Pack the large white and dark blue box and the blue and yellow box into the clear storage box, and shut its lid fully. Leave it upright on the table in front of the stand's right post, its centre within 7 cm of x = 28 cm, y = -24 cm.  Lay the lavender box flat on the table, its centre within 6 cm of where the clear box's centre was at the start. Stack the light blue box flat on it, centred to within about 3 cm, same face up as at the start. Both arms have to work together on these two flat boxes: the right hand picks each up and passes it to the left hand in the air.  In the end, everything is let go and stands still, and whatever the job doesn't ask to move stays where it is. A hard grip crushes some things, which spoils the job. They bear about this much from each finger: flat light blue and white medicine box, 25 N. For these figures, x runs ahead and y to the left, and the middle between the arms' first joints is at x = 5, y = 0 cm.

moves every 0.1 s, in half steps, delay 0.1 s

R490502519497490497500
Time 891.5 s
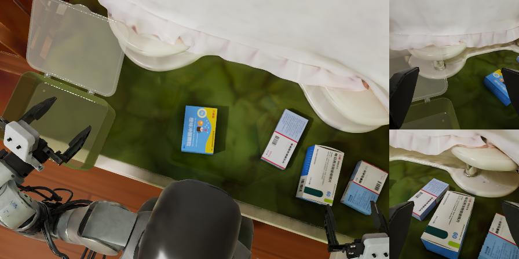C581 R575694244495529595600502505082e542696179 L443674286563521574577496436082e425696234

R481506540494482493500
R461512577486464485500
R443518604479452480500
R429522614477444475500
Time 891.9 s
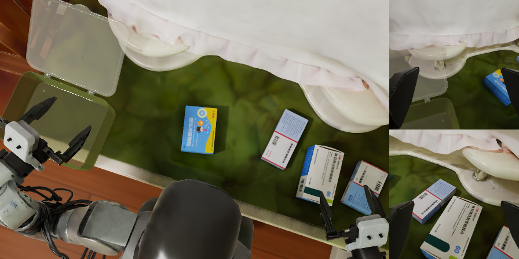C581 R571695254483534592598495520082e549695183 L443674286563521574577496436082e425696234

R424530609475446473500
R425534596477450473500
R424536586476452471500
R425538574480454468500
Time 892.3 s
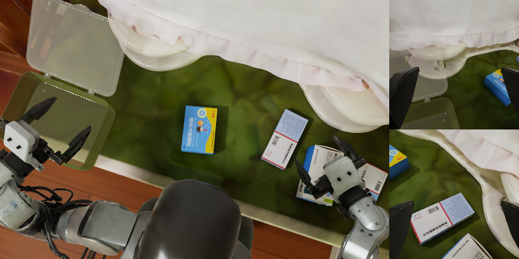C581 R558697274461549577583482553082e565690199 L443674286563521574577496436082e425696234

R426538567481456465500
R425540557485454463500
R426538553488452460500
R426540545492448457500
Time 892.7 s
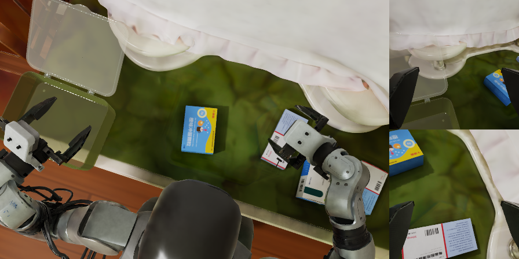C581 R543701287452564560558472577082e570685218 L443674286563521574577496436082e425696234

R426538543495446456500
R428538536499442455500
R433536531503440454500
R440532525506438455500
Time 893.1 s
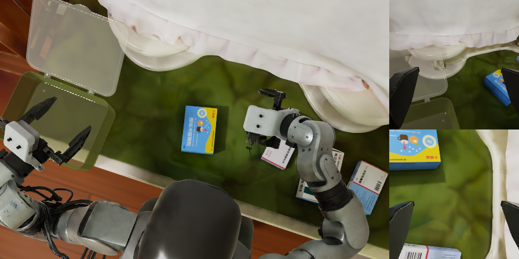C581 R528707295452578541520464591082e567681235 L443674286563521574577496436082e425696234

R444528522508438457500
R449524519511436460500
R452522514511434462500
R457516508512434464500
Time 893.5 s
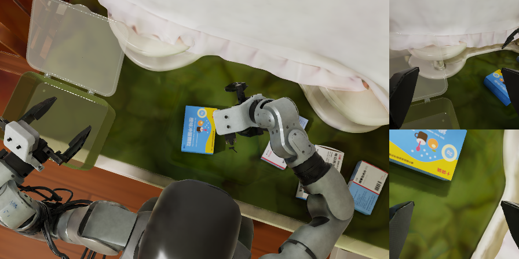C581 R517713297458587526474461588082e560678246 L443674286563521574577496436082e425696234

R460514506510432467500
R467510498508432467500
R469506493507432468500e454460538
R474504486503432468500e453458534
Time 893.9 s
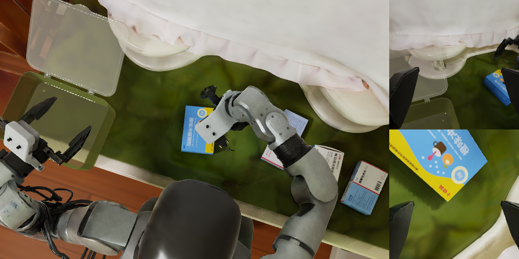C581 R509717296468594514433467567082e551675253 L443674286563521574577496436082e425696234

R474504479499432469500
R475510465491434469500
R478510462488436468500
R486508466489448472500
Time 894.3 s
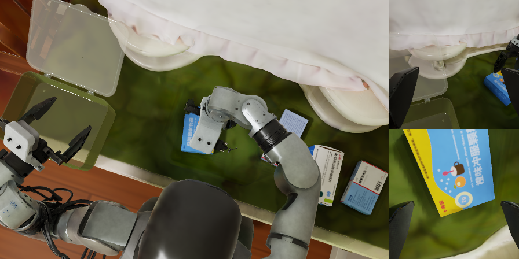C581 R504720291485599501406485532082e542670258 L443674286563521574577496436082e425696234

R493506471490458476500
R496500484495478487500e473478507
R495492497499490496500e487478505
R497490505
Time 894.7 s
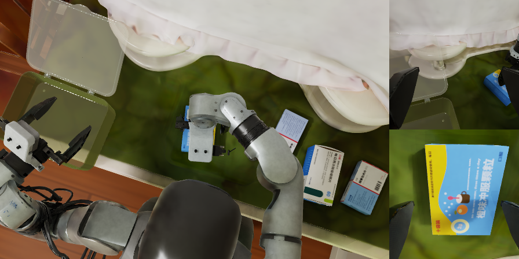C581 R503723286499600494400500509082e534669260 L443674286563521574577496436082e425696234

R495490503
R493488506
R491486504
R495490505
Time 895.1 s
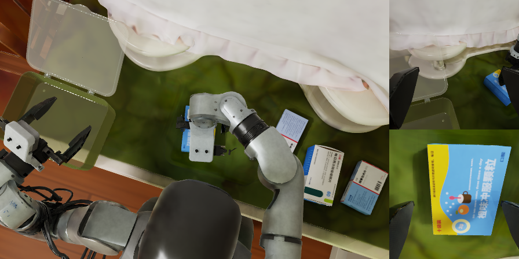C581 R503723286499600494400499509082e534668260 L443674286563521574577496436082e425696234

R497494503
R499496502
hold
hold
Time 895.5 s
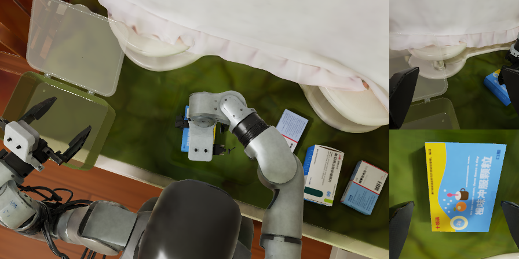C581 R502722286498600494400499509082e534667260 L443674286563521574577496436082e425696234

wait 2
R498504500
R497508503
R493516504
R493526506
R499536506
R510544506501502494500
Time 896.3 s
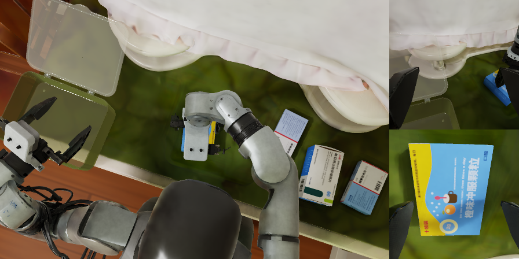C581 R499724287495600493401496509082e531668260 L443674286563521574577496436082e425696234

R513546503501502494500
R515544503502500493500
R515540503503500495500
R513542503503504495500
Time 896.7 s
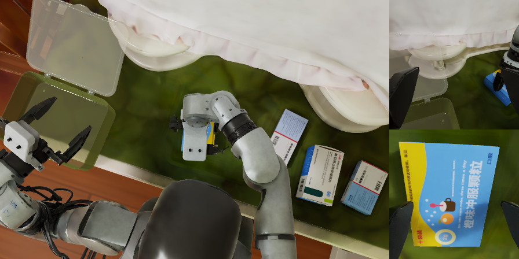C581 R498728287496600493400497507082e527670260 L443674286563521574577496436082e425696234

R515538501501506496500
R515536501501508496500
R516536500500508498476
R516536498500508498476
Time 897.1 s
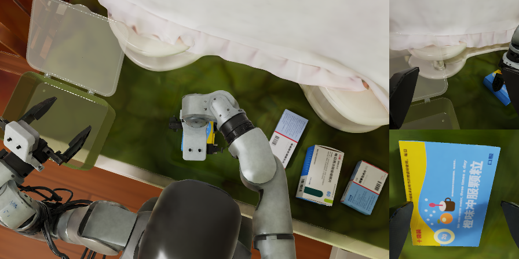C581 R499728287498600494400498506076e526670260 L443674286563521574577496436082e425696234

R500500500500500500487
R500500500500500500500
R500504498
R501506498
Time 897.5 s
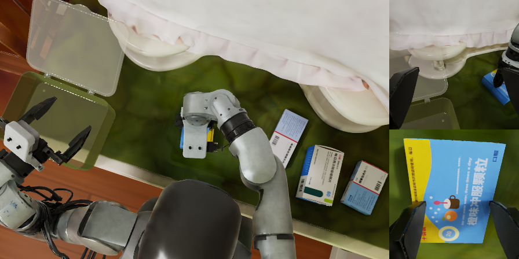C581 R499728289497600496400497508059e526670260 L443674286563521574577496436082e425696234

R503506497
R503506497
R503502497
R503498497
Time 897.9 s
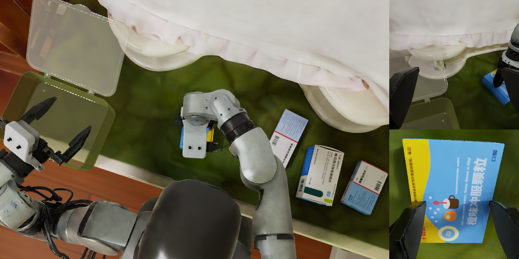C581 R499728289497600496400497508058e526670260 L443674286563521574577496436082e425696234

R503494497
R501492498
R503494497498502499512
R506496499498504499512
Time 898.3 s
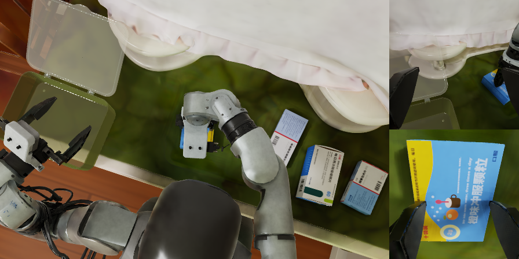C581 R499727289497600495400498509061e527670260 L443674286563521574577496436082e425696234

R508496498498504499518
R508496498497504497512
R505498497498502499506
hold
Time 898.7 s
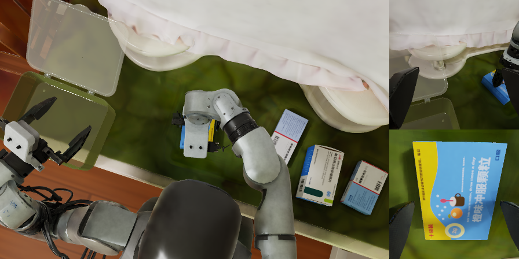C581 R500726289498600494401499511080e528669260 L443674286563521574577496436082e425696234

hold
hold
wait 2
R498504500
R498504500
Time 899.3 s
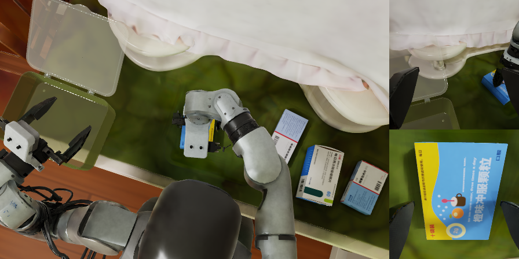C581 R500726288498600494401499511081e528669260 L443674286563521574577496436082e425696234

R499506502
R501506504
R503504503
R505504503
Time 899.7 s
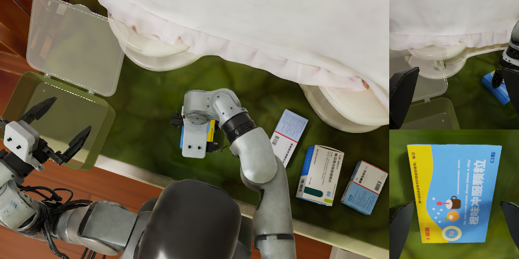C581 R499727288497600493401498512081e526670260 L443674286563521574577496436082e425696234

R507502502
R507502502
R507502504
R505502503
R505500503
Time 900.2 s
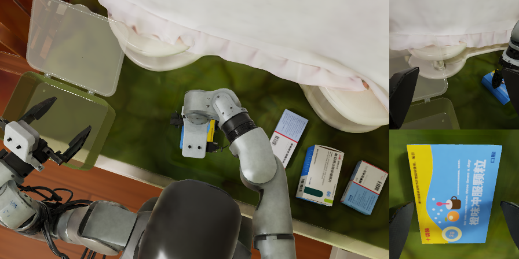C581 R499727288497600493401498512081e526670260 L443674286563521574577496436082e425696234

R503500503
hold
hold
hold
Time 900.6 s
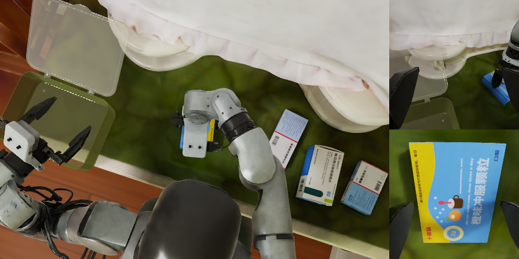C581 R500727289498600493401499511081e526670260 L443674286563521574577496436082e425696234

hold
R500504500
R500506500
R500516500
R500524498
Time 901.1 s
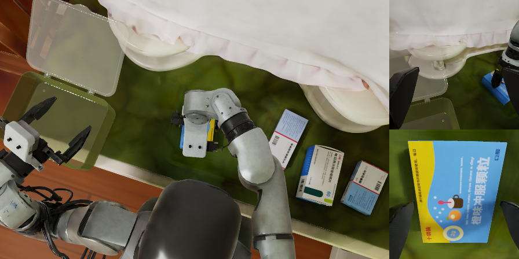C581 R500728289498600494401499511081e525670260 L443674286563521574577496436082e425696234

R501530498
R506532499
R506526499
R506520499
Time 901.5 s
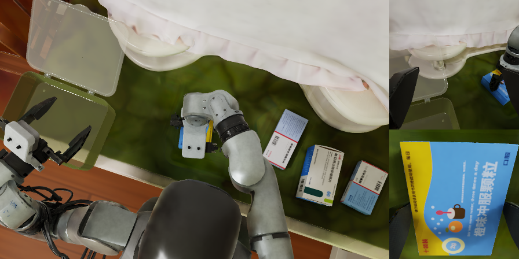C581 R499732289497600494401498511081e521672259 L443674286563521574577496436082e425696234

R506512499
R506508499
R506504499498500499477
R504504499498500499477
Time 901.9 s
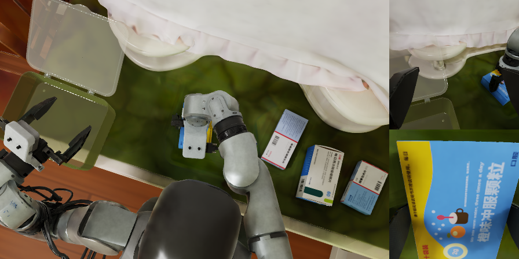C581 R499733289497600495401498511077e519672258 L443674286563521574577496436082e425696234

R502504500498500499485
R502504500498500499488
R502504500498500499488
R502504500498500499488
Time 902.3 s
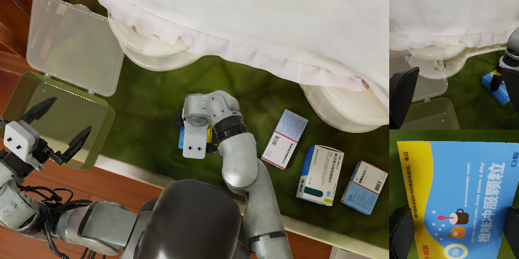C581 R499733289497600494401498511071e519673258 L443674286563521574577496436082e425696234

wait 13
R507492494496500499490 L480516521495494505500
R507492494 L480516521495494505500
R505492495 L485512516497496505500
R498494499 L497502505
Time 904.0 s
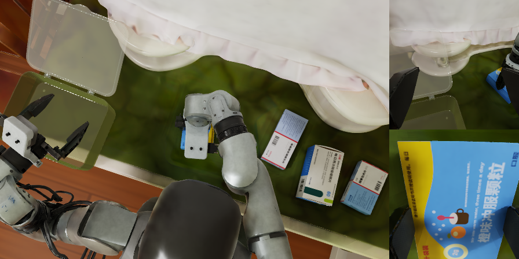C581 R501733288500600493401501510071e519672258 L441676288562524575578496437082e425696234

R496494499
R494496499
R494496499
R492496500
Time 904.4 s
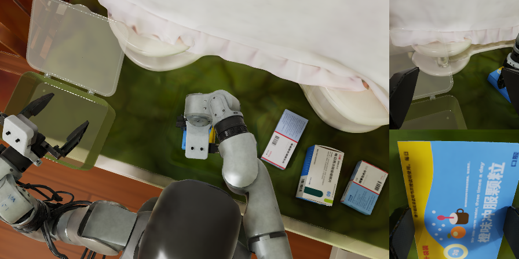C581 R501733288501600493401501511071e519672258 L441676288562524575578496437082e425696234

R494496499
R498498500
hold
hold
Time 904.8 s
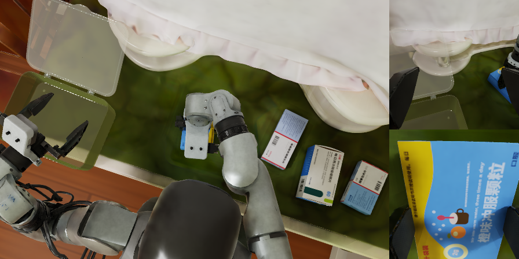C581 R501733288499600492401500511071e519672258 L441676288561524575578496437082e425695234

R502492501500492502490 L479516517493494504500
R506486501500486502490 L461532536487488507500
R510476498500476502490 L436554559479482513470
R513472495500468500490 L420568571474478519470
R517470494500466500490 L408576572468478520482e476458512
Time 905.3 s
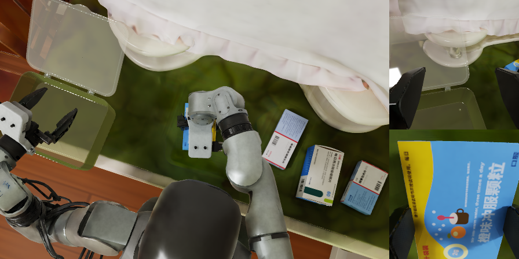C581 R501729288496600492400496503070e521670259 L433682295554535577583495444062e423693234

R519470493500466500490 L403580567468480520500e476454520
R525470492501474498490 L406576554469484518500
R528470489501482496490 L410570544471484517500
R531466474500500498490 L414562529469486518500
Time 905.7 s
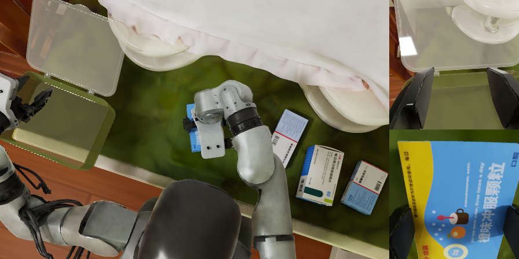C581 R506724288498600492401497487070e527666260 L417696307539557572589496455051e419685239

R525462457498512499490 L421556521469488516500
R543468459498534500490 L429550511469490516500
R549474465499546506490 L433548504469492516500
R569482485500560508490 L448538496474494512500
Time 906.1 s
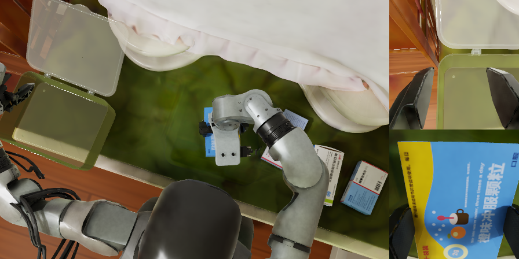C581 R516718283498600493400498501070e545662258 L403706311527574562592498462051e418677247

R569484496501564512490e574478455 L459530491478496511500
R570482501503568512490e562478452 L480518493487498505500
R576482500502570508490 L493506498
R575480494501570506490
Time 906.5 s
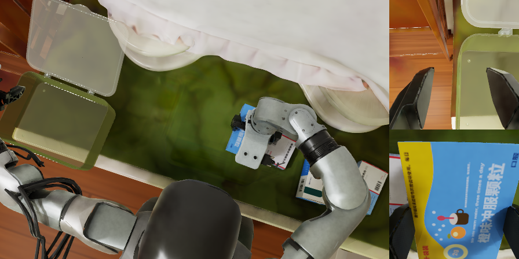C581 R532715282492600496410494542070e560658249 L397711310521582553594499465051e420674253

R574480492500572502490 L503492505
R575480486500572500490 L503492505
R574484482498572499490 L503490505
R576490475493572498490 L503492505
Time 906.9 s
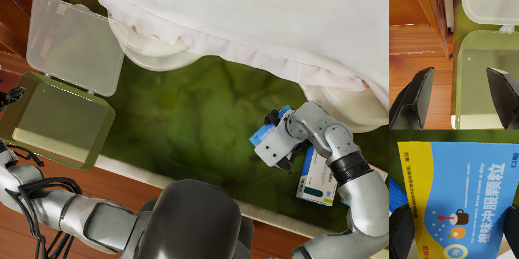C581 R547711281491600501438494578070e568655239 L397711309521582553594499465051e420673253

R576496473491572498490 L503494503
R579498471491572498490 L503496503
R583498468491572498490
R593490467496574499490
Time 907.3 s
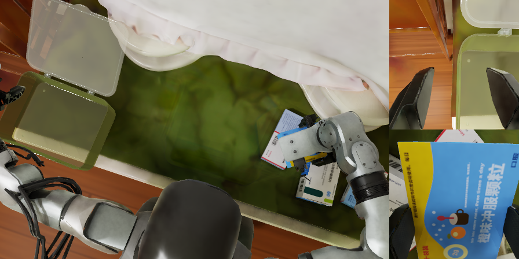C581 R562710275493600499478499598070e572653231 L397710310521582553593499464051e420673253

R604482469500576498490
R598474472503566497490
R588470474506554499490 Le497490497
R554480485504532499490 Le497490497
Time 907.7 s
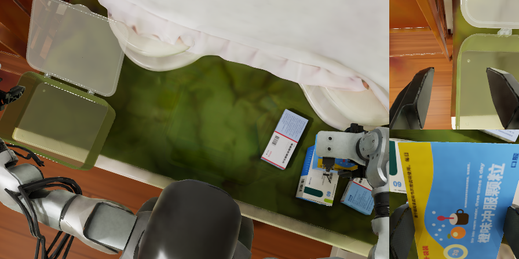C581 R579707269495600501521500598070e573651224 L397710310521582553593499464051e420673253

R523490494502514500490
R502496501
R502498501
R501498504
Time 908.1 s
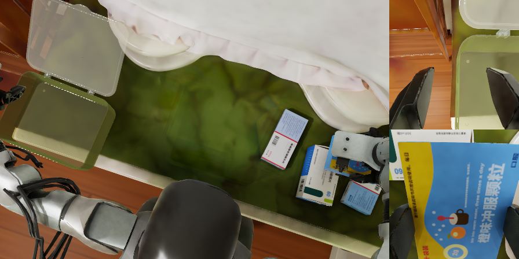C581 R584705268495600502530499595070e574651222 L397710310522582554593499464051e419672253

R501498504
R501498504
hold
hold
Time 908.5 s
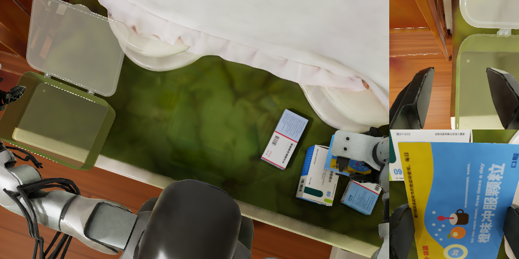C581 R584705268495600503530499595070e574651223 L397710310522582553593499464051e419672253

hold
hold
L500516500
L500534500500502500500
L502556500500504500481
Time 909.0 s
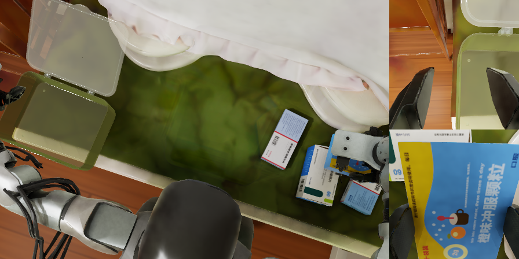C581 R584705268495600503530499595070e574651223 L397711310521582554593499464051e420673253

L499570496498502500481
L497562495499502502483
L497546497499500502492
L497526497497500503471
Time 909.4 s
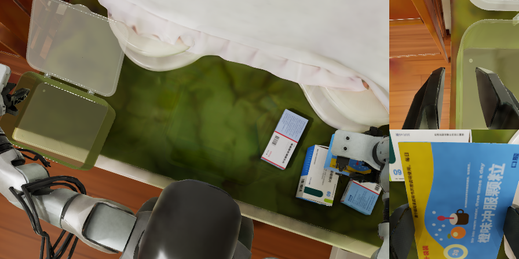C581 R584705268495600503530499595071e574651223 L398721310523581554593499463028e421677254

L499514496496500501474
L499508496498500500488
L501506496
L501506496
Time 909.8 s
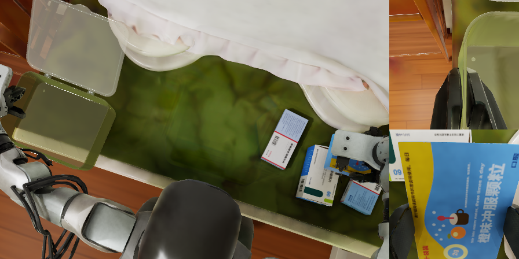C581 R584705268495600503530499595071e574651223 L397723310522581554593499463003e421678255

L502504500
L501506498
L501506498
L501498498
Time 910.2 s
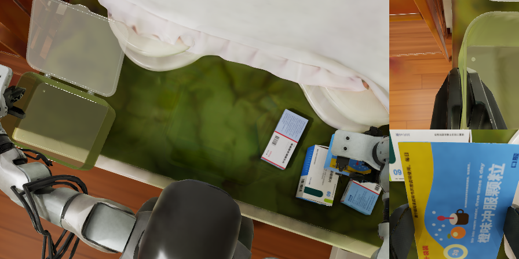C581 R584705268495600503530499595071e574651223 L397723310522581554593499463003e421678255

L501490498
L522484497500510500498
L542480496500516500498
L574480499502530500498
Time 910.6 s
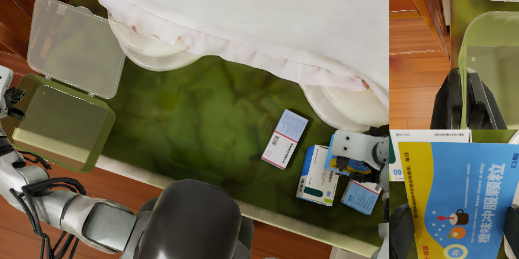C581 R584705268495600503530499595071e574651223 L398723309522583552592500461003e420678252

L594480504505536497498
L612480506507546496498
L621480506507550494498
L627480504505554495498
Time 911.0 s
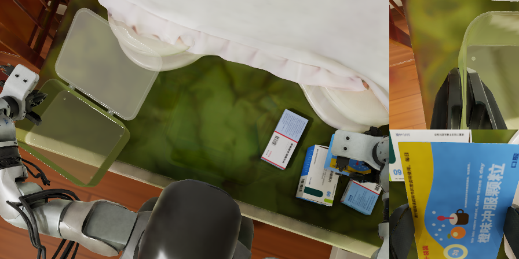C581 R584705268495600503530499595071e574651223 L413722307532583545581500442003e418679246

L628484500505556495498
L628488494503556495498
L628486494503558495498
L626486492501556496498
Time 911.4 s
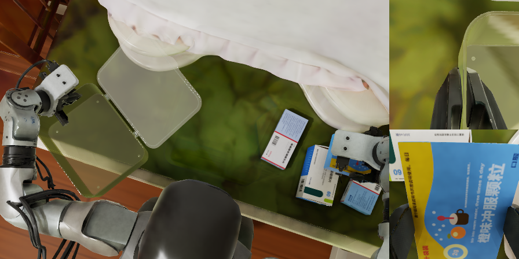C581 R584705268495600503530499595071e574651223 L434722306546583533558500419003e419680247

L623488491501556496498
L622490485499554496498
L621494481498554499498
L619496480498552499498
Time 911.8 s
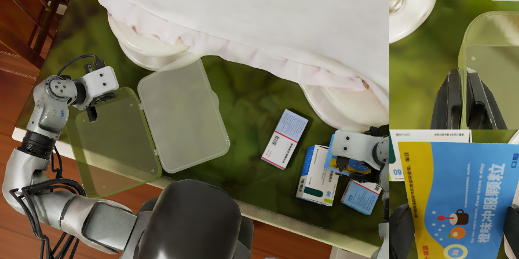C581 R584705268495600503530499595071e574651223 L456720306555582517528501404003e422680254

L614500479496550499498
L611504481496546501498
L609504482495544503498
L608504488497542503498
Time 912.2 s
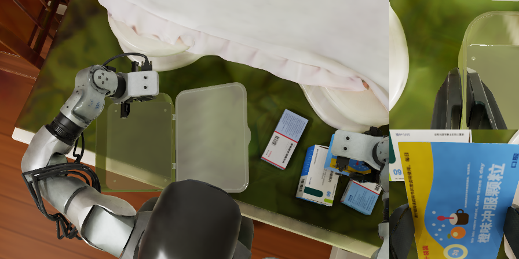C581 R584705268495600503530499595071e574651223 L478719304559581500497502400003e429682265

L604504495497538505498
L596502508497530505498
L590498515499526504498
L573502519499518502498
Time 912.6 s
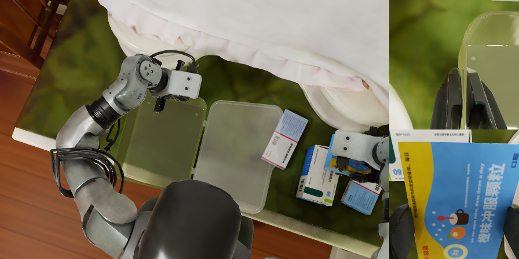C581 R584705268495600503530499595071e574651223 L498720303556581485474500403003e443686275

L560504520500514500498
L533506517500506500498
L515504511
L506498507
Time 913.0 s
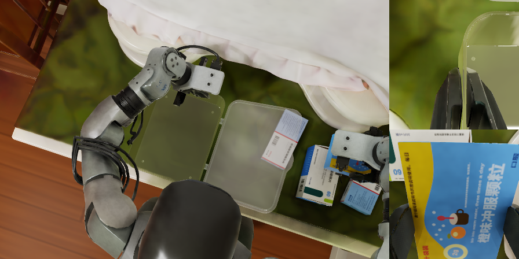C581 R584705268495600503530499595071e574651223 L507723305554582479467498406003e453686279

L505498505e499490504
L505498505502500500528e499490504
L503498505502498500528
L507488502501500496519
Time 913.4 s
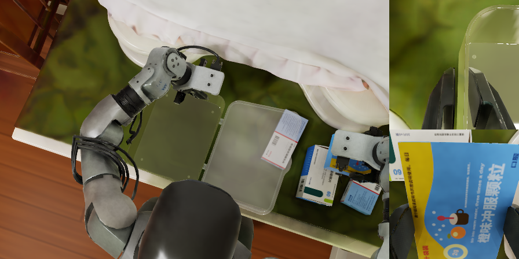C581 R584705268495600503530499595071e574651223 L507724306553583480466498406019e453685280

L509484504
L507486504
L505490505
L503494503
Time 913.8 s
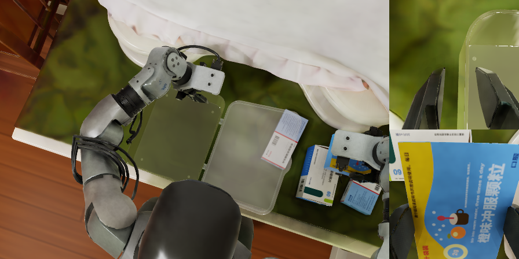C581 R584705268495600503530499595071e574651223 L507723306554582480466499406030e453685280

L500496502
hold
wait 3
R486472520512500507490 L500484500
R474444539525498517490 L500466500
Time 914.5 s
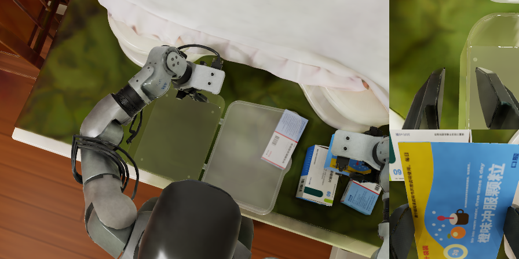C581 R584705268495600503530498595071e574651223 L508722306554582480466500406030e453684280

R453412563536494522490 L494438499497494497500
R436396575543488525490 L485420497495490495500
R419398581539482517490 L451428493492468483540
R407408582532476513490 L422446492487448472540
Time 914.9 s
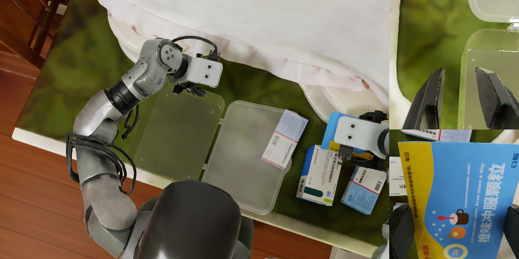C581 R577691279486596523527481595071e573648223 L505712307558580483472500404037e449681279

R389424576527470508490 L403464491487440470538
R381434568524468506490 L408462493491442471519e404496427
R371456552518464500490 L408464502497444478507e418488425
R359474538514458497490 L409464506498446482500
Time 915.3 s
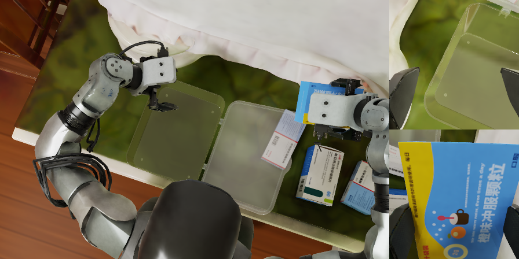C581 R558678292479591534510467594071e569645231 L486708305571571501508493401081e432681269

R356502518506454490490 L405460515503448485500
R359524505501450487490 L393454524508446490500
R366542489496446484490 L378446532513442495500
R374552479493444481490 L366440534516440500500
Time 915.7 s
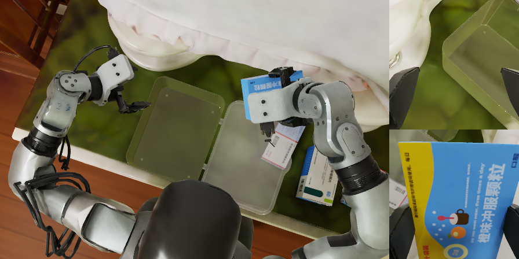C581 R532680296473592529480465592071e563644241 L468704307571566524539491409081e422679256

R381560467490442478490 L378444530517446502500
R386562462490440476490 L389452525514452505500
R392562452490436476490 L431474513507470504500
R397562447490434476490 L464492505501486504500
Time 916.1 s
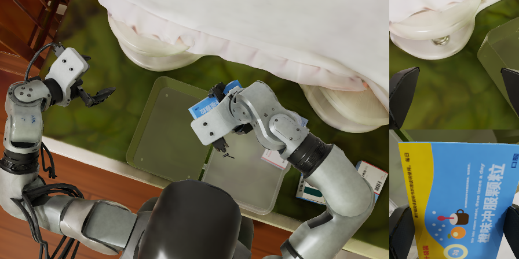C581 R509692289477597512443477579071e552646251 L449694311560563550565499424081e419679249

R403558441490434474490 L485504499
R407556438491434473490 L489508497
R428544449495444479490 L489508498
R447536461496456483490 L489510498
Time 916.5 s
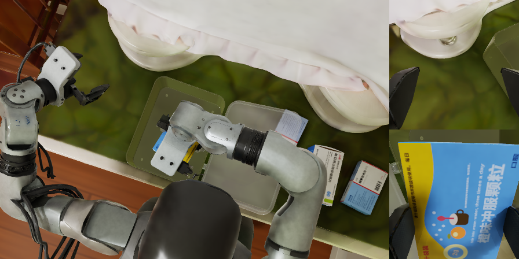C581 R489703277490599497413492548071e537649259 L447693312558562552567499426081e419678248

R475518483500478490490 L493508498
R493506496501492496490e483492498 L498504499
R505498505e497486497
R504498501
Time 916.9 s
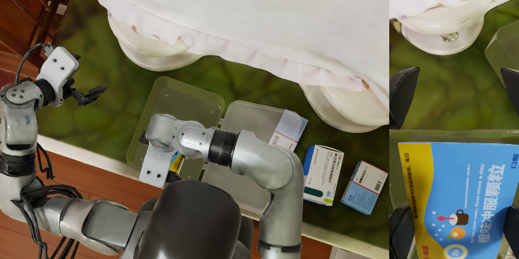C581 R484706274496600496406498534071e529651260 L446694311557564552568499426081e419678248

R501500496
hold
hold
hold
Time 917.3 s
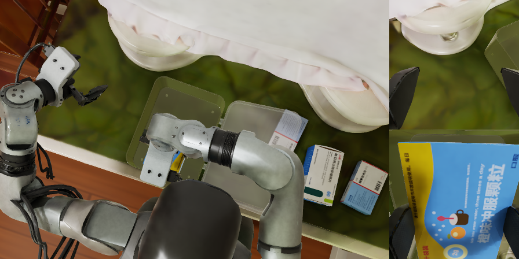C581 R485706274496600496406498535071e529650260 L446694311557564552568499426081e419678248

hold
hold
hold
R497512503
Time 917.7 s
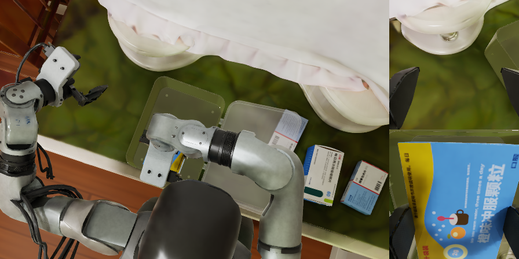C581 R485706274496600495406498535071e528650260 L446694311557564552568499426081e419678248

R495524503498500499490
R495554503
R497576505
R502588508
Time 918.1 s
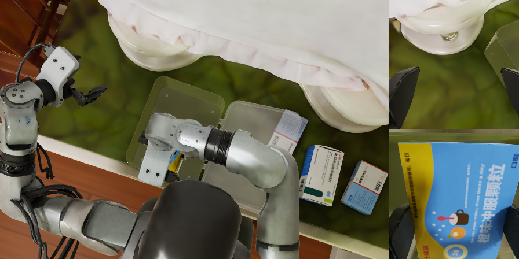C581 R483712273496600492407499536071e527653260 L446694311557564552568499426081e419678248

R504588509
R506576509
R506562509
R504542507
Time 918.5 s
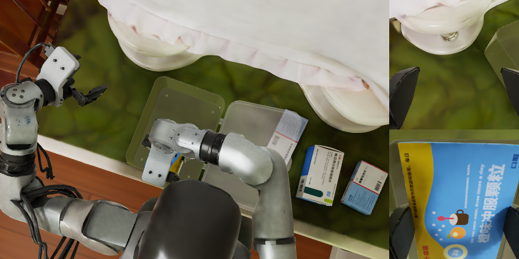C581 R483726273496600492407499536071e525662261 L446694311557564552568499426081e419678248

R503530505
R503516503
R502510501
R502506500502496500514
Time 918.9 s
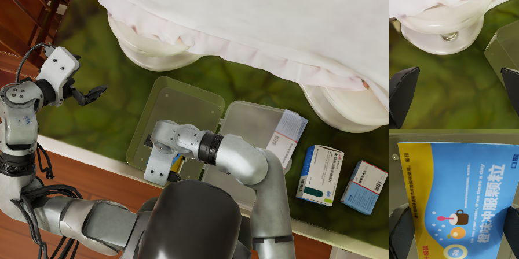C581 R483730274496600493407499537071e524664261 L446694311557564552568499426081e419678248

R502506500502496500511
R502506500501496498508
R502504500
hold
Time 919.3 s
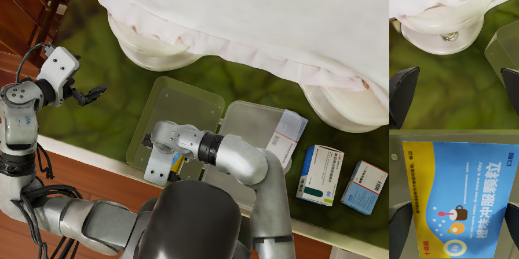C581 R483731274496600493407498536081e524665261 L446694311557564552568499426081e419678248

hold
hold
hold
hold
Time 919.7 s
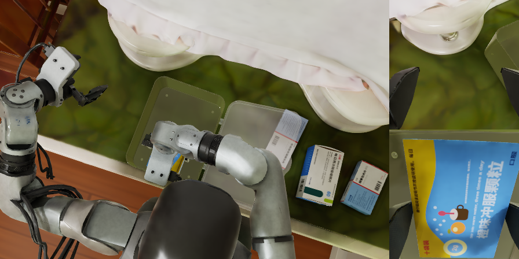C581 R484731274497600494406499535081e524664261 L446694311557564552568499426081e419678248

hold
R500484500498500500500
R500466500497500503500
R496426499491500506500
R492398494485502508500
R508390500490498509500
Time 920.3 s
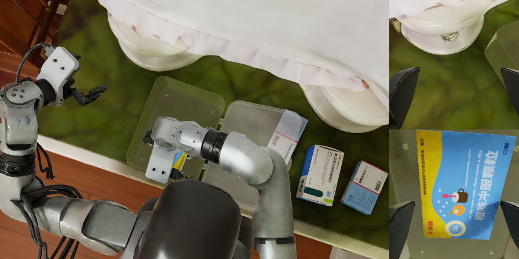C581 R485724276497600493406500535081e526661261 L446694311557564552568499426081e419678248

R527394508498496509500
R563408524514492505500
R586420533523490503500
R605430534529490499500
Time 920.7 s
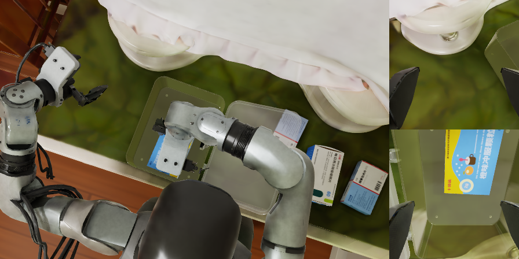C581 R494706280495600497406497534081e536650259 L446694311557564552568499426081e419678248

R611434533532488496500
R616436528532490494500
R616438521529490493500
R619442514525494492500
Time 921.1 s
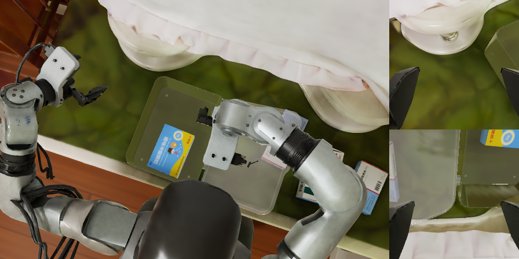C581 R517695285498599514405494531081e552643251 L446694311557564552568499426081e419678248

R622442510523496492500
R626450500517498492500
R631456495515502492500
R634476482507504494500
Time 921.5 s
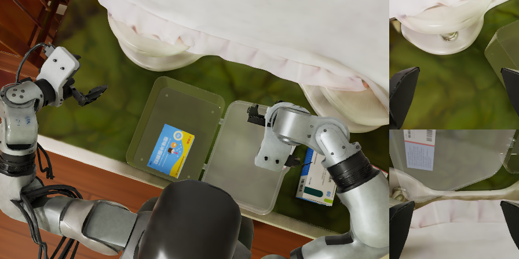C581 R540686286503597526405495530081e563641239 L446694311557564552568499426081e419678248

R634488474503506495500
R622518458493506496500
R611542446485506497500
R581574437476502502500
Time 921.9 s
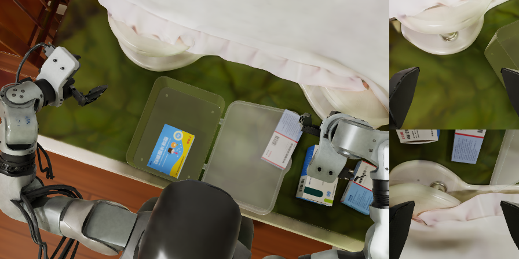C581 R564687280508597524406499535081e569644231 L446694311557564552568499426081e419678248

R558592434472498505500
R528602429469492509500
R511604425470488513500
R499582438477488514500
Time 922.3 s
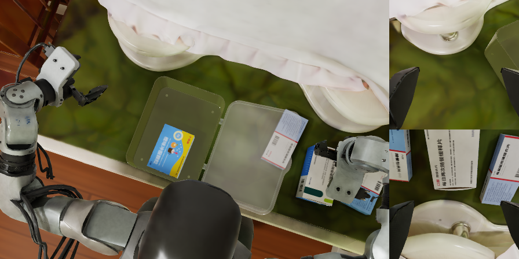C581 R573706266503600503406502534081e572651228 L446694311557564552568499426081e419678248

R495560454482488512500
R495528481493492506500
R497508495
R499498502
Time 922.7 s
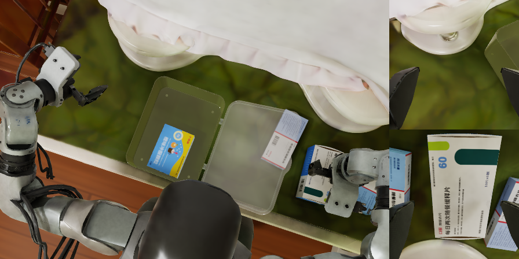C581 R573716258497600492404500528081e574657227 L446694311557564552568499426081e419678248

hold
hold
hold
hold
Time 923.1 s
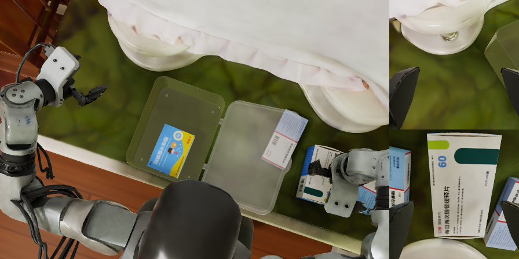C581 R573716259497600493404500528081e574657227 L446694311557564552568499426081e419678248

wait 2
R495514505500502502500
R490530511503502503500
R494544510
R499548506
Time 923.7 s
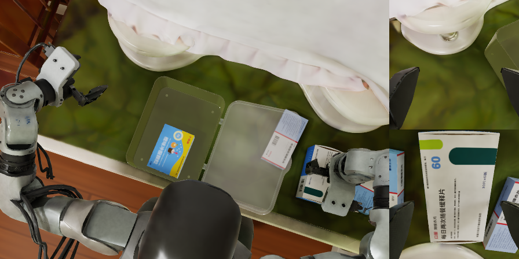C581 R572719259495600493404497529081e574658228 L446694311557564552568499426081e419678248

R501538506
R501526506
R501512506
R500506502
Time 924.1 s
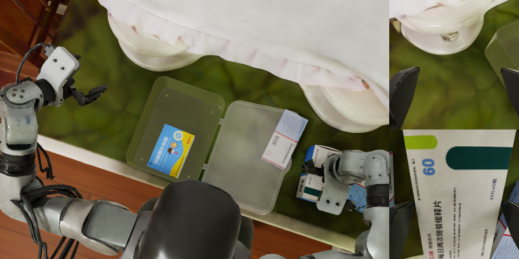C581 R572726260495600494404497530081e574662228 L446694311557564552568499426081e419678248

R500502502500500500468
R500502500500500500468
R500502500500500500481
R500500500500500500487
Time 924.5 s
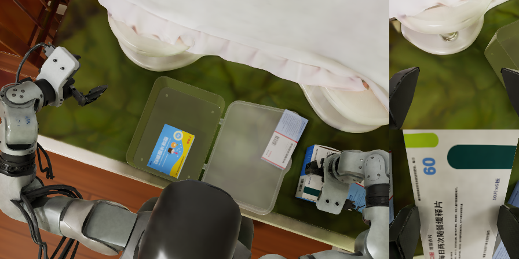C581 R572726260495600495404497529063e574662228 L446694311557564552568499426081e419678248

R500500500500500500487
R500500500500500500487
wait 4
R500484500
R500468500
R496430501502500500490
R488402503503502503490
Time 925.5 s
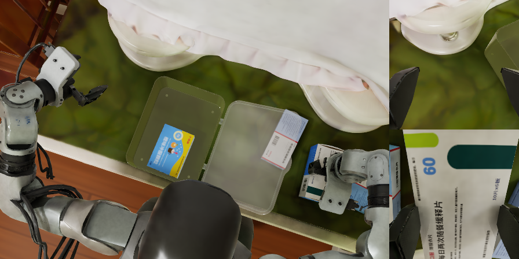C581 R573722260498600495404500529063e574660227 L446694311557564552568499426081e419678248

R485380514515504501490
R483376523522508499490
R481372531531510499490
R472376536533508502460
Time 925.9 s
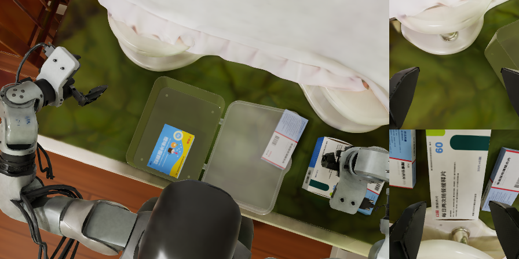C581 R573700265503600508405501532054e573649224 L446694311557564552568499426081e419678248

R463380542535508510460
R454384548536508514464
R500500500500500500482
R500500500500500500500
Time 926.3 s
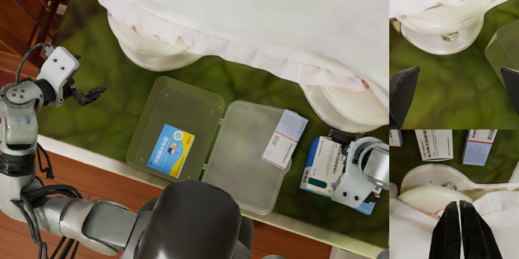C581 R568680272503596529407492535001e571642221 L446694311557564552568499426081e419678248

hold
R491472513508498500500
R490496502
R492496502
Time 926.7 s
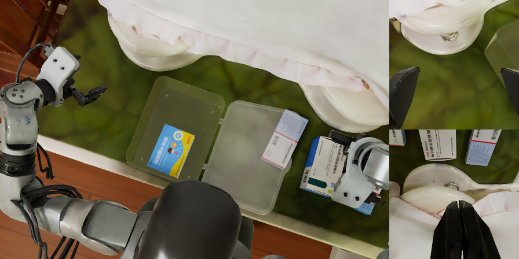C581 R570681272506596528406495535000e571642221 L446694311557564552568499426081e419678248

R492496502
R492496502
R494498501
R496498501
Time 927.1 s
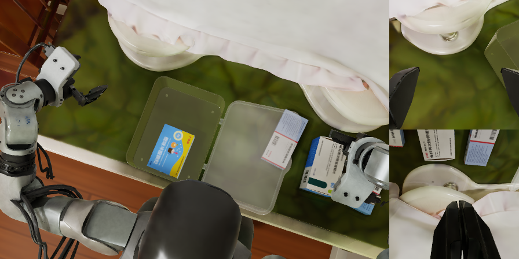C581 R569680272504596528407494535000e571642221 L446694311557564552568499426081e419678248

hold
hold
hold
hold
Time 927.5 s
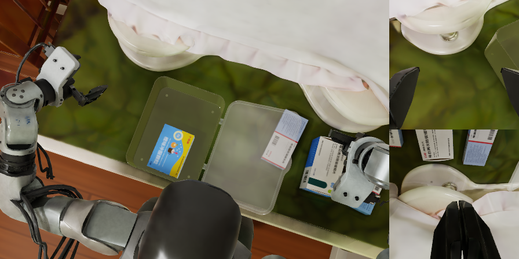C581 R569680272504596528407493535000e571643222 L446694311557564552568499426081e419678248

R505526505494504499500
R510552508487506497500
R523588509480510493540
R534608506475510490540
R535614493476504494540
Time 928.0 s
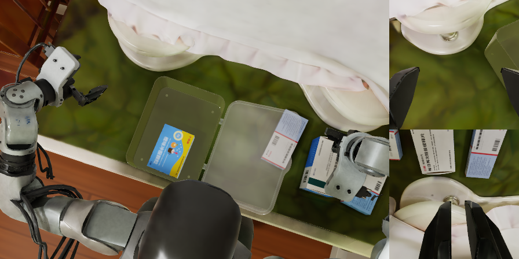C581 R569692272503598517407496538021e571646226 L446694311557564552568499426081e419678248

R533610484479498499540
R528588471481492505537
R522568462480486511521
R520540464484488510507
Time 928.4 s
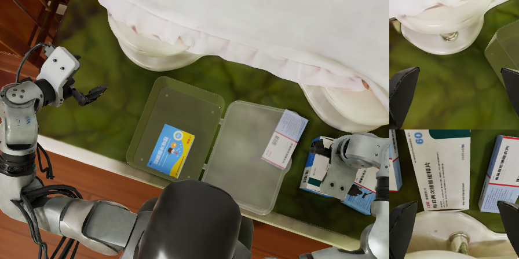C581 R572711269498600502407498536077e572654231 L446694311557564552568499426081e419678248

R519524467485490506500
R516508482492494500500
R514504488
R513502493
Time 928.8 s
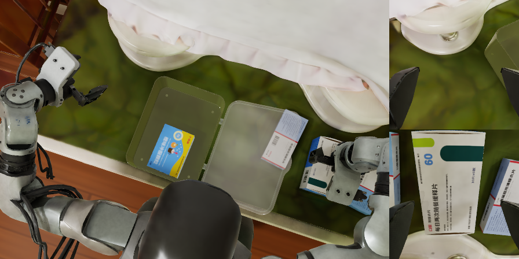C581 R573715265492600495405494531081e572658233 L446694311557564552568499426081e419678248

R511502495
R511500495
R511500495
R507500496
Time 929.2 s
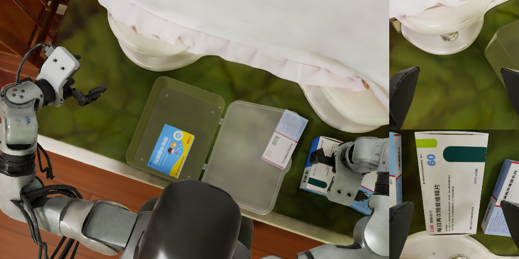C581 R573715264493600495405495531081e572658233 L446694311557564552568499426081e419678248

R506500499
hold
hold
hold
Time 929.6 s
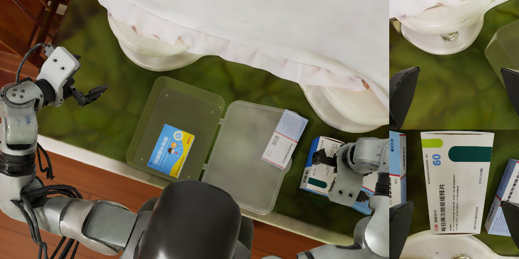C581 R574715264495600494405497531081e572658233 L446694311557564552568499426081e419678248

hold
R498508499
R500518498500500498500
R500534500
R502544500501498496500
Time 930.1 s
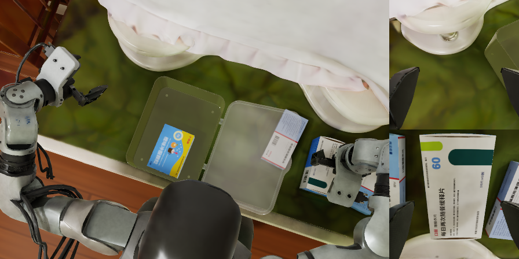C581 R574718263495600494405497531081e572659233 L446694311557564552568499426081e419678248

R500550502
R501548504
R501536506e497506505
R503524505e497498505
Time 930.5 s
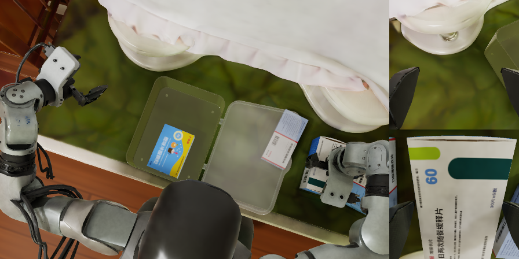C581 R574726263495600494405498531081e572663232 L446694311557564552568499426081e419678248

R504514499
R503508497
R502502500500500498468
R502500500500500498468
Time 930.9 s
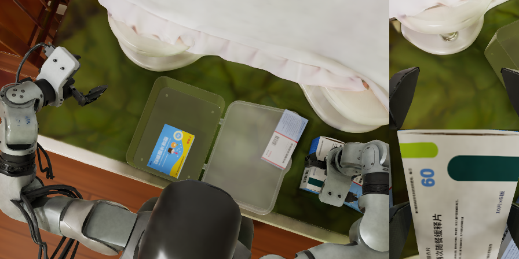C581 R574729263496600494405498531074e572663233 L446694311557564552568499426081e419678248

R500500500500500500482
R500500500500500500487
R500500500500500500487
R500500500500500500487
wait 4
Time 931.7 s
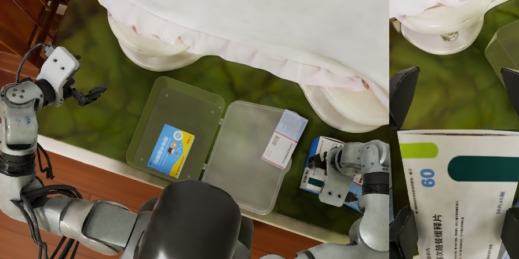C581 R574729263496600494405498530063e572662233 L446694311557564552568499426081e419678248

R500482500
R500462500
R494426499
R488402501503502503490
R479396499507506504490
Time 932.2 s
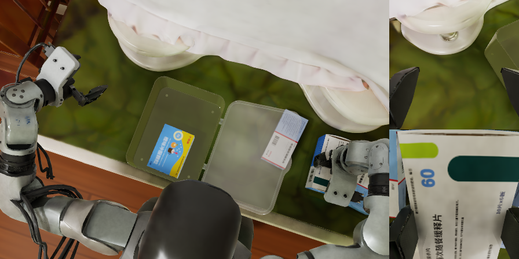C581 R576720264500600495405501531063e572658232 L446694311557564552568499426081e419678248

R473406498510510506490
R466406504514514507490
R466402514520516505490
R461390528525522508490
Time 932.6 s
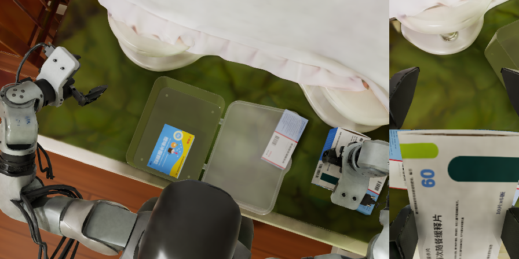C581 R574700265502600504407500536063e571647227 L446694311557564552568499426081e419678248

R458384539528524512490
R442384551529526518490
R432390558530526522490
R412410562525528525490
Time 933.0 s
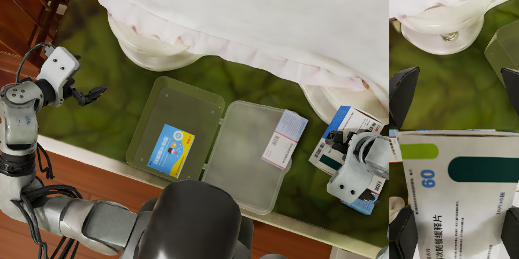C581 R567679273501597523413489548063e569639224 L446694311557564552568499426081e419678248

R399426566521530528490
R393456561513532530490
R396474556511532530490
R395498550507530529490
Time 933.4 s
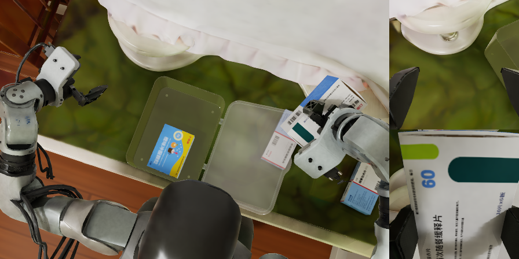C581 R552668284494594535426473561063e565634226 L446694311557564552568499426081e419678248

R394512548507530527490
R392528547502532526490
R393536544500534527490
R390544545496540528490
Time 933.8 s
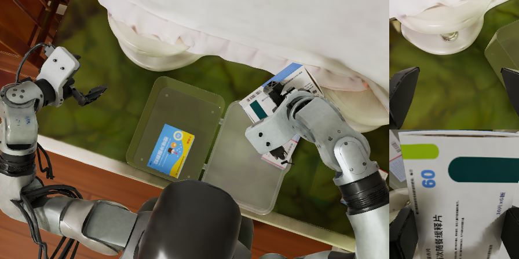C581 R534673292489592537442463573063e559631234 L446694311557564552568499426081e419678248

R390550545492544527490
R382552541484552529490
R382548541481562531490
R386540532475570533490e404546571
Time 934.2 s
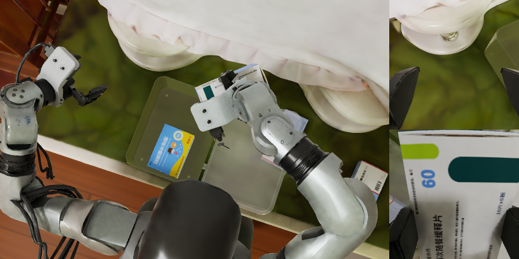C581 R513684298486594532466465587063e546632247 L446694311557564552568499426081e419678248

R395534523469572532490e401556557
R418530510465572527490
R434532500464572521490
R465538492468562512490
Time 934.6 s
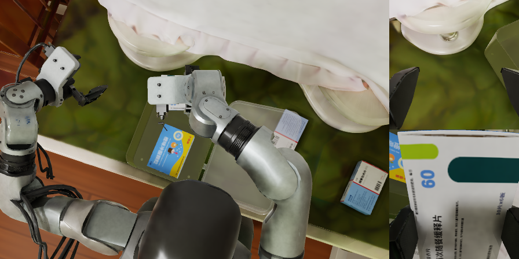C581 R494694300484597519507482598063e528642257 L446694311557564552568499426081e419678248

R483538490471552507490
R499520496484532504490
R505504505494518501490
R508496508500508502490
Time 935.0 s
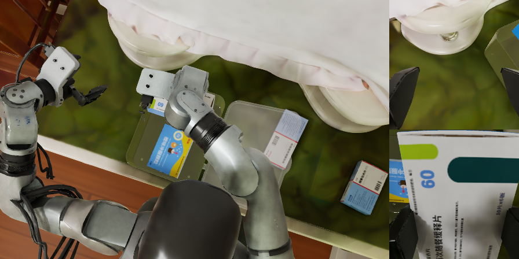C581 R490701297485599507532498595063e517648258 L446694311557564552568499426081e419678248

R506496507
R503498505
R501498504
R501498504
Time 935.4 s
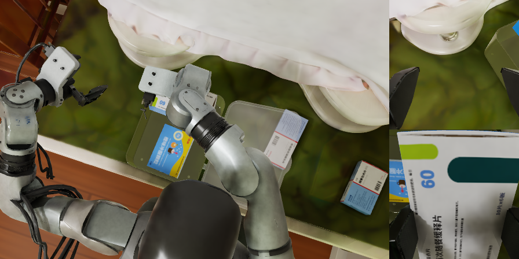C581 R491700298485599507534498594063e517648258 L446694311557564552568499426081e419678248

hold
hold
hold
hold
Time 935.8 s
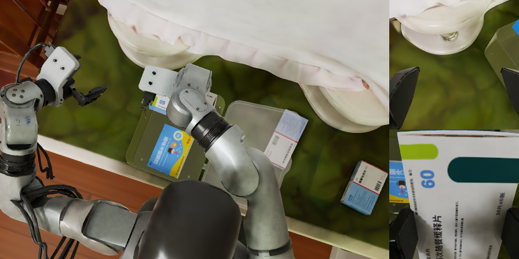C581 R491700298484598508534498594063e517648258 L446694311557564552568499426081e419678248

R504504499
R506506499
R509516494
R508522490
R506544492
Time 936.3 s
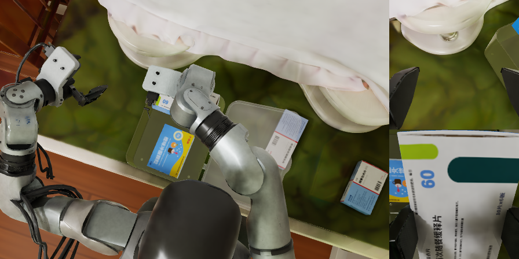C581 R493702299485598508535498593063e519649259 L446694311557564552568499426081e419678248

R501564494
R495576495
R491576498
R492568500
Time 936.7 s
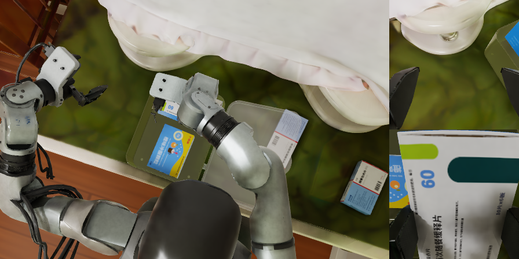C581 R494714297484599507536499593063e522655260 L446694311557564552568499426081e419678248

R497558505
R499538506505496497490
R502524508505496497490
R501510506505496497490
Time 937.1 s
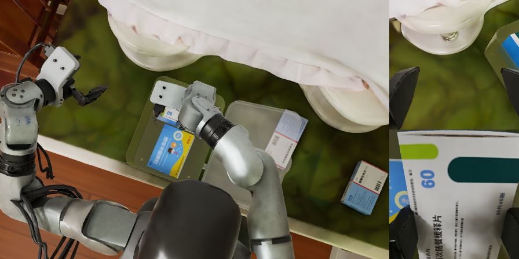C581 R493724297483598506536501593063e521662260 L446694311557564552568499426081e419678248

R501504504
R500500502503496497514
R498500500501496498512
R498500500501496498507
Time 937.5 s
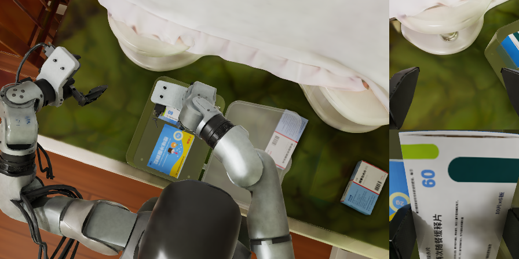C581 R493725297483598507536500593070e521663260 L446694311557564552568499426081e419678248

hold
hold
hold
hold
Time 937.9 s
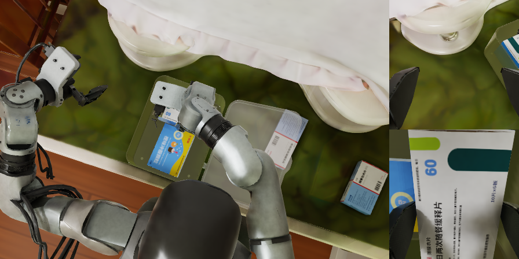C581 R493725297484598507535499594073e521663260 L446694311557564552568499426081e419678248

hold
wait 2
R500484500500500502500
R500466500503500505500
R502434501504502516500
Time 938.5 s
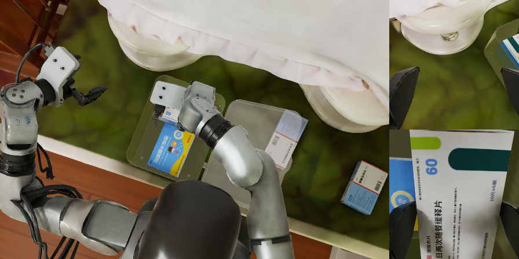C581 R493723298484598508534497594073e522661260 L446694311557564552568499426081e419678248

R501412498504504524500
R521412501500510541500
R540422505497516556500
R559430506502520567460
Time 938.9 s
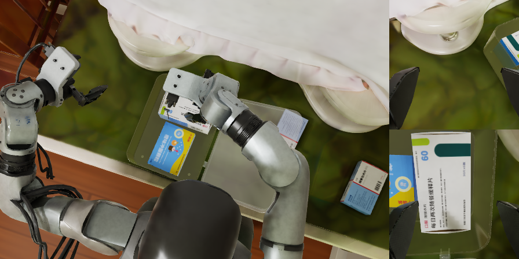C581 R501709302472595516541497591073e535654259 L446694311557564552568499426081e419678248

R563428503505518573460
R571424497514516573460
R576418492519512571460
R582418482526510566473e588534413
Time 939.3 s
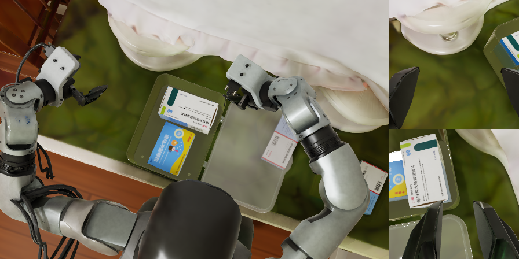C581 R520699304443577528555510583018e559655249 L446694311557564552568499426081e419678248

R585418477529510561491e568536414
R591422468533510552500
R600422463539510542500
R596438448538510538500
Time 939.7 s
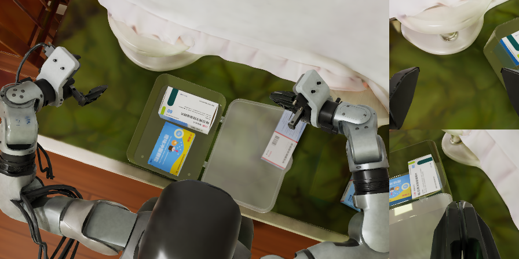C581 R540691298427551545560517578000e572661233 L446694311557564552568499426081e419678248

R591446441539510534500
R577466434537512524500
R566480431535512516500
R541502430529512507500
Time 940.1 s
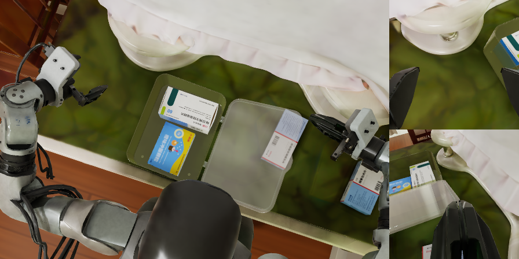C581 R558690286426533558565513575000e576663218 L446694311557564552568499426081e419678248

R521514433525510500500
R496522441521510495500
R481526445517512494500e493490452
R474520461512508497500e493492465
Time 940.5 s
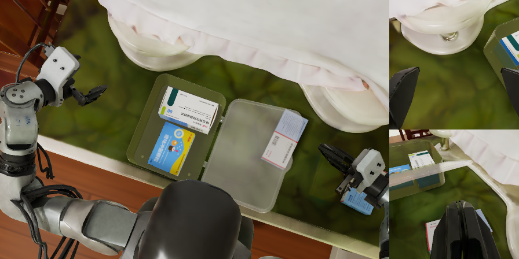C581 R562697272431529566570505571000e575661207 L446694311557564552568499426081e419678248

R475506475511504495500
R486492495511500495500
R495496495
hold
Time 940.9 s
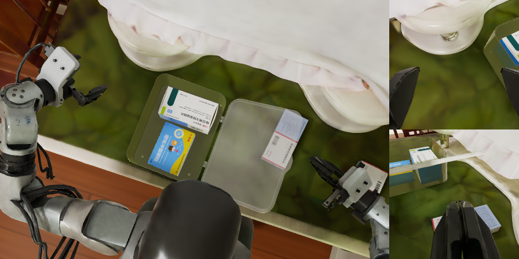C581 R559699268434528569572499569000e575660203 L446694311557564552568499426081e419678248

hold
hold
hold
hold
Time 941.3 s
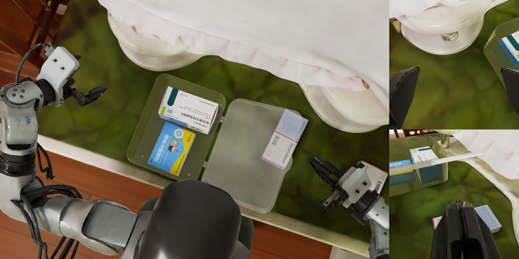C581 R559699267433528569572499570000e575660203 L446694311557564552568499426081e419678248

hold
hold
R490500502
R477502506
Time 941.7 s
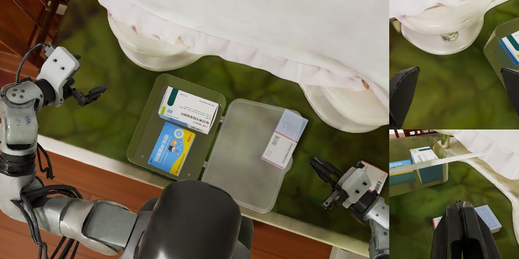C581 R558699267433528569572499570000e575660203 L446694311557564552568499426081e419678248

R451510510500502500500
R429518511
R416502512498494499500
R413480513498488499500
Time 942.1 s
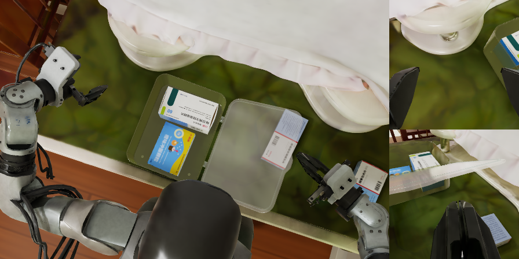C581 R550699270435526571573499568000e574659203 L446694311557564552568499426081e419678248

R409450514497478497500
R407426516497470497500
R400426522494462493500
R393436526488460493500
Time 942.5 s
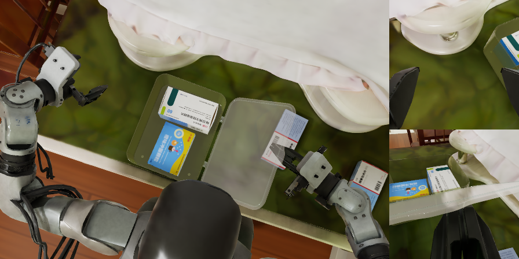C581 R535689274426528561563497578000e574657207 L446694311557564552568499426081e419678248

R386458530484454485500
R386476530480450478500
R391500533481462472500e470534649
R400522537481476465500e448512644
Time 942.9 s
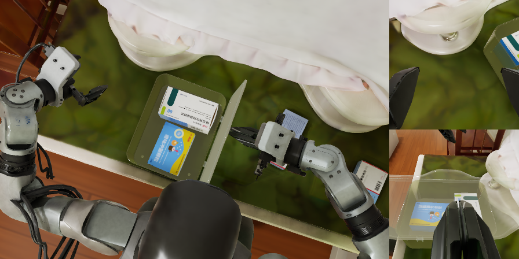C581 R512678280413536533535497594000e574662224 L446694311557564552568499426081e419678248

R403542540485492463500
R404548546489502464500
R410568544491506463500
R414578543493508463500
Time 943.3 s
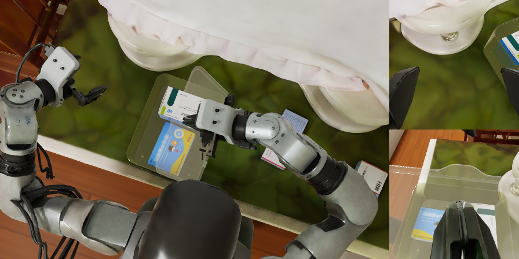C581 R491684285418554521525500597000e562663247 L446694311557564552568499426081e419678248

R426592543495506462500
R439602544497506462500
R460596540498506467500
R473586533502506473500
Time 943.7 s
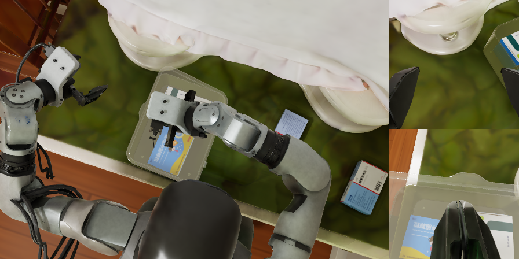C581 R476700289431570516525502597000e544665258 L446694311557564552568499426081e419678248

R486566526504504481500e452526507
R491552521505502486500e467526502
R498534517506500490500
R497518513509498494500
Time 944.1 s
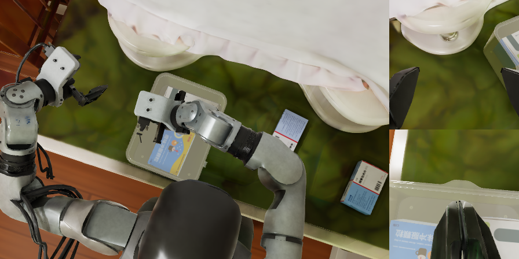C581 R473712292438577516528502596000e536669260 L446694311557564552568499426081e419678248

R498508507507498496500
R499508504505498495500
R500508502504498493500
R500508502504498493500
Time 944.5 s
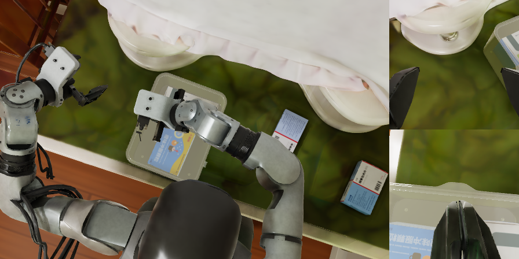C581 R472713293438576517528501596000e535670260 L446694311557564552568499426081e419678248

R502508500504498493500
R502508501504498493500
R502506500502500493500
R502506501502500493500
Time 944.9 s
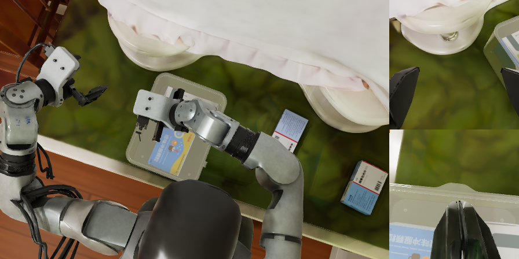C581 R472713293438576518527500596000e535670260 L446694311557564552568499426081e419678248

R502506501
R502506501
R502506500
R502506500
R502506500
R512486497
R519464493
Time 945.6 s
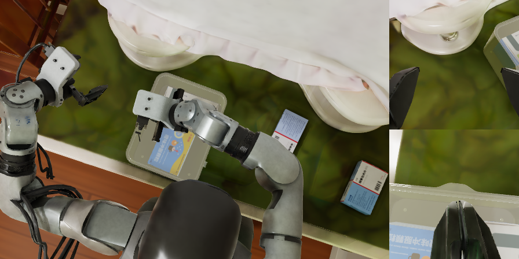C581 R472713293439577518527499596000e536670260 L446694311557564552568499426081e419678248

R541448500506512507500
R549438507510524524500
R567456513514540534540
R572468518519550537540
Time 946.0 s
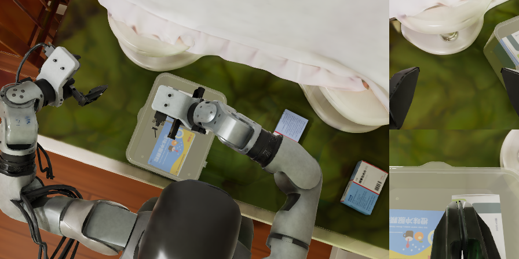C581 R484708296439574529541498591005e545671256 L446694311557564552568499426081e419678248

R576472515525556535540
R576468515529558534540
R580464507528562530535e541568416
R586462506525564527520e527562415
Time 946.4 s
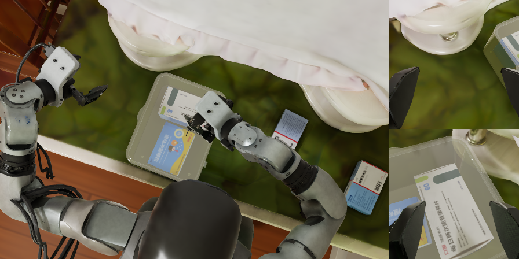C581 R501709297445559559573499569066e559683243 L446694311557564552568499426081e419678248

R594460498522566522506
R603462493517570519500
R602476481510570514500
R602492471503570512500
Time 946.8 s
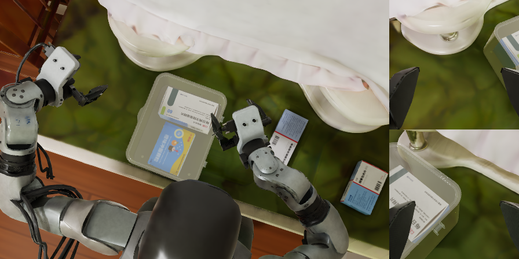C581 R520707296471549583595504531079e563692227 L446694311557564552568499426081e419678248

R596522456493568506500
R591544443486568501500
R579558425479566499500
R568562414477564497500
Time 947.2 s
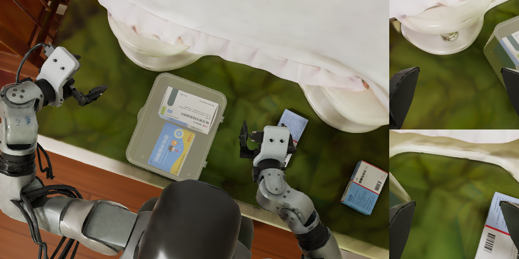C581 R539715286509555583599505486079e561697213 L446694311557564552568499426081e419678248

R552548415480554495500e461526441
R539534425484546492500e462522452
R521512460492526494500
R509498486499510496500
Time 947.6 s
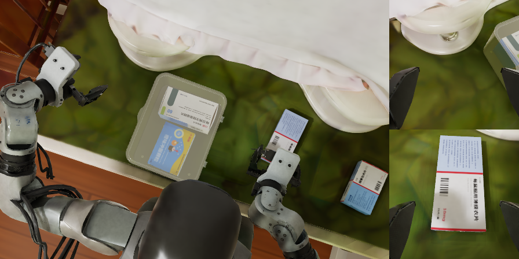C581 R548725271535566566589498454079e556701203 L446694311557564552568499426081e419678248

R498492500
R494492501
R494494501
R492494502
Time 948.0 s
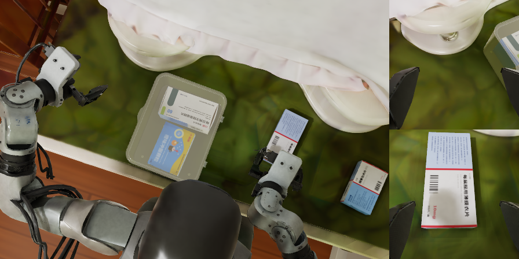C581 R549725270538566564588497452079e555702202 L446694311557564552568499426081e419678248

R494496501
R496498501
hold
hold
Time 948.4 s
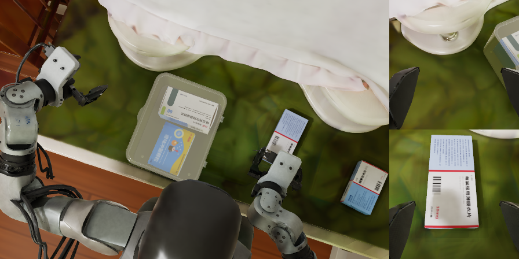C581 R549724270538566565588497452079e555702202 L446694311557564552568499426081e419678248

hold
R497506505
R496514509
R499528513
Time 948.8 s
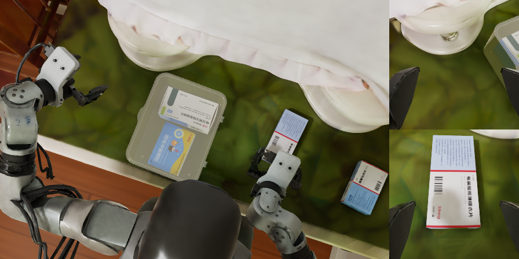C581 R548725271537566566588498452079e555702203 L446694311557564552568499426081e419678248

R504536516
R506542517
R508542515
R509532510
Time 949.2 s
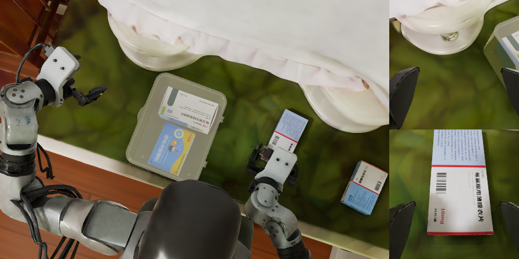C581 R548731273537566565588498452079e553703203 L446694311557564552568499426081e419678248

R508522508
R503512505
R502506501
R500500502502500500462
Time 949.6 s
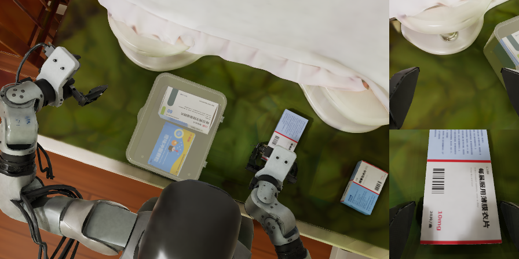C581 R549735274537566565588498452079e552703203 L446694311557564552568499426081e419678248

R502500501502500500462
R502502501500500498477
R502502500500500498486
R502502500500500498486
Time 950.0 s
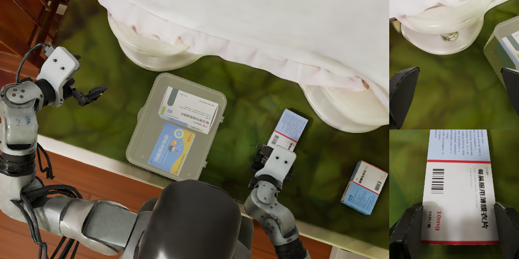C581 R549734274537565566588498452056e552703203 L446694311557564552568499426081e419678248

R502502500500500500486
hold
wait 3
R502482500 L534504494501514496500
R502462500 L567510488502526491500
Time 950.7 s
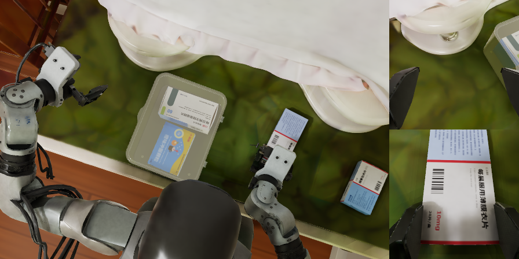C581 R549734275538565566588497452056e553703204 L447694311557564551567499426081e419678249

R496432507502494501490 L610514478503546487500
R485414516505486505490 L633518470503556485500
R479430532510466508490 L643516463501564487500
R471454542514448509490 L643516455500566490500
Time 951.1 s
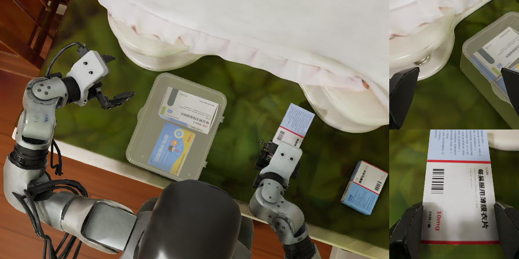C581 R550724276536563569590496456056e557701206 L465695309574557536545498411081e421681253

R470464544516440508490 L636514449497566497500
R470460544516440508490 L631512446498564499500
R475454541518442506490 L624510441497564505500
R476450537517444504490 L619510438496564507500
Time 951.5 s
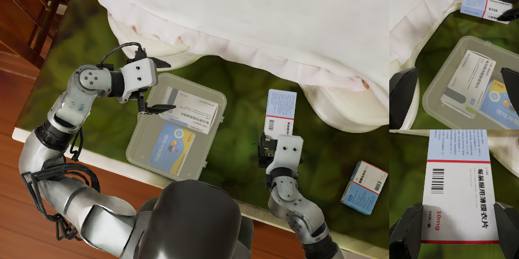C581 R545718283505559581600503491056e564694208 L490693302585553506506501400081e428681264

R476448530517444502490 L600514445497556513500
R478444528517444502490 L585516453497548515500
R482450521512444499490 L547514472497528511500
R485456516510444498490 L518512488498512507500
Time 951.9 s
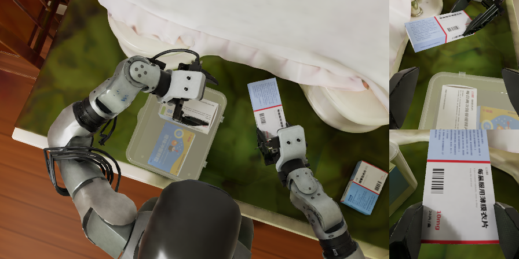C581 R541711287475553581596505527056e570686210 L509693293579556478472501404081e440680276

R487466507507442494490 L501508498
R488476501502440493490
R491478496500440490490 L504498499
R494482491497438486490 L504496499
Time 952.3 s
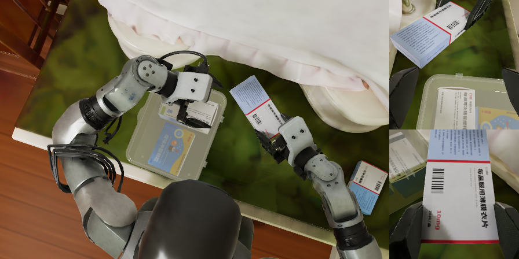C581 R538707288448553567580502560056e573680214 L509695292577558475470499405081e441680277

R499482486496436484490 L502496500
R502480483494434483490e499482546 L502496500
R506480482494440483490
R506480484494448485490
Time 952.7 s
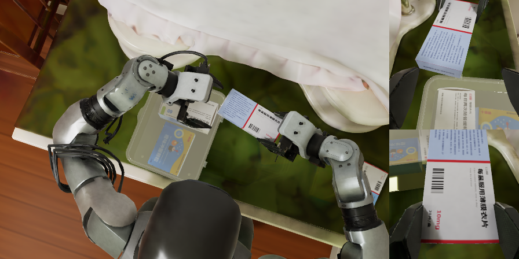C581 R536704285431561539549500587056e574676221 L510694292577558475470499405081e442680277

R506484492498470490490
R504488499501488496490
R501488504
R500484508506500501490
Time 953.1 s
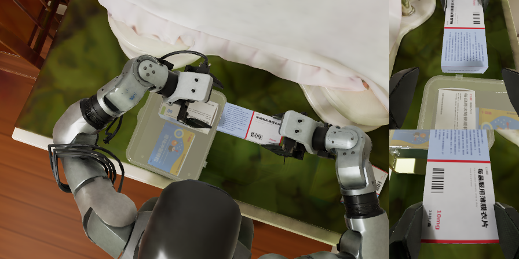C581 R537704282428566523533502595056e573674226 L510694292578558475470499405081e442680277

R500484508506500501490
R500484510506500501490
R500486508506500501490
R501490506
R501494504
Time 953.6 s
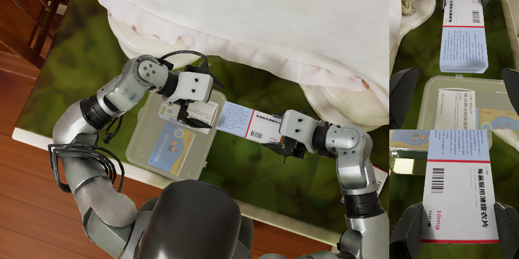C581 R537702283428565524532500595056e573674226 L510694292578558475470499405081e442680277

R500496502
hold
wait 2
L509506494
L516514490
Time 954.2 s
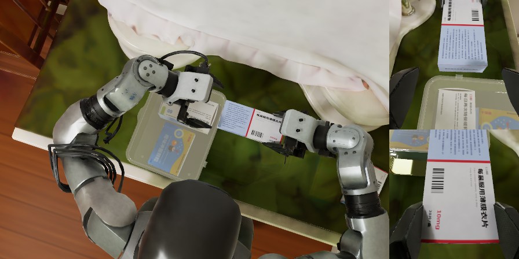C581 R537702283428565525532499595056e573674226 L510694292578558475469499405081e442680277

L529526485500502500500
L539534482
L543536481
L539536484
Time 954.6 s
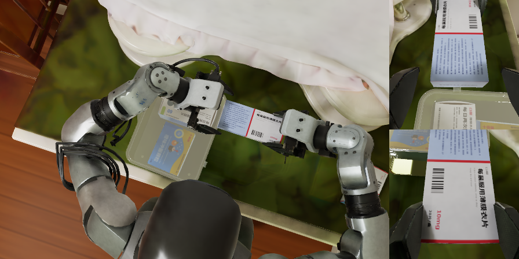C581 R537702283429565525532499595056e573674226 L516698289578557473467500405081e445683278

L529528491
L519522495
L508514500
L502508501
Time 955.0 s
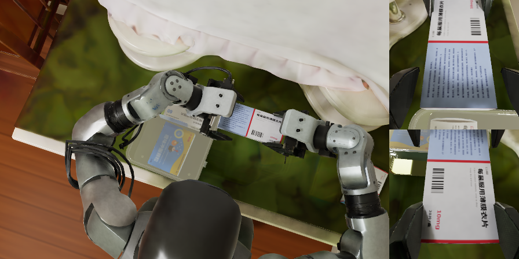C581 R537702283429565525532499595056e573674226 L521702287578557473467500405081e449686278

L500504502500498502461
L500504502500498502461
L500502500500500502476
L500502498498502500489
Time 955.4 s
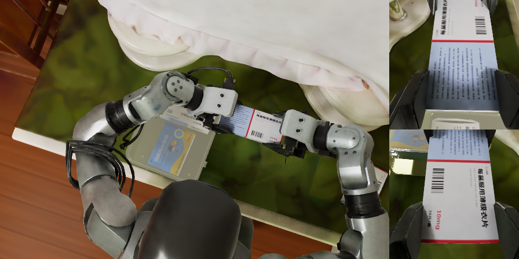C581 R537702283428565524532499595056e573674226 L521702287578558475469500405055e449686278

L500502498498502500489
L500502498498500500489
hold
hold
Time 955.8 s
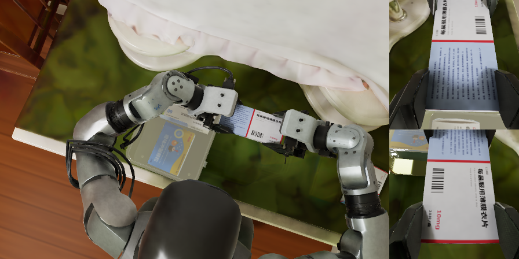C581 R537702283428565525532499595056e573674226 L521702287577558474468500405055e449686278

hold
hold
R500500502500500500526 L500500498500500500504
R500500502500500500526
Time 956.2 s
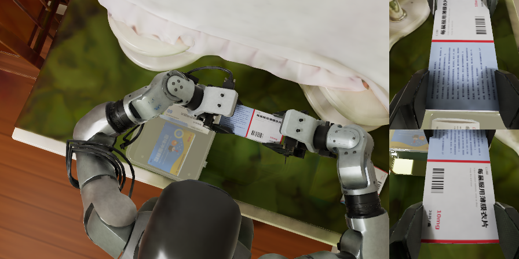C581 R537702283429565525532499595060e573674226 L521702287577558474469500405055e449686278

R497502497498498500517
R497502495 L502496501
R497502495 L502496501
R497502497
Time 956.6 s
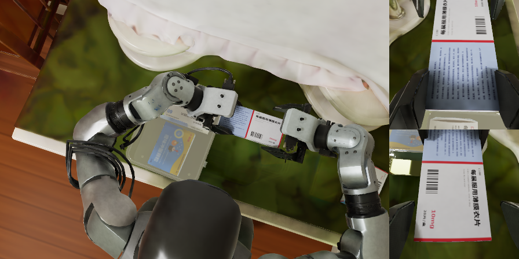C581 R537701284429565526533499594080e573674226 L521703287577558474469499405055e449686278

hold
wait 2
R513488495
R529474491
R554478493500516502500 L474498510
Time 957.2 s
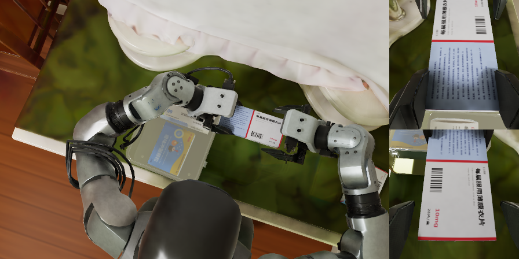C581 R538701283429566524532500595080e573673225 L521702287577558474468500405055e448686278

R567486496503530505500 L447498519500496498500
R574522501502552510500 L410498534496480493500
R575546511505566511500 L391494541492466483500
R580554505507576511500 L383484543493458481500
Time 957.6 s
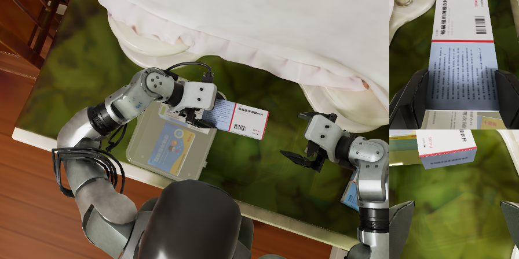C581 R551704281435565538552502585080e575672218 L509704291580557480477497403055e440685273

R584550500508578508500 L385474544497456480500
R589540487510578506500 L385472544502454481500
R591532478514578505500 L379474544502452483500e453500423
R593520461515576501500 L371480537505452486500e464506420
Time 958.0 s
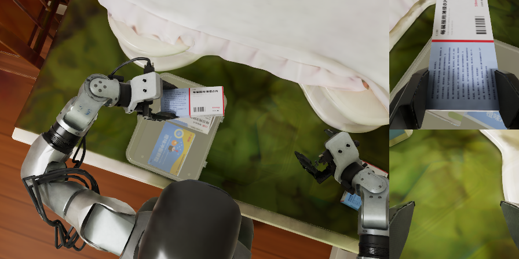C581 R566717277458563565586504551080e574675205 L487705298587549500505491401055e425685258

R595510450514578499500 L363488529504450491500
R590500437514578497500 L356502516503450497500
R588494429515578494500 L356508508504450501500
R580494415513578493500 L356522494503450505500
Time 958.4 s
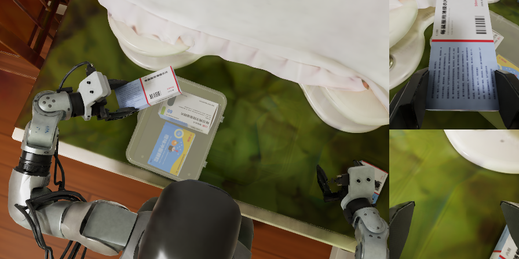C581 R582723264495561579600502505080e569674190 L463705301586544527535488407055e420686243

R578494405511578493500 L358534485502452510500
R561496413507566494500 L363548471500454516500
R549500422503556497500 L368558464496454519500
R526500455501532498500 L373566452495454522500
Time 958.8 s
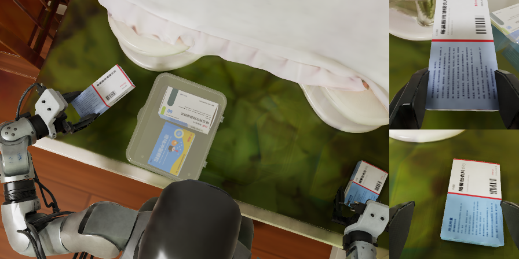C581 R594724248532557575592499462080e561673178 L439712297572546552562491422055e421688230

R511500477500514500500 L376570446494454524500
R502500491 L393562448493460522500
R500502492 L411552454493466520500
R500502490 L447530468493480514500
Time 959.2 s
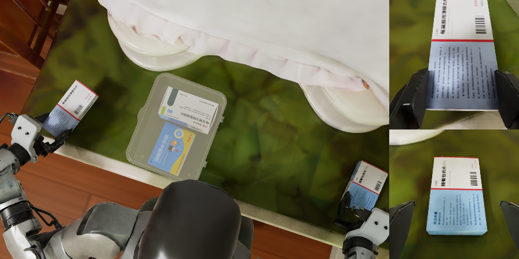C581 R596724245539556573589498454080e559674176 L420723290551554567581496442055e423690221

R500504490 L473516480494492510500
R501502494 L488506486496500507500e503500495
L491506488495500505500
L493506487495500503500
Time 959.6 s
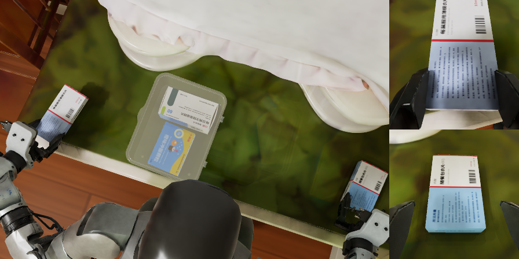C581 R596724244540556572588498453080e559673176 L416725288544555570585500447055e424691220

L493506487493500504500
L496504491
L499502494
hold
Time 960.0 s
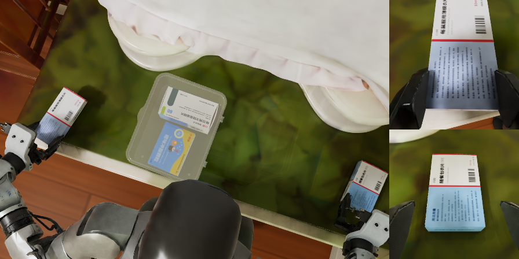C581 R596724244540557572588499453080e559673176 L415726286544558569585499447055e424691219

hold
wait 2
R501506504 L498516500
R502512510 L500532500
R503528514498502500500 L500542500
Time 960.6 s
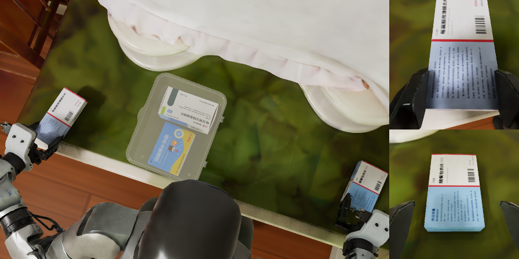C581 R596724244540556572588499452080e559674176 L415727287543558569585500447055e425691220

R504540516 L501542496
R505548511 L501534496
R506550507493498498500 L503526497
R503540503495498497500 L504514499
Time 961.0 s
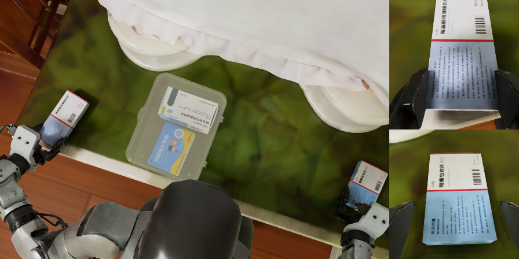C581 R598730247541556572587501450080e560679179 L415733286543558569585500447055e426694222

R501530504495496497500 L504508499
R499516502497496497500 L502504500500500498528
R496508501 L502504500500500498528
R496504501 L504504499500500498517
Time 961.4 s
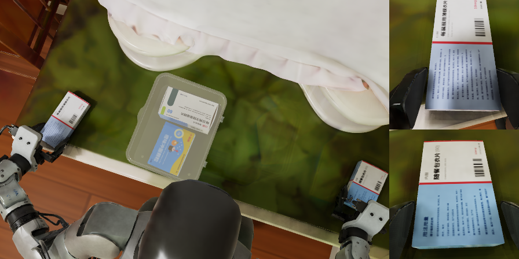C581 R598734248541557571587500450080e560682181 L415734286543559568585500447072e426694222

R497502503 L504502501
R497504503
R496504501
hold
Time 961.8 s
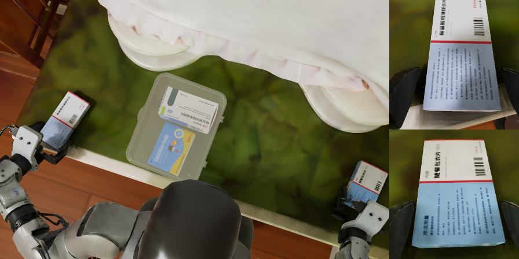C581 R598734248541557571587499451080e560683181 L415734286544559568585499447081e426694222

R499500502500498498494
R499500502500500500494
R499500502500500500488
R500500500500500500488
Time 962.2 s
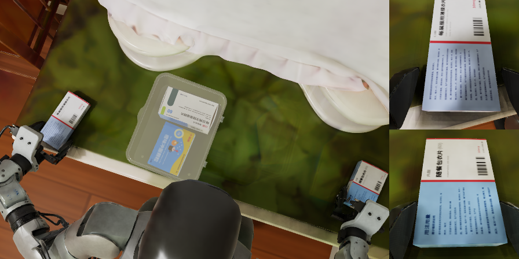C581 R598734248541557572587499452073e560683181 L415734286544559568584499446081e426694222

R500500500500500500488
R500500500500500500488
R500500500500500500488
R500500500500500500488
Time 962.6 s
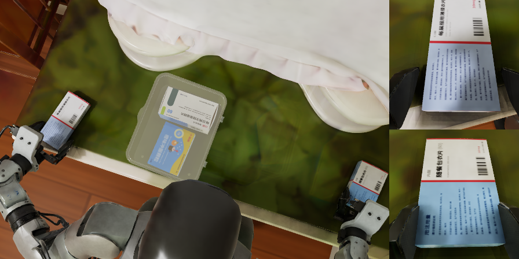C581 R598734248541557572587499452062e560683181 L415734286544559568584499446081e426694222

R500500500500500500494
R500500500500500500494
R500500500500500500494
R500500500500500500504
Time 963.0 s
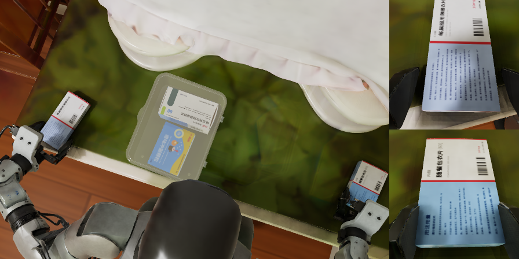C581 R598734248541557572587499452062e560682181 L415734286544558568585499447081e426694222

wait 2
R500480500 L494486493
R500458500 L490470486
R489432513502492501500 L498444484502504500500
R476420526505482505500 L510424491503510497500
R440446551507458511500 L556424519506526490500
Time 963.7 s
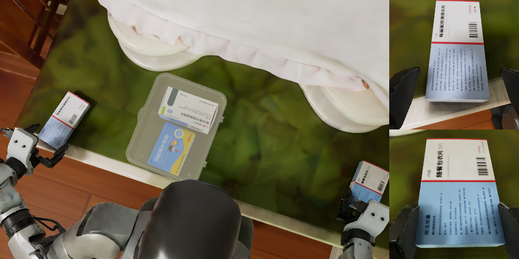C581 R597728248538558572589496455062e561678180 L415729284545558568584498446081e425692220

R412474571508438515500 L597432544507540486500
R397490574506426515500 L622442553506548484500
R394498565502422510500 L629446547504548483500
R399492557501422506500 L631448538503548485500
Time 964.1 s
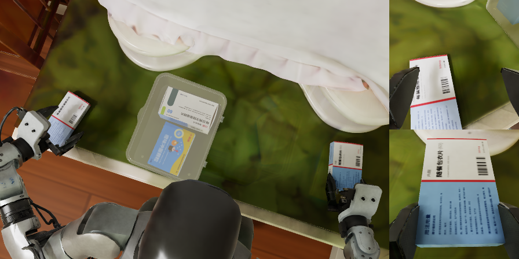C581 R582722261504556583600505492062e566674184 L431716292564551557569496427081e422689224

R400484555501422506500 L632448534503550485500
R403474550502422501500 L634450525502550489500
R405470548502424501500 L634454519500550492500
R405462541501424498500 L638464508500552498500
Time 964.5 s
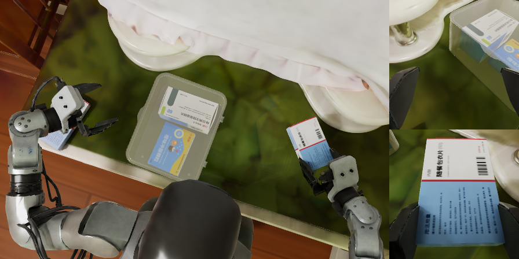C581 R563716273462551577591506541062e571676196 L455706298583543535542494409081e421688237

R406456537501424496500 L638474502500552500500
R406454529498424492500 L633484490499550506500
R408454526498424490500 L625490482500546508500
R418466518495432487500 L615494474499544515500
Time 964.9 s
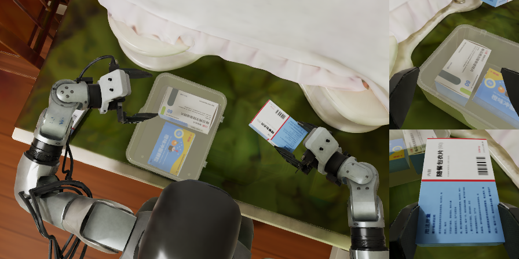C581 R545706282431550552561501579062e574677212 L480699300590542508510498401081e424686254

R429476513494442485500 L606496472500540516500
R462490505493468489500 L600498470501538520500
R488498501497488495500 L598498470501536522500
L584500473504528524500
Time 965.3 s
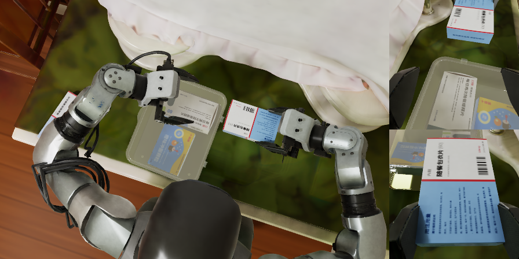C581 R533702284422556528533500594062e572677226 L501695295586548485483500402081e433683269

R501492504 L571500479504522524500
R501490504 L537504491502512516500
R501490504 L513504503502502508500
R501492504 L498502509
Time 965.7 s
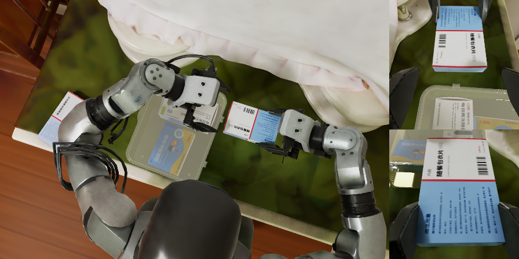C581 R534702284422557527533501594062e572677226 L513694290578557473469498405081e444681278

R501494504 L500494510
R501494504 L502490510506498499500
R500496502 L502488510506498499500
L502490510
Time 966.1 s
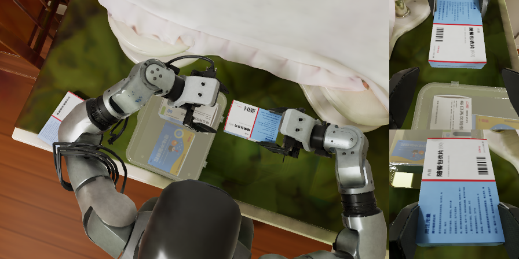C581 R534701285422557527533499594062e572676226 L512695290577558473469497405081e444681278

L501494506
L501496504
hold
hold
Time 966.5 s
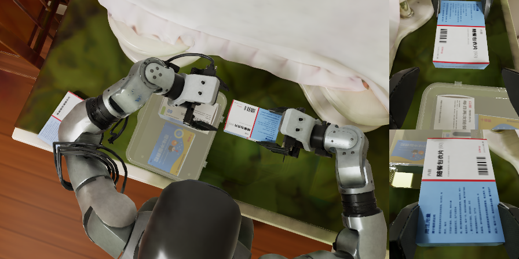C581 R534701285422557527533499594062e572676226 L513694291578558475470499405081e444681278

hold
hold
L509506496500502502500
L518512491
L534524486
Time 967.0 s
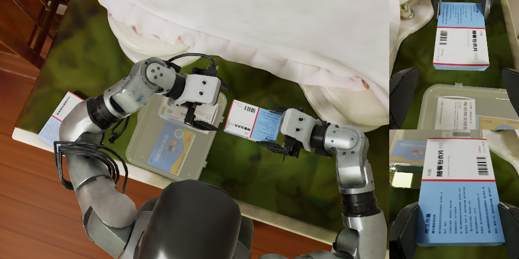C581 R534701285422557528533499594062e572676226 L514694291578558475469499405081e445681278

L541530482
L543532481
L541532484
L530524489
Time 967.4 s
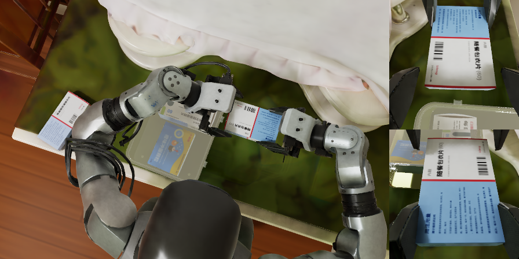C581 R534701285422557528533499594062e572676226 L521699288577558474469499405081e450684279

L519518493
L508510498
L504506499
L502504500500502502494
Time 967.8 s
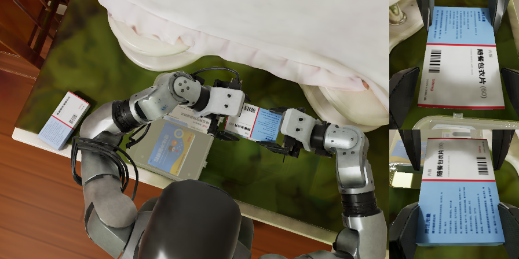C581 R534701285422557528533499594062e572676226 L524701287577558475470499405081e453686279

L501502498500502502494
L501500498500502502488
L501500496500502500488
L501502496500502500488
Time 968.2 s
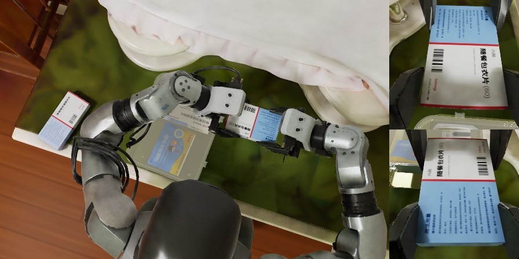C581 R534701285422557528533499594062e572676226 L524701287577559475470499405069e453685279

L501500498500500500488
L501500498500500500488
L499500496500502500494
L500500498500502500494
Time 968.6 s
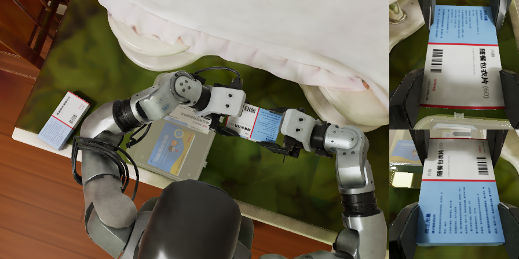C581 R534701284422557527533499594062e572676226 L524702287577559475470499405064e453685279

L500500498500500500494
L500500498500500500504
hold
hold
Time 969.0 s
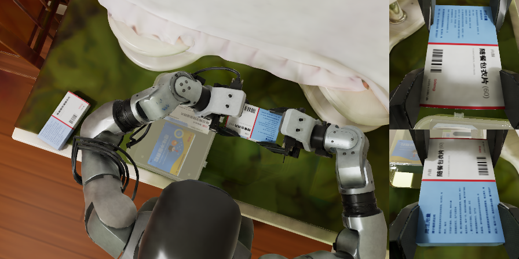C581 R534701284422557527533499594062e572676226 L524702287577559475470499405064e453685279

hold
R498500500500500500520
R498500500500500500520
R500500500500500500512
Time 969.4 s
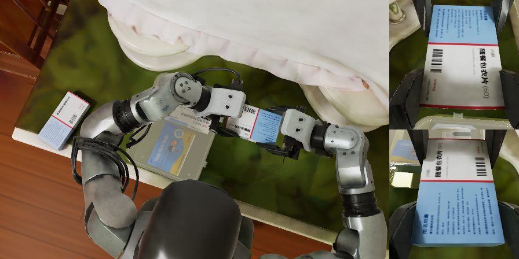C581 R534701285422557528533499594074e572676226 L524702286576559475469499405064e453685279

hold
hold
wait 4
R512492497
R523482492
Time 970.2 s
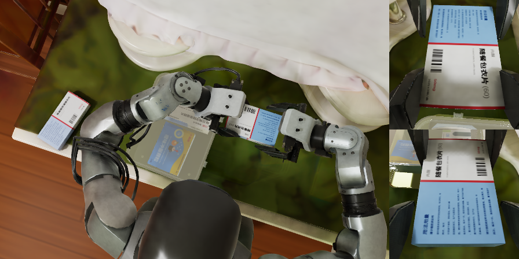C581 R534701284422557527533499594081e572676225 L524702287577559475469499405064e452685279

R552476487500508502500 L476500510
R572474485501514504500 L449500519500498498500
R595500483503532505500 L412500529498482490500
R608524486508548506500 L391496533494470485500
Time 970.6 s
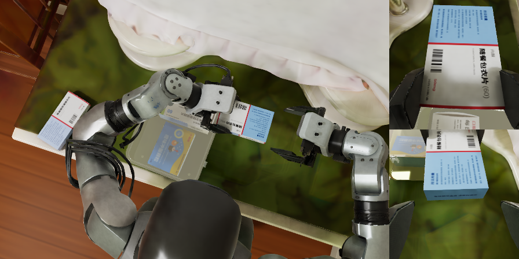C581 R544699282425557532539499592081e574674221 L518703289577559477473498404064e447685277

R619524481507552504500 L385486534498464482500
R622506479507546502500 L389476535502462481500
R624486468502540500500 L390476531502462483500
R621478456498536499500 L388476531504460485500
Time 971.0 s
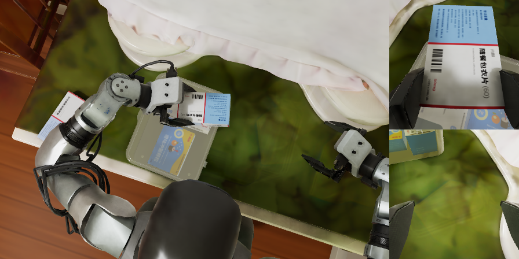C581 R565703277436556553563499577081e575673211 L496705294585553493496493400064e430686263

R600472455498528499500 L383476528505458488500
R581472460496520499500 L373478529506456492500
R547482474498512499500 L365486520507452496500
R523492486498506500500 L359492513506450499500e486514417
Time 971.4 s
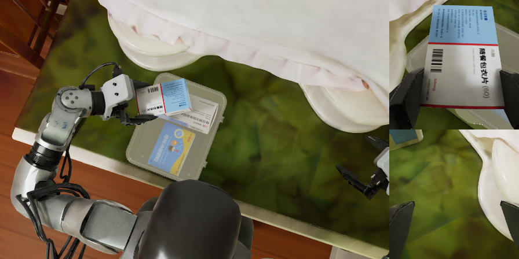C581 R581699270446558561574499567081e575669208 L474704298586548516523490403064e421686248

R506498492 L357508504505448505500e495516419
R505498495 L355520498502448510500
R503500497 L356536483499450515500
R503500497e501484498 L359544479499450515500
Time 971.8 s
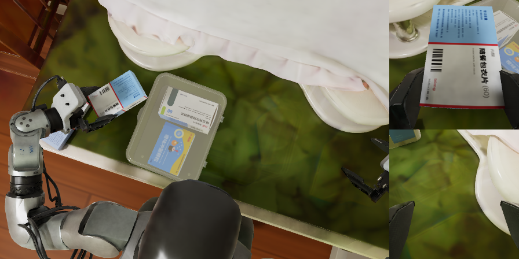C581 R582699270446558561575499566081e575669208 L449707298576548543553491416064e420688233

R503500497e501484498 L363552469498450517500
R501504498 L365556463496450519500
R500504498 L384552462495458520500
L401544466495464520500
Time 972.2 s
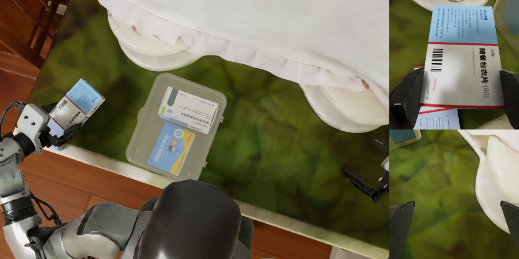C581 R583699269446558561575500566081e575667208 L427715293556553564577495436064e423690223

L441526477495480514500
L469514483496490509500
L487506489495498505500
L491506490495500505500
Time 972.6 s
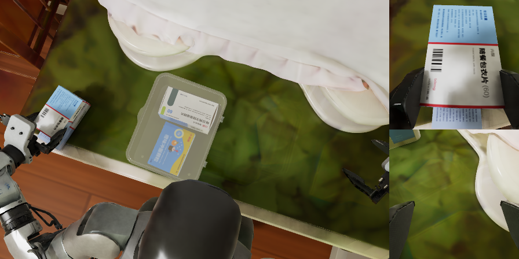C581 R583699269447558562576500565081e575667207 L418719290545556570585498447064e424691220

L493504489495500505500
L494504491495500505500
L497502495
L497502497
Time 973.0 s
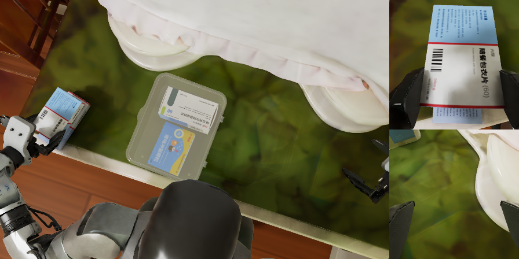C581 R583699269447558562576500566081e575667207 L417720289544557569585499447064e424690220

hold
hold
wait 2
L500516500
L500532500
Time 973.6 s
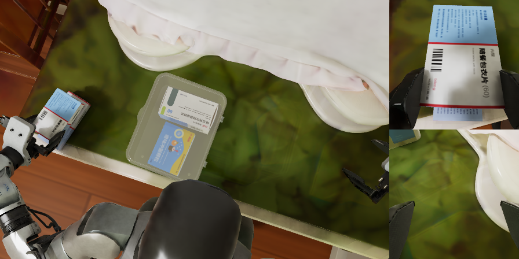C581 R583699269447558562575500566081e575667207 L417720289544558569585499447064e424690220

L500542500
L500542498
L501532498
L501524498
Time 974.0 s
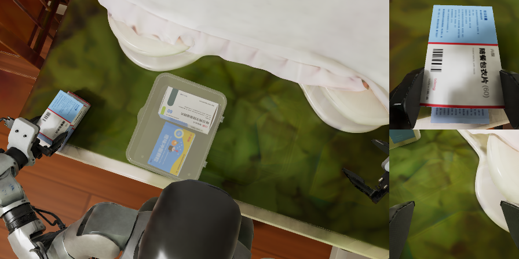C581 R583699269447558562575500566081e575667207 L416726289543558569585499447064e425693221

L502514500
L502508500
L502504500500500500519
L504502499502500500519
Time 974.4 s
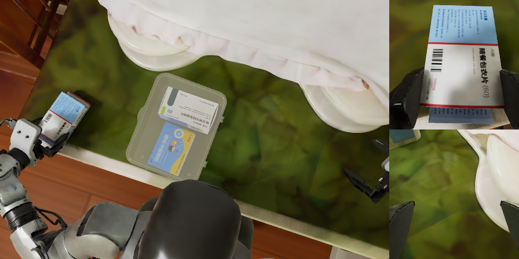C581 R583699269447558562575500566081e575667207 L416728289543559569585500447067e425693221

L504502499501500498512
hold
hold
hold
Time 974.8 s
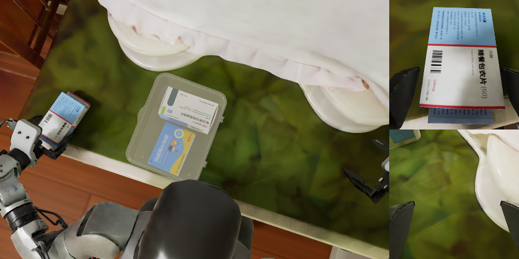C581 R583699269447558562575500566081e575667207 L416728289543558569585500447081e426693221

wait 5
L497484495
L491466488
L498442492500510502500
L509424504501520504500
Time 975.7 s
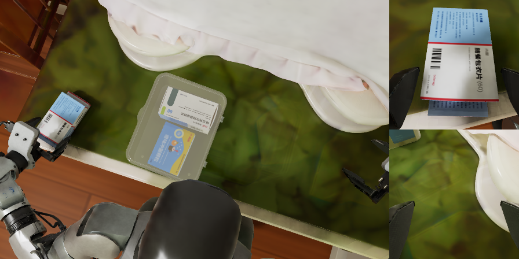C581 R583699269447558562575500566081e575667207 L416726287544558568585499447081e425692221

L551442541503544512500
L587466570502560516500
L607504575499570523500
L606530563495570530500
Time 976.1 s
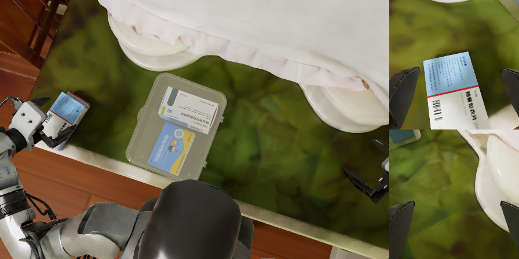C581 R583699269447558562575500566081e575667207 L426716296558560555566506425081e421688229

L597550542492568535500
L591560529491568539500
L580560505490568542500
L568554492490568544500
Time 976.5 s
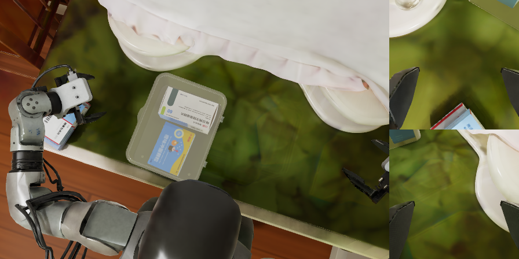C581 R583699269447558562575500566081e575667207 L445721306563573528526514404081e421686246

L549542472486568545500
L535530465486566545500
L515514461485558541500e508464541
L508504463486550534500e506462534
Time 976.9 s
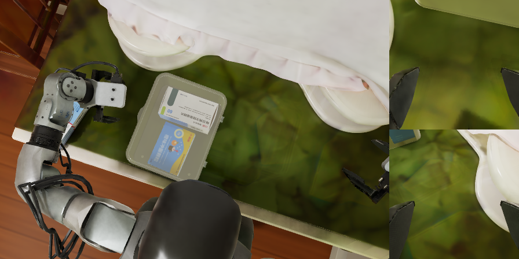C581 R583699269447558562575500566081e575667207 L455727302548588499482509402081e424684256

L500500475489528521500
L503502487494512508500
hold
L499494506
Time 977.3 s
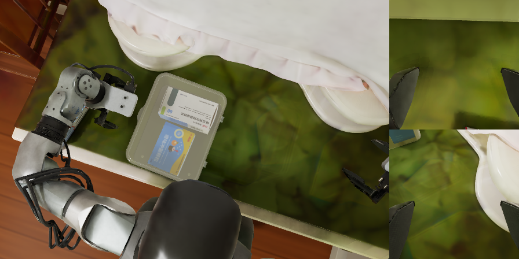C581 R583699269447558562575500566081e575667207 L456728298536592485465499406081e425680260

L500492508
L500492508
L499494506
L499496504
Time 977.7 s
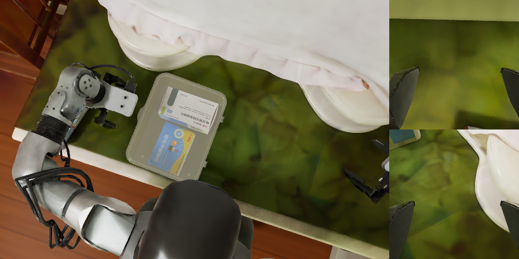C581 R583699269447558562575500566081e575667207 L456728298536592486464499407081e425680260

L499496504
L499498502
hold
hold
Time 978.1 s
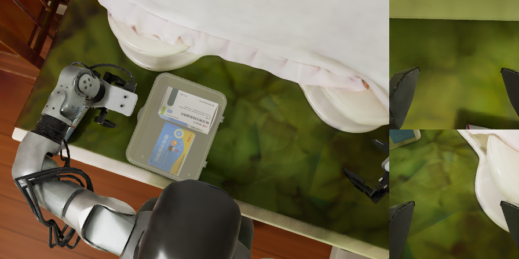C581 R583699269447558562575500566081e575667207 L455727299535593486464500407081e425680260

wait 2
L515500494
L530500489
L556500476500498498500
L574502468e504496507
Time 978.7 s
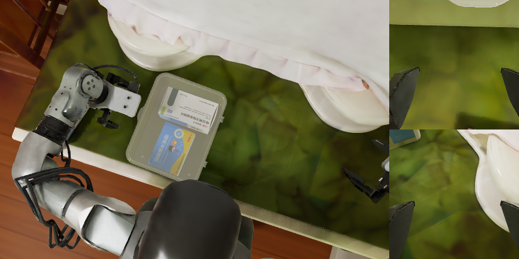C581 R583699269447558562575500566081e575667207 L458727298535593487465500406081e425680260

L576502467e508498515
L568504467
L570506467498496500500
L582506464
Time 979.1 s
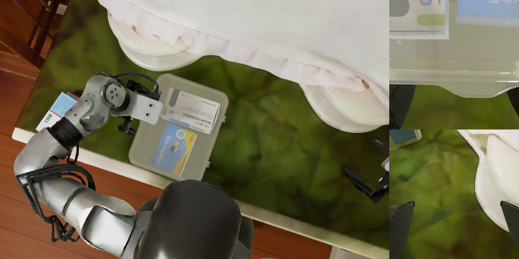C581 R583699269447558562575500566081e575667207 L471726293536592487466500406081e426680263

L584504463
L584506463499498502500
L585506461
L585508461
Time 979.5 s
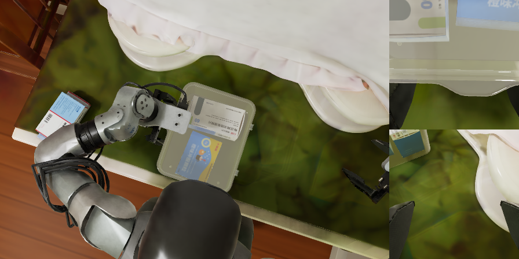C581 R583699269447558562575500566081e575667207 L487726287538592487468500405081e434685268

L585508461
L587508460
L590506462
L589504466
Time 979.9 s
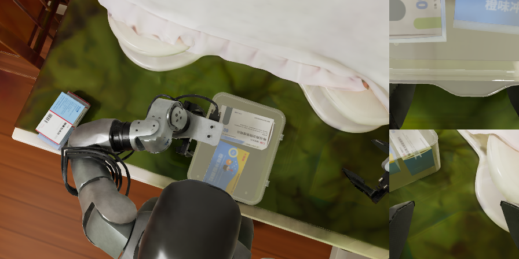C581 R583699269447558562575500566081e575667207 L503727281537592486468499405081e449690275

L589504468
L589504470
L591504470
L593502469
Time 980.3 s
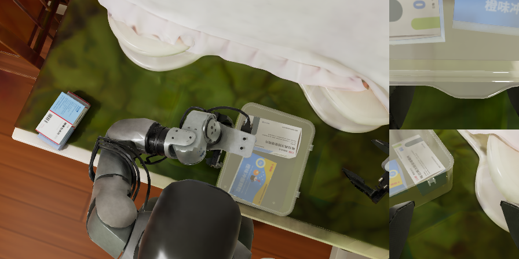C581 R583699269447558562575500566081e575667207 L519727274536592485468498405081e466692276

L594500471506498501500
L594500473506500501500
L589498476506500501500
L583498478506500501500
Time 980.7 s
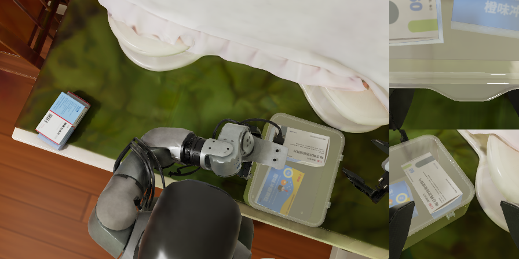C581 R583699269447558562575500566081e575667207 L535728268535592485469497405081e483692272

L570496483506502499500
L560496485507502496500
L543494492507502496500
L533492492507504496500
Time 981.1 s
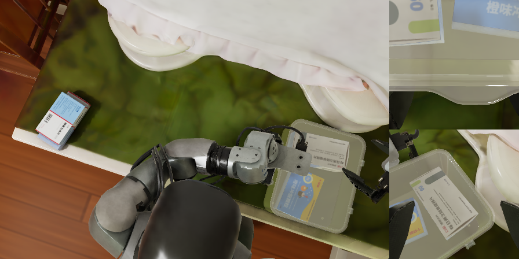C581 R583699269447558562575500566081e575667207 L546728265535593486471496405081e493689266

L521492495505506497500
L516490496507506496500
L499484502507506496500
L486476510505506497500
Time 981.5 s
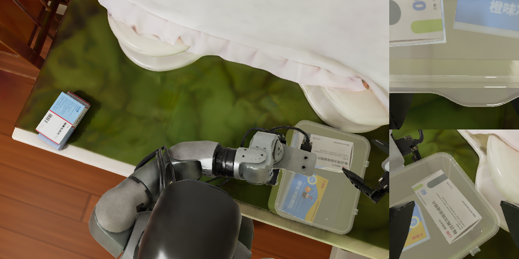C581 R583699269447558562575500566081e575667207 L548728265535593486471497404081e494689266

L456462523505506497500
L434452532503506497500
L429450531503508497500
L439452519501512498500
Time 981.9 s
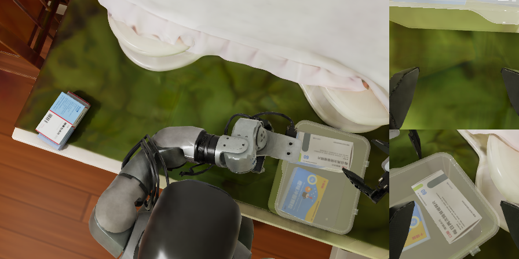C581 R583699269447558562575500566081e575667207 L537723273535593489473499404081e486688273

L461464507501510498500
L476474504503506497500
L495482495503506497500
L502488500505502497500
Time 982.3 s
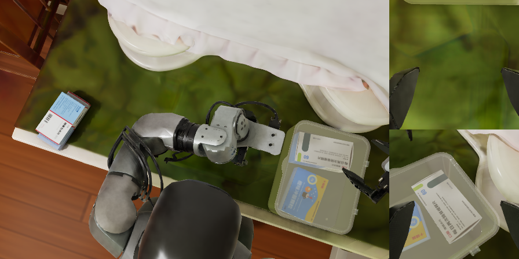C581 R583699269447558562575500566081e575667207 L529718276535593486469497405081e478685278

L507492496506502499500
L508494498506502499500
L508494498508502498500e503490503
L508494498506502499500e501486506
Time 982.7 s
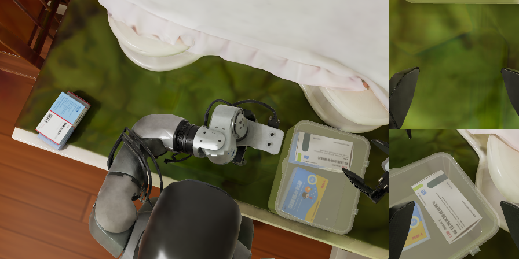C581 R583699269447558562575500566081e575667207 L529718276535593486469497405081e478686278

L505496497e499486506
L506496499e499486506
L503496497e498486507
Le496486507
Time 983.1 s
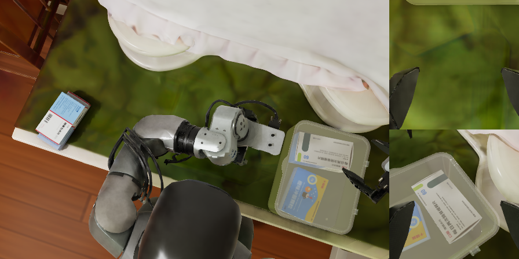C581 R583699269447558562575500566081e575667207 L529717276535593487468499405081e479686278

Le496486507
Le496486507
Le496486507
Le496486507
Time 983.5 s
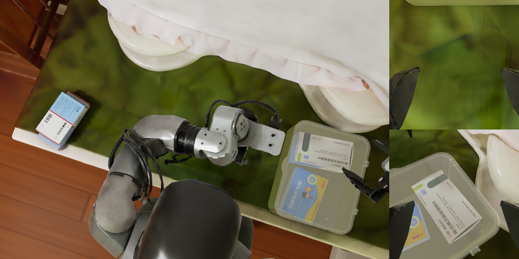C581 R583699269447558562575500566081e575667207 L529717276536593487468499405081e479686278

Le496486507
Le496486507
Le494486508
Le496486507
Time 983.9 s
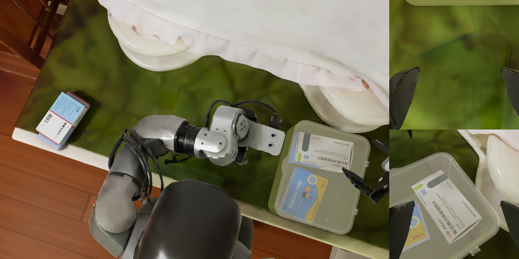C581 R583699269447558562575500566081e575667207 L529717276536593487468499405081e479686278

Le496486507
Le494486508
Le496486507
Le494486508
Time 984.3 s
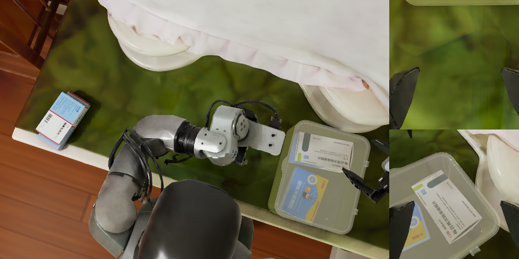C581 R583699269447558562575500566081e575667207 L529717276536593487468499405081e479686278

done
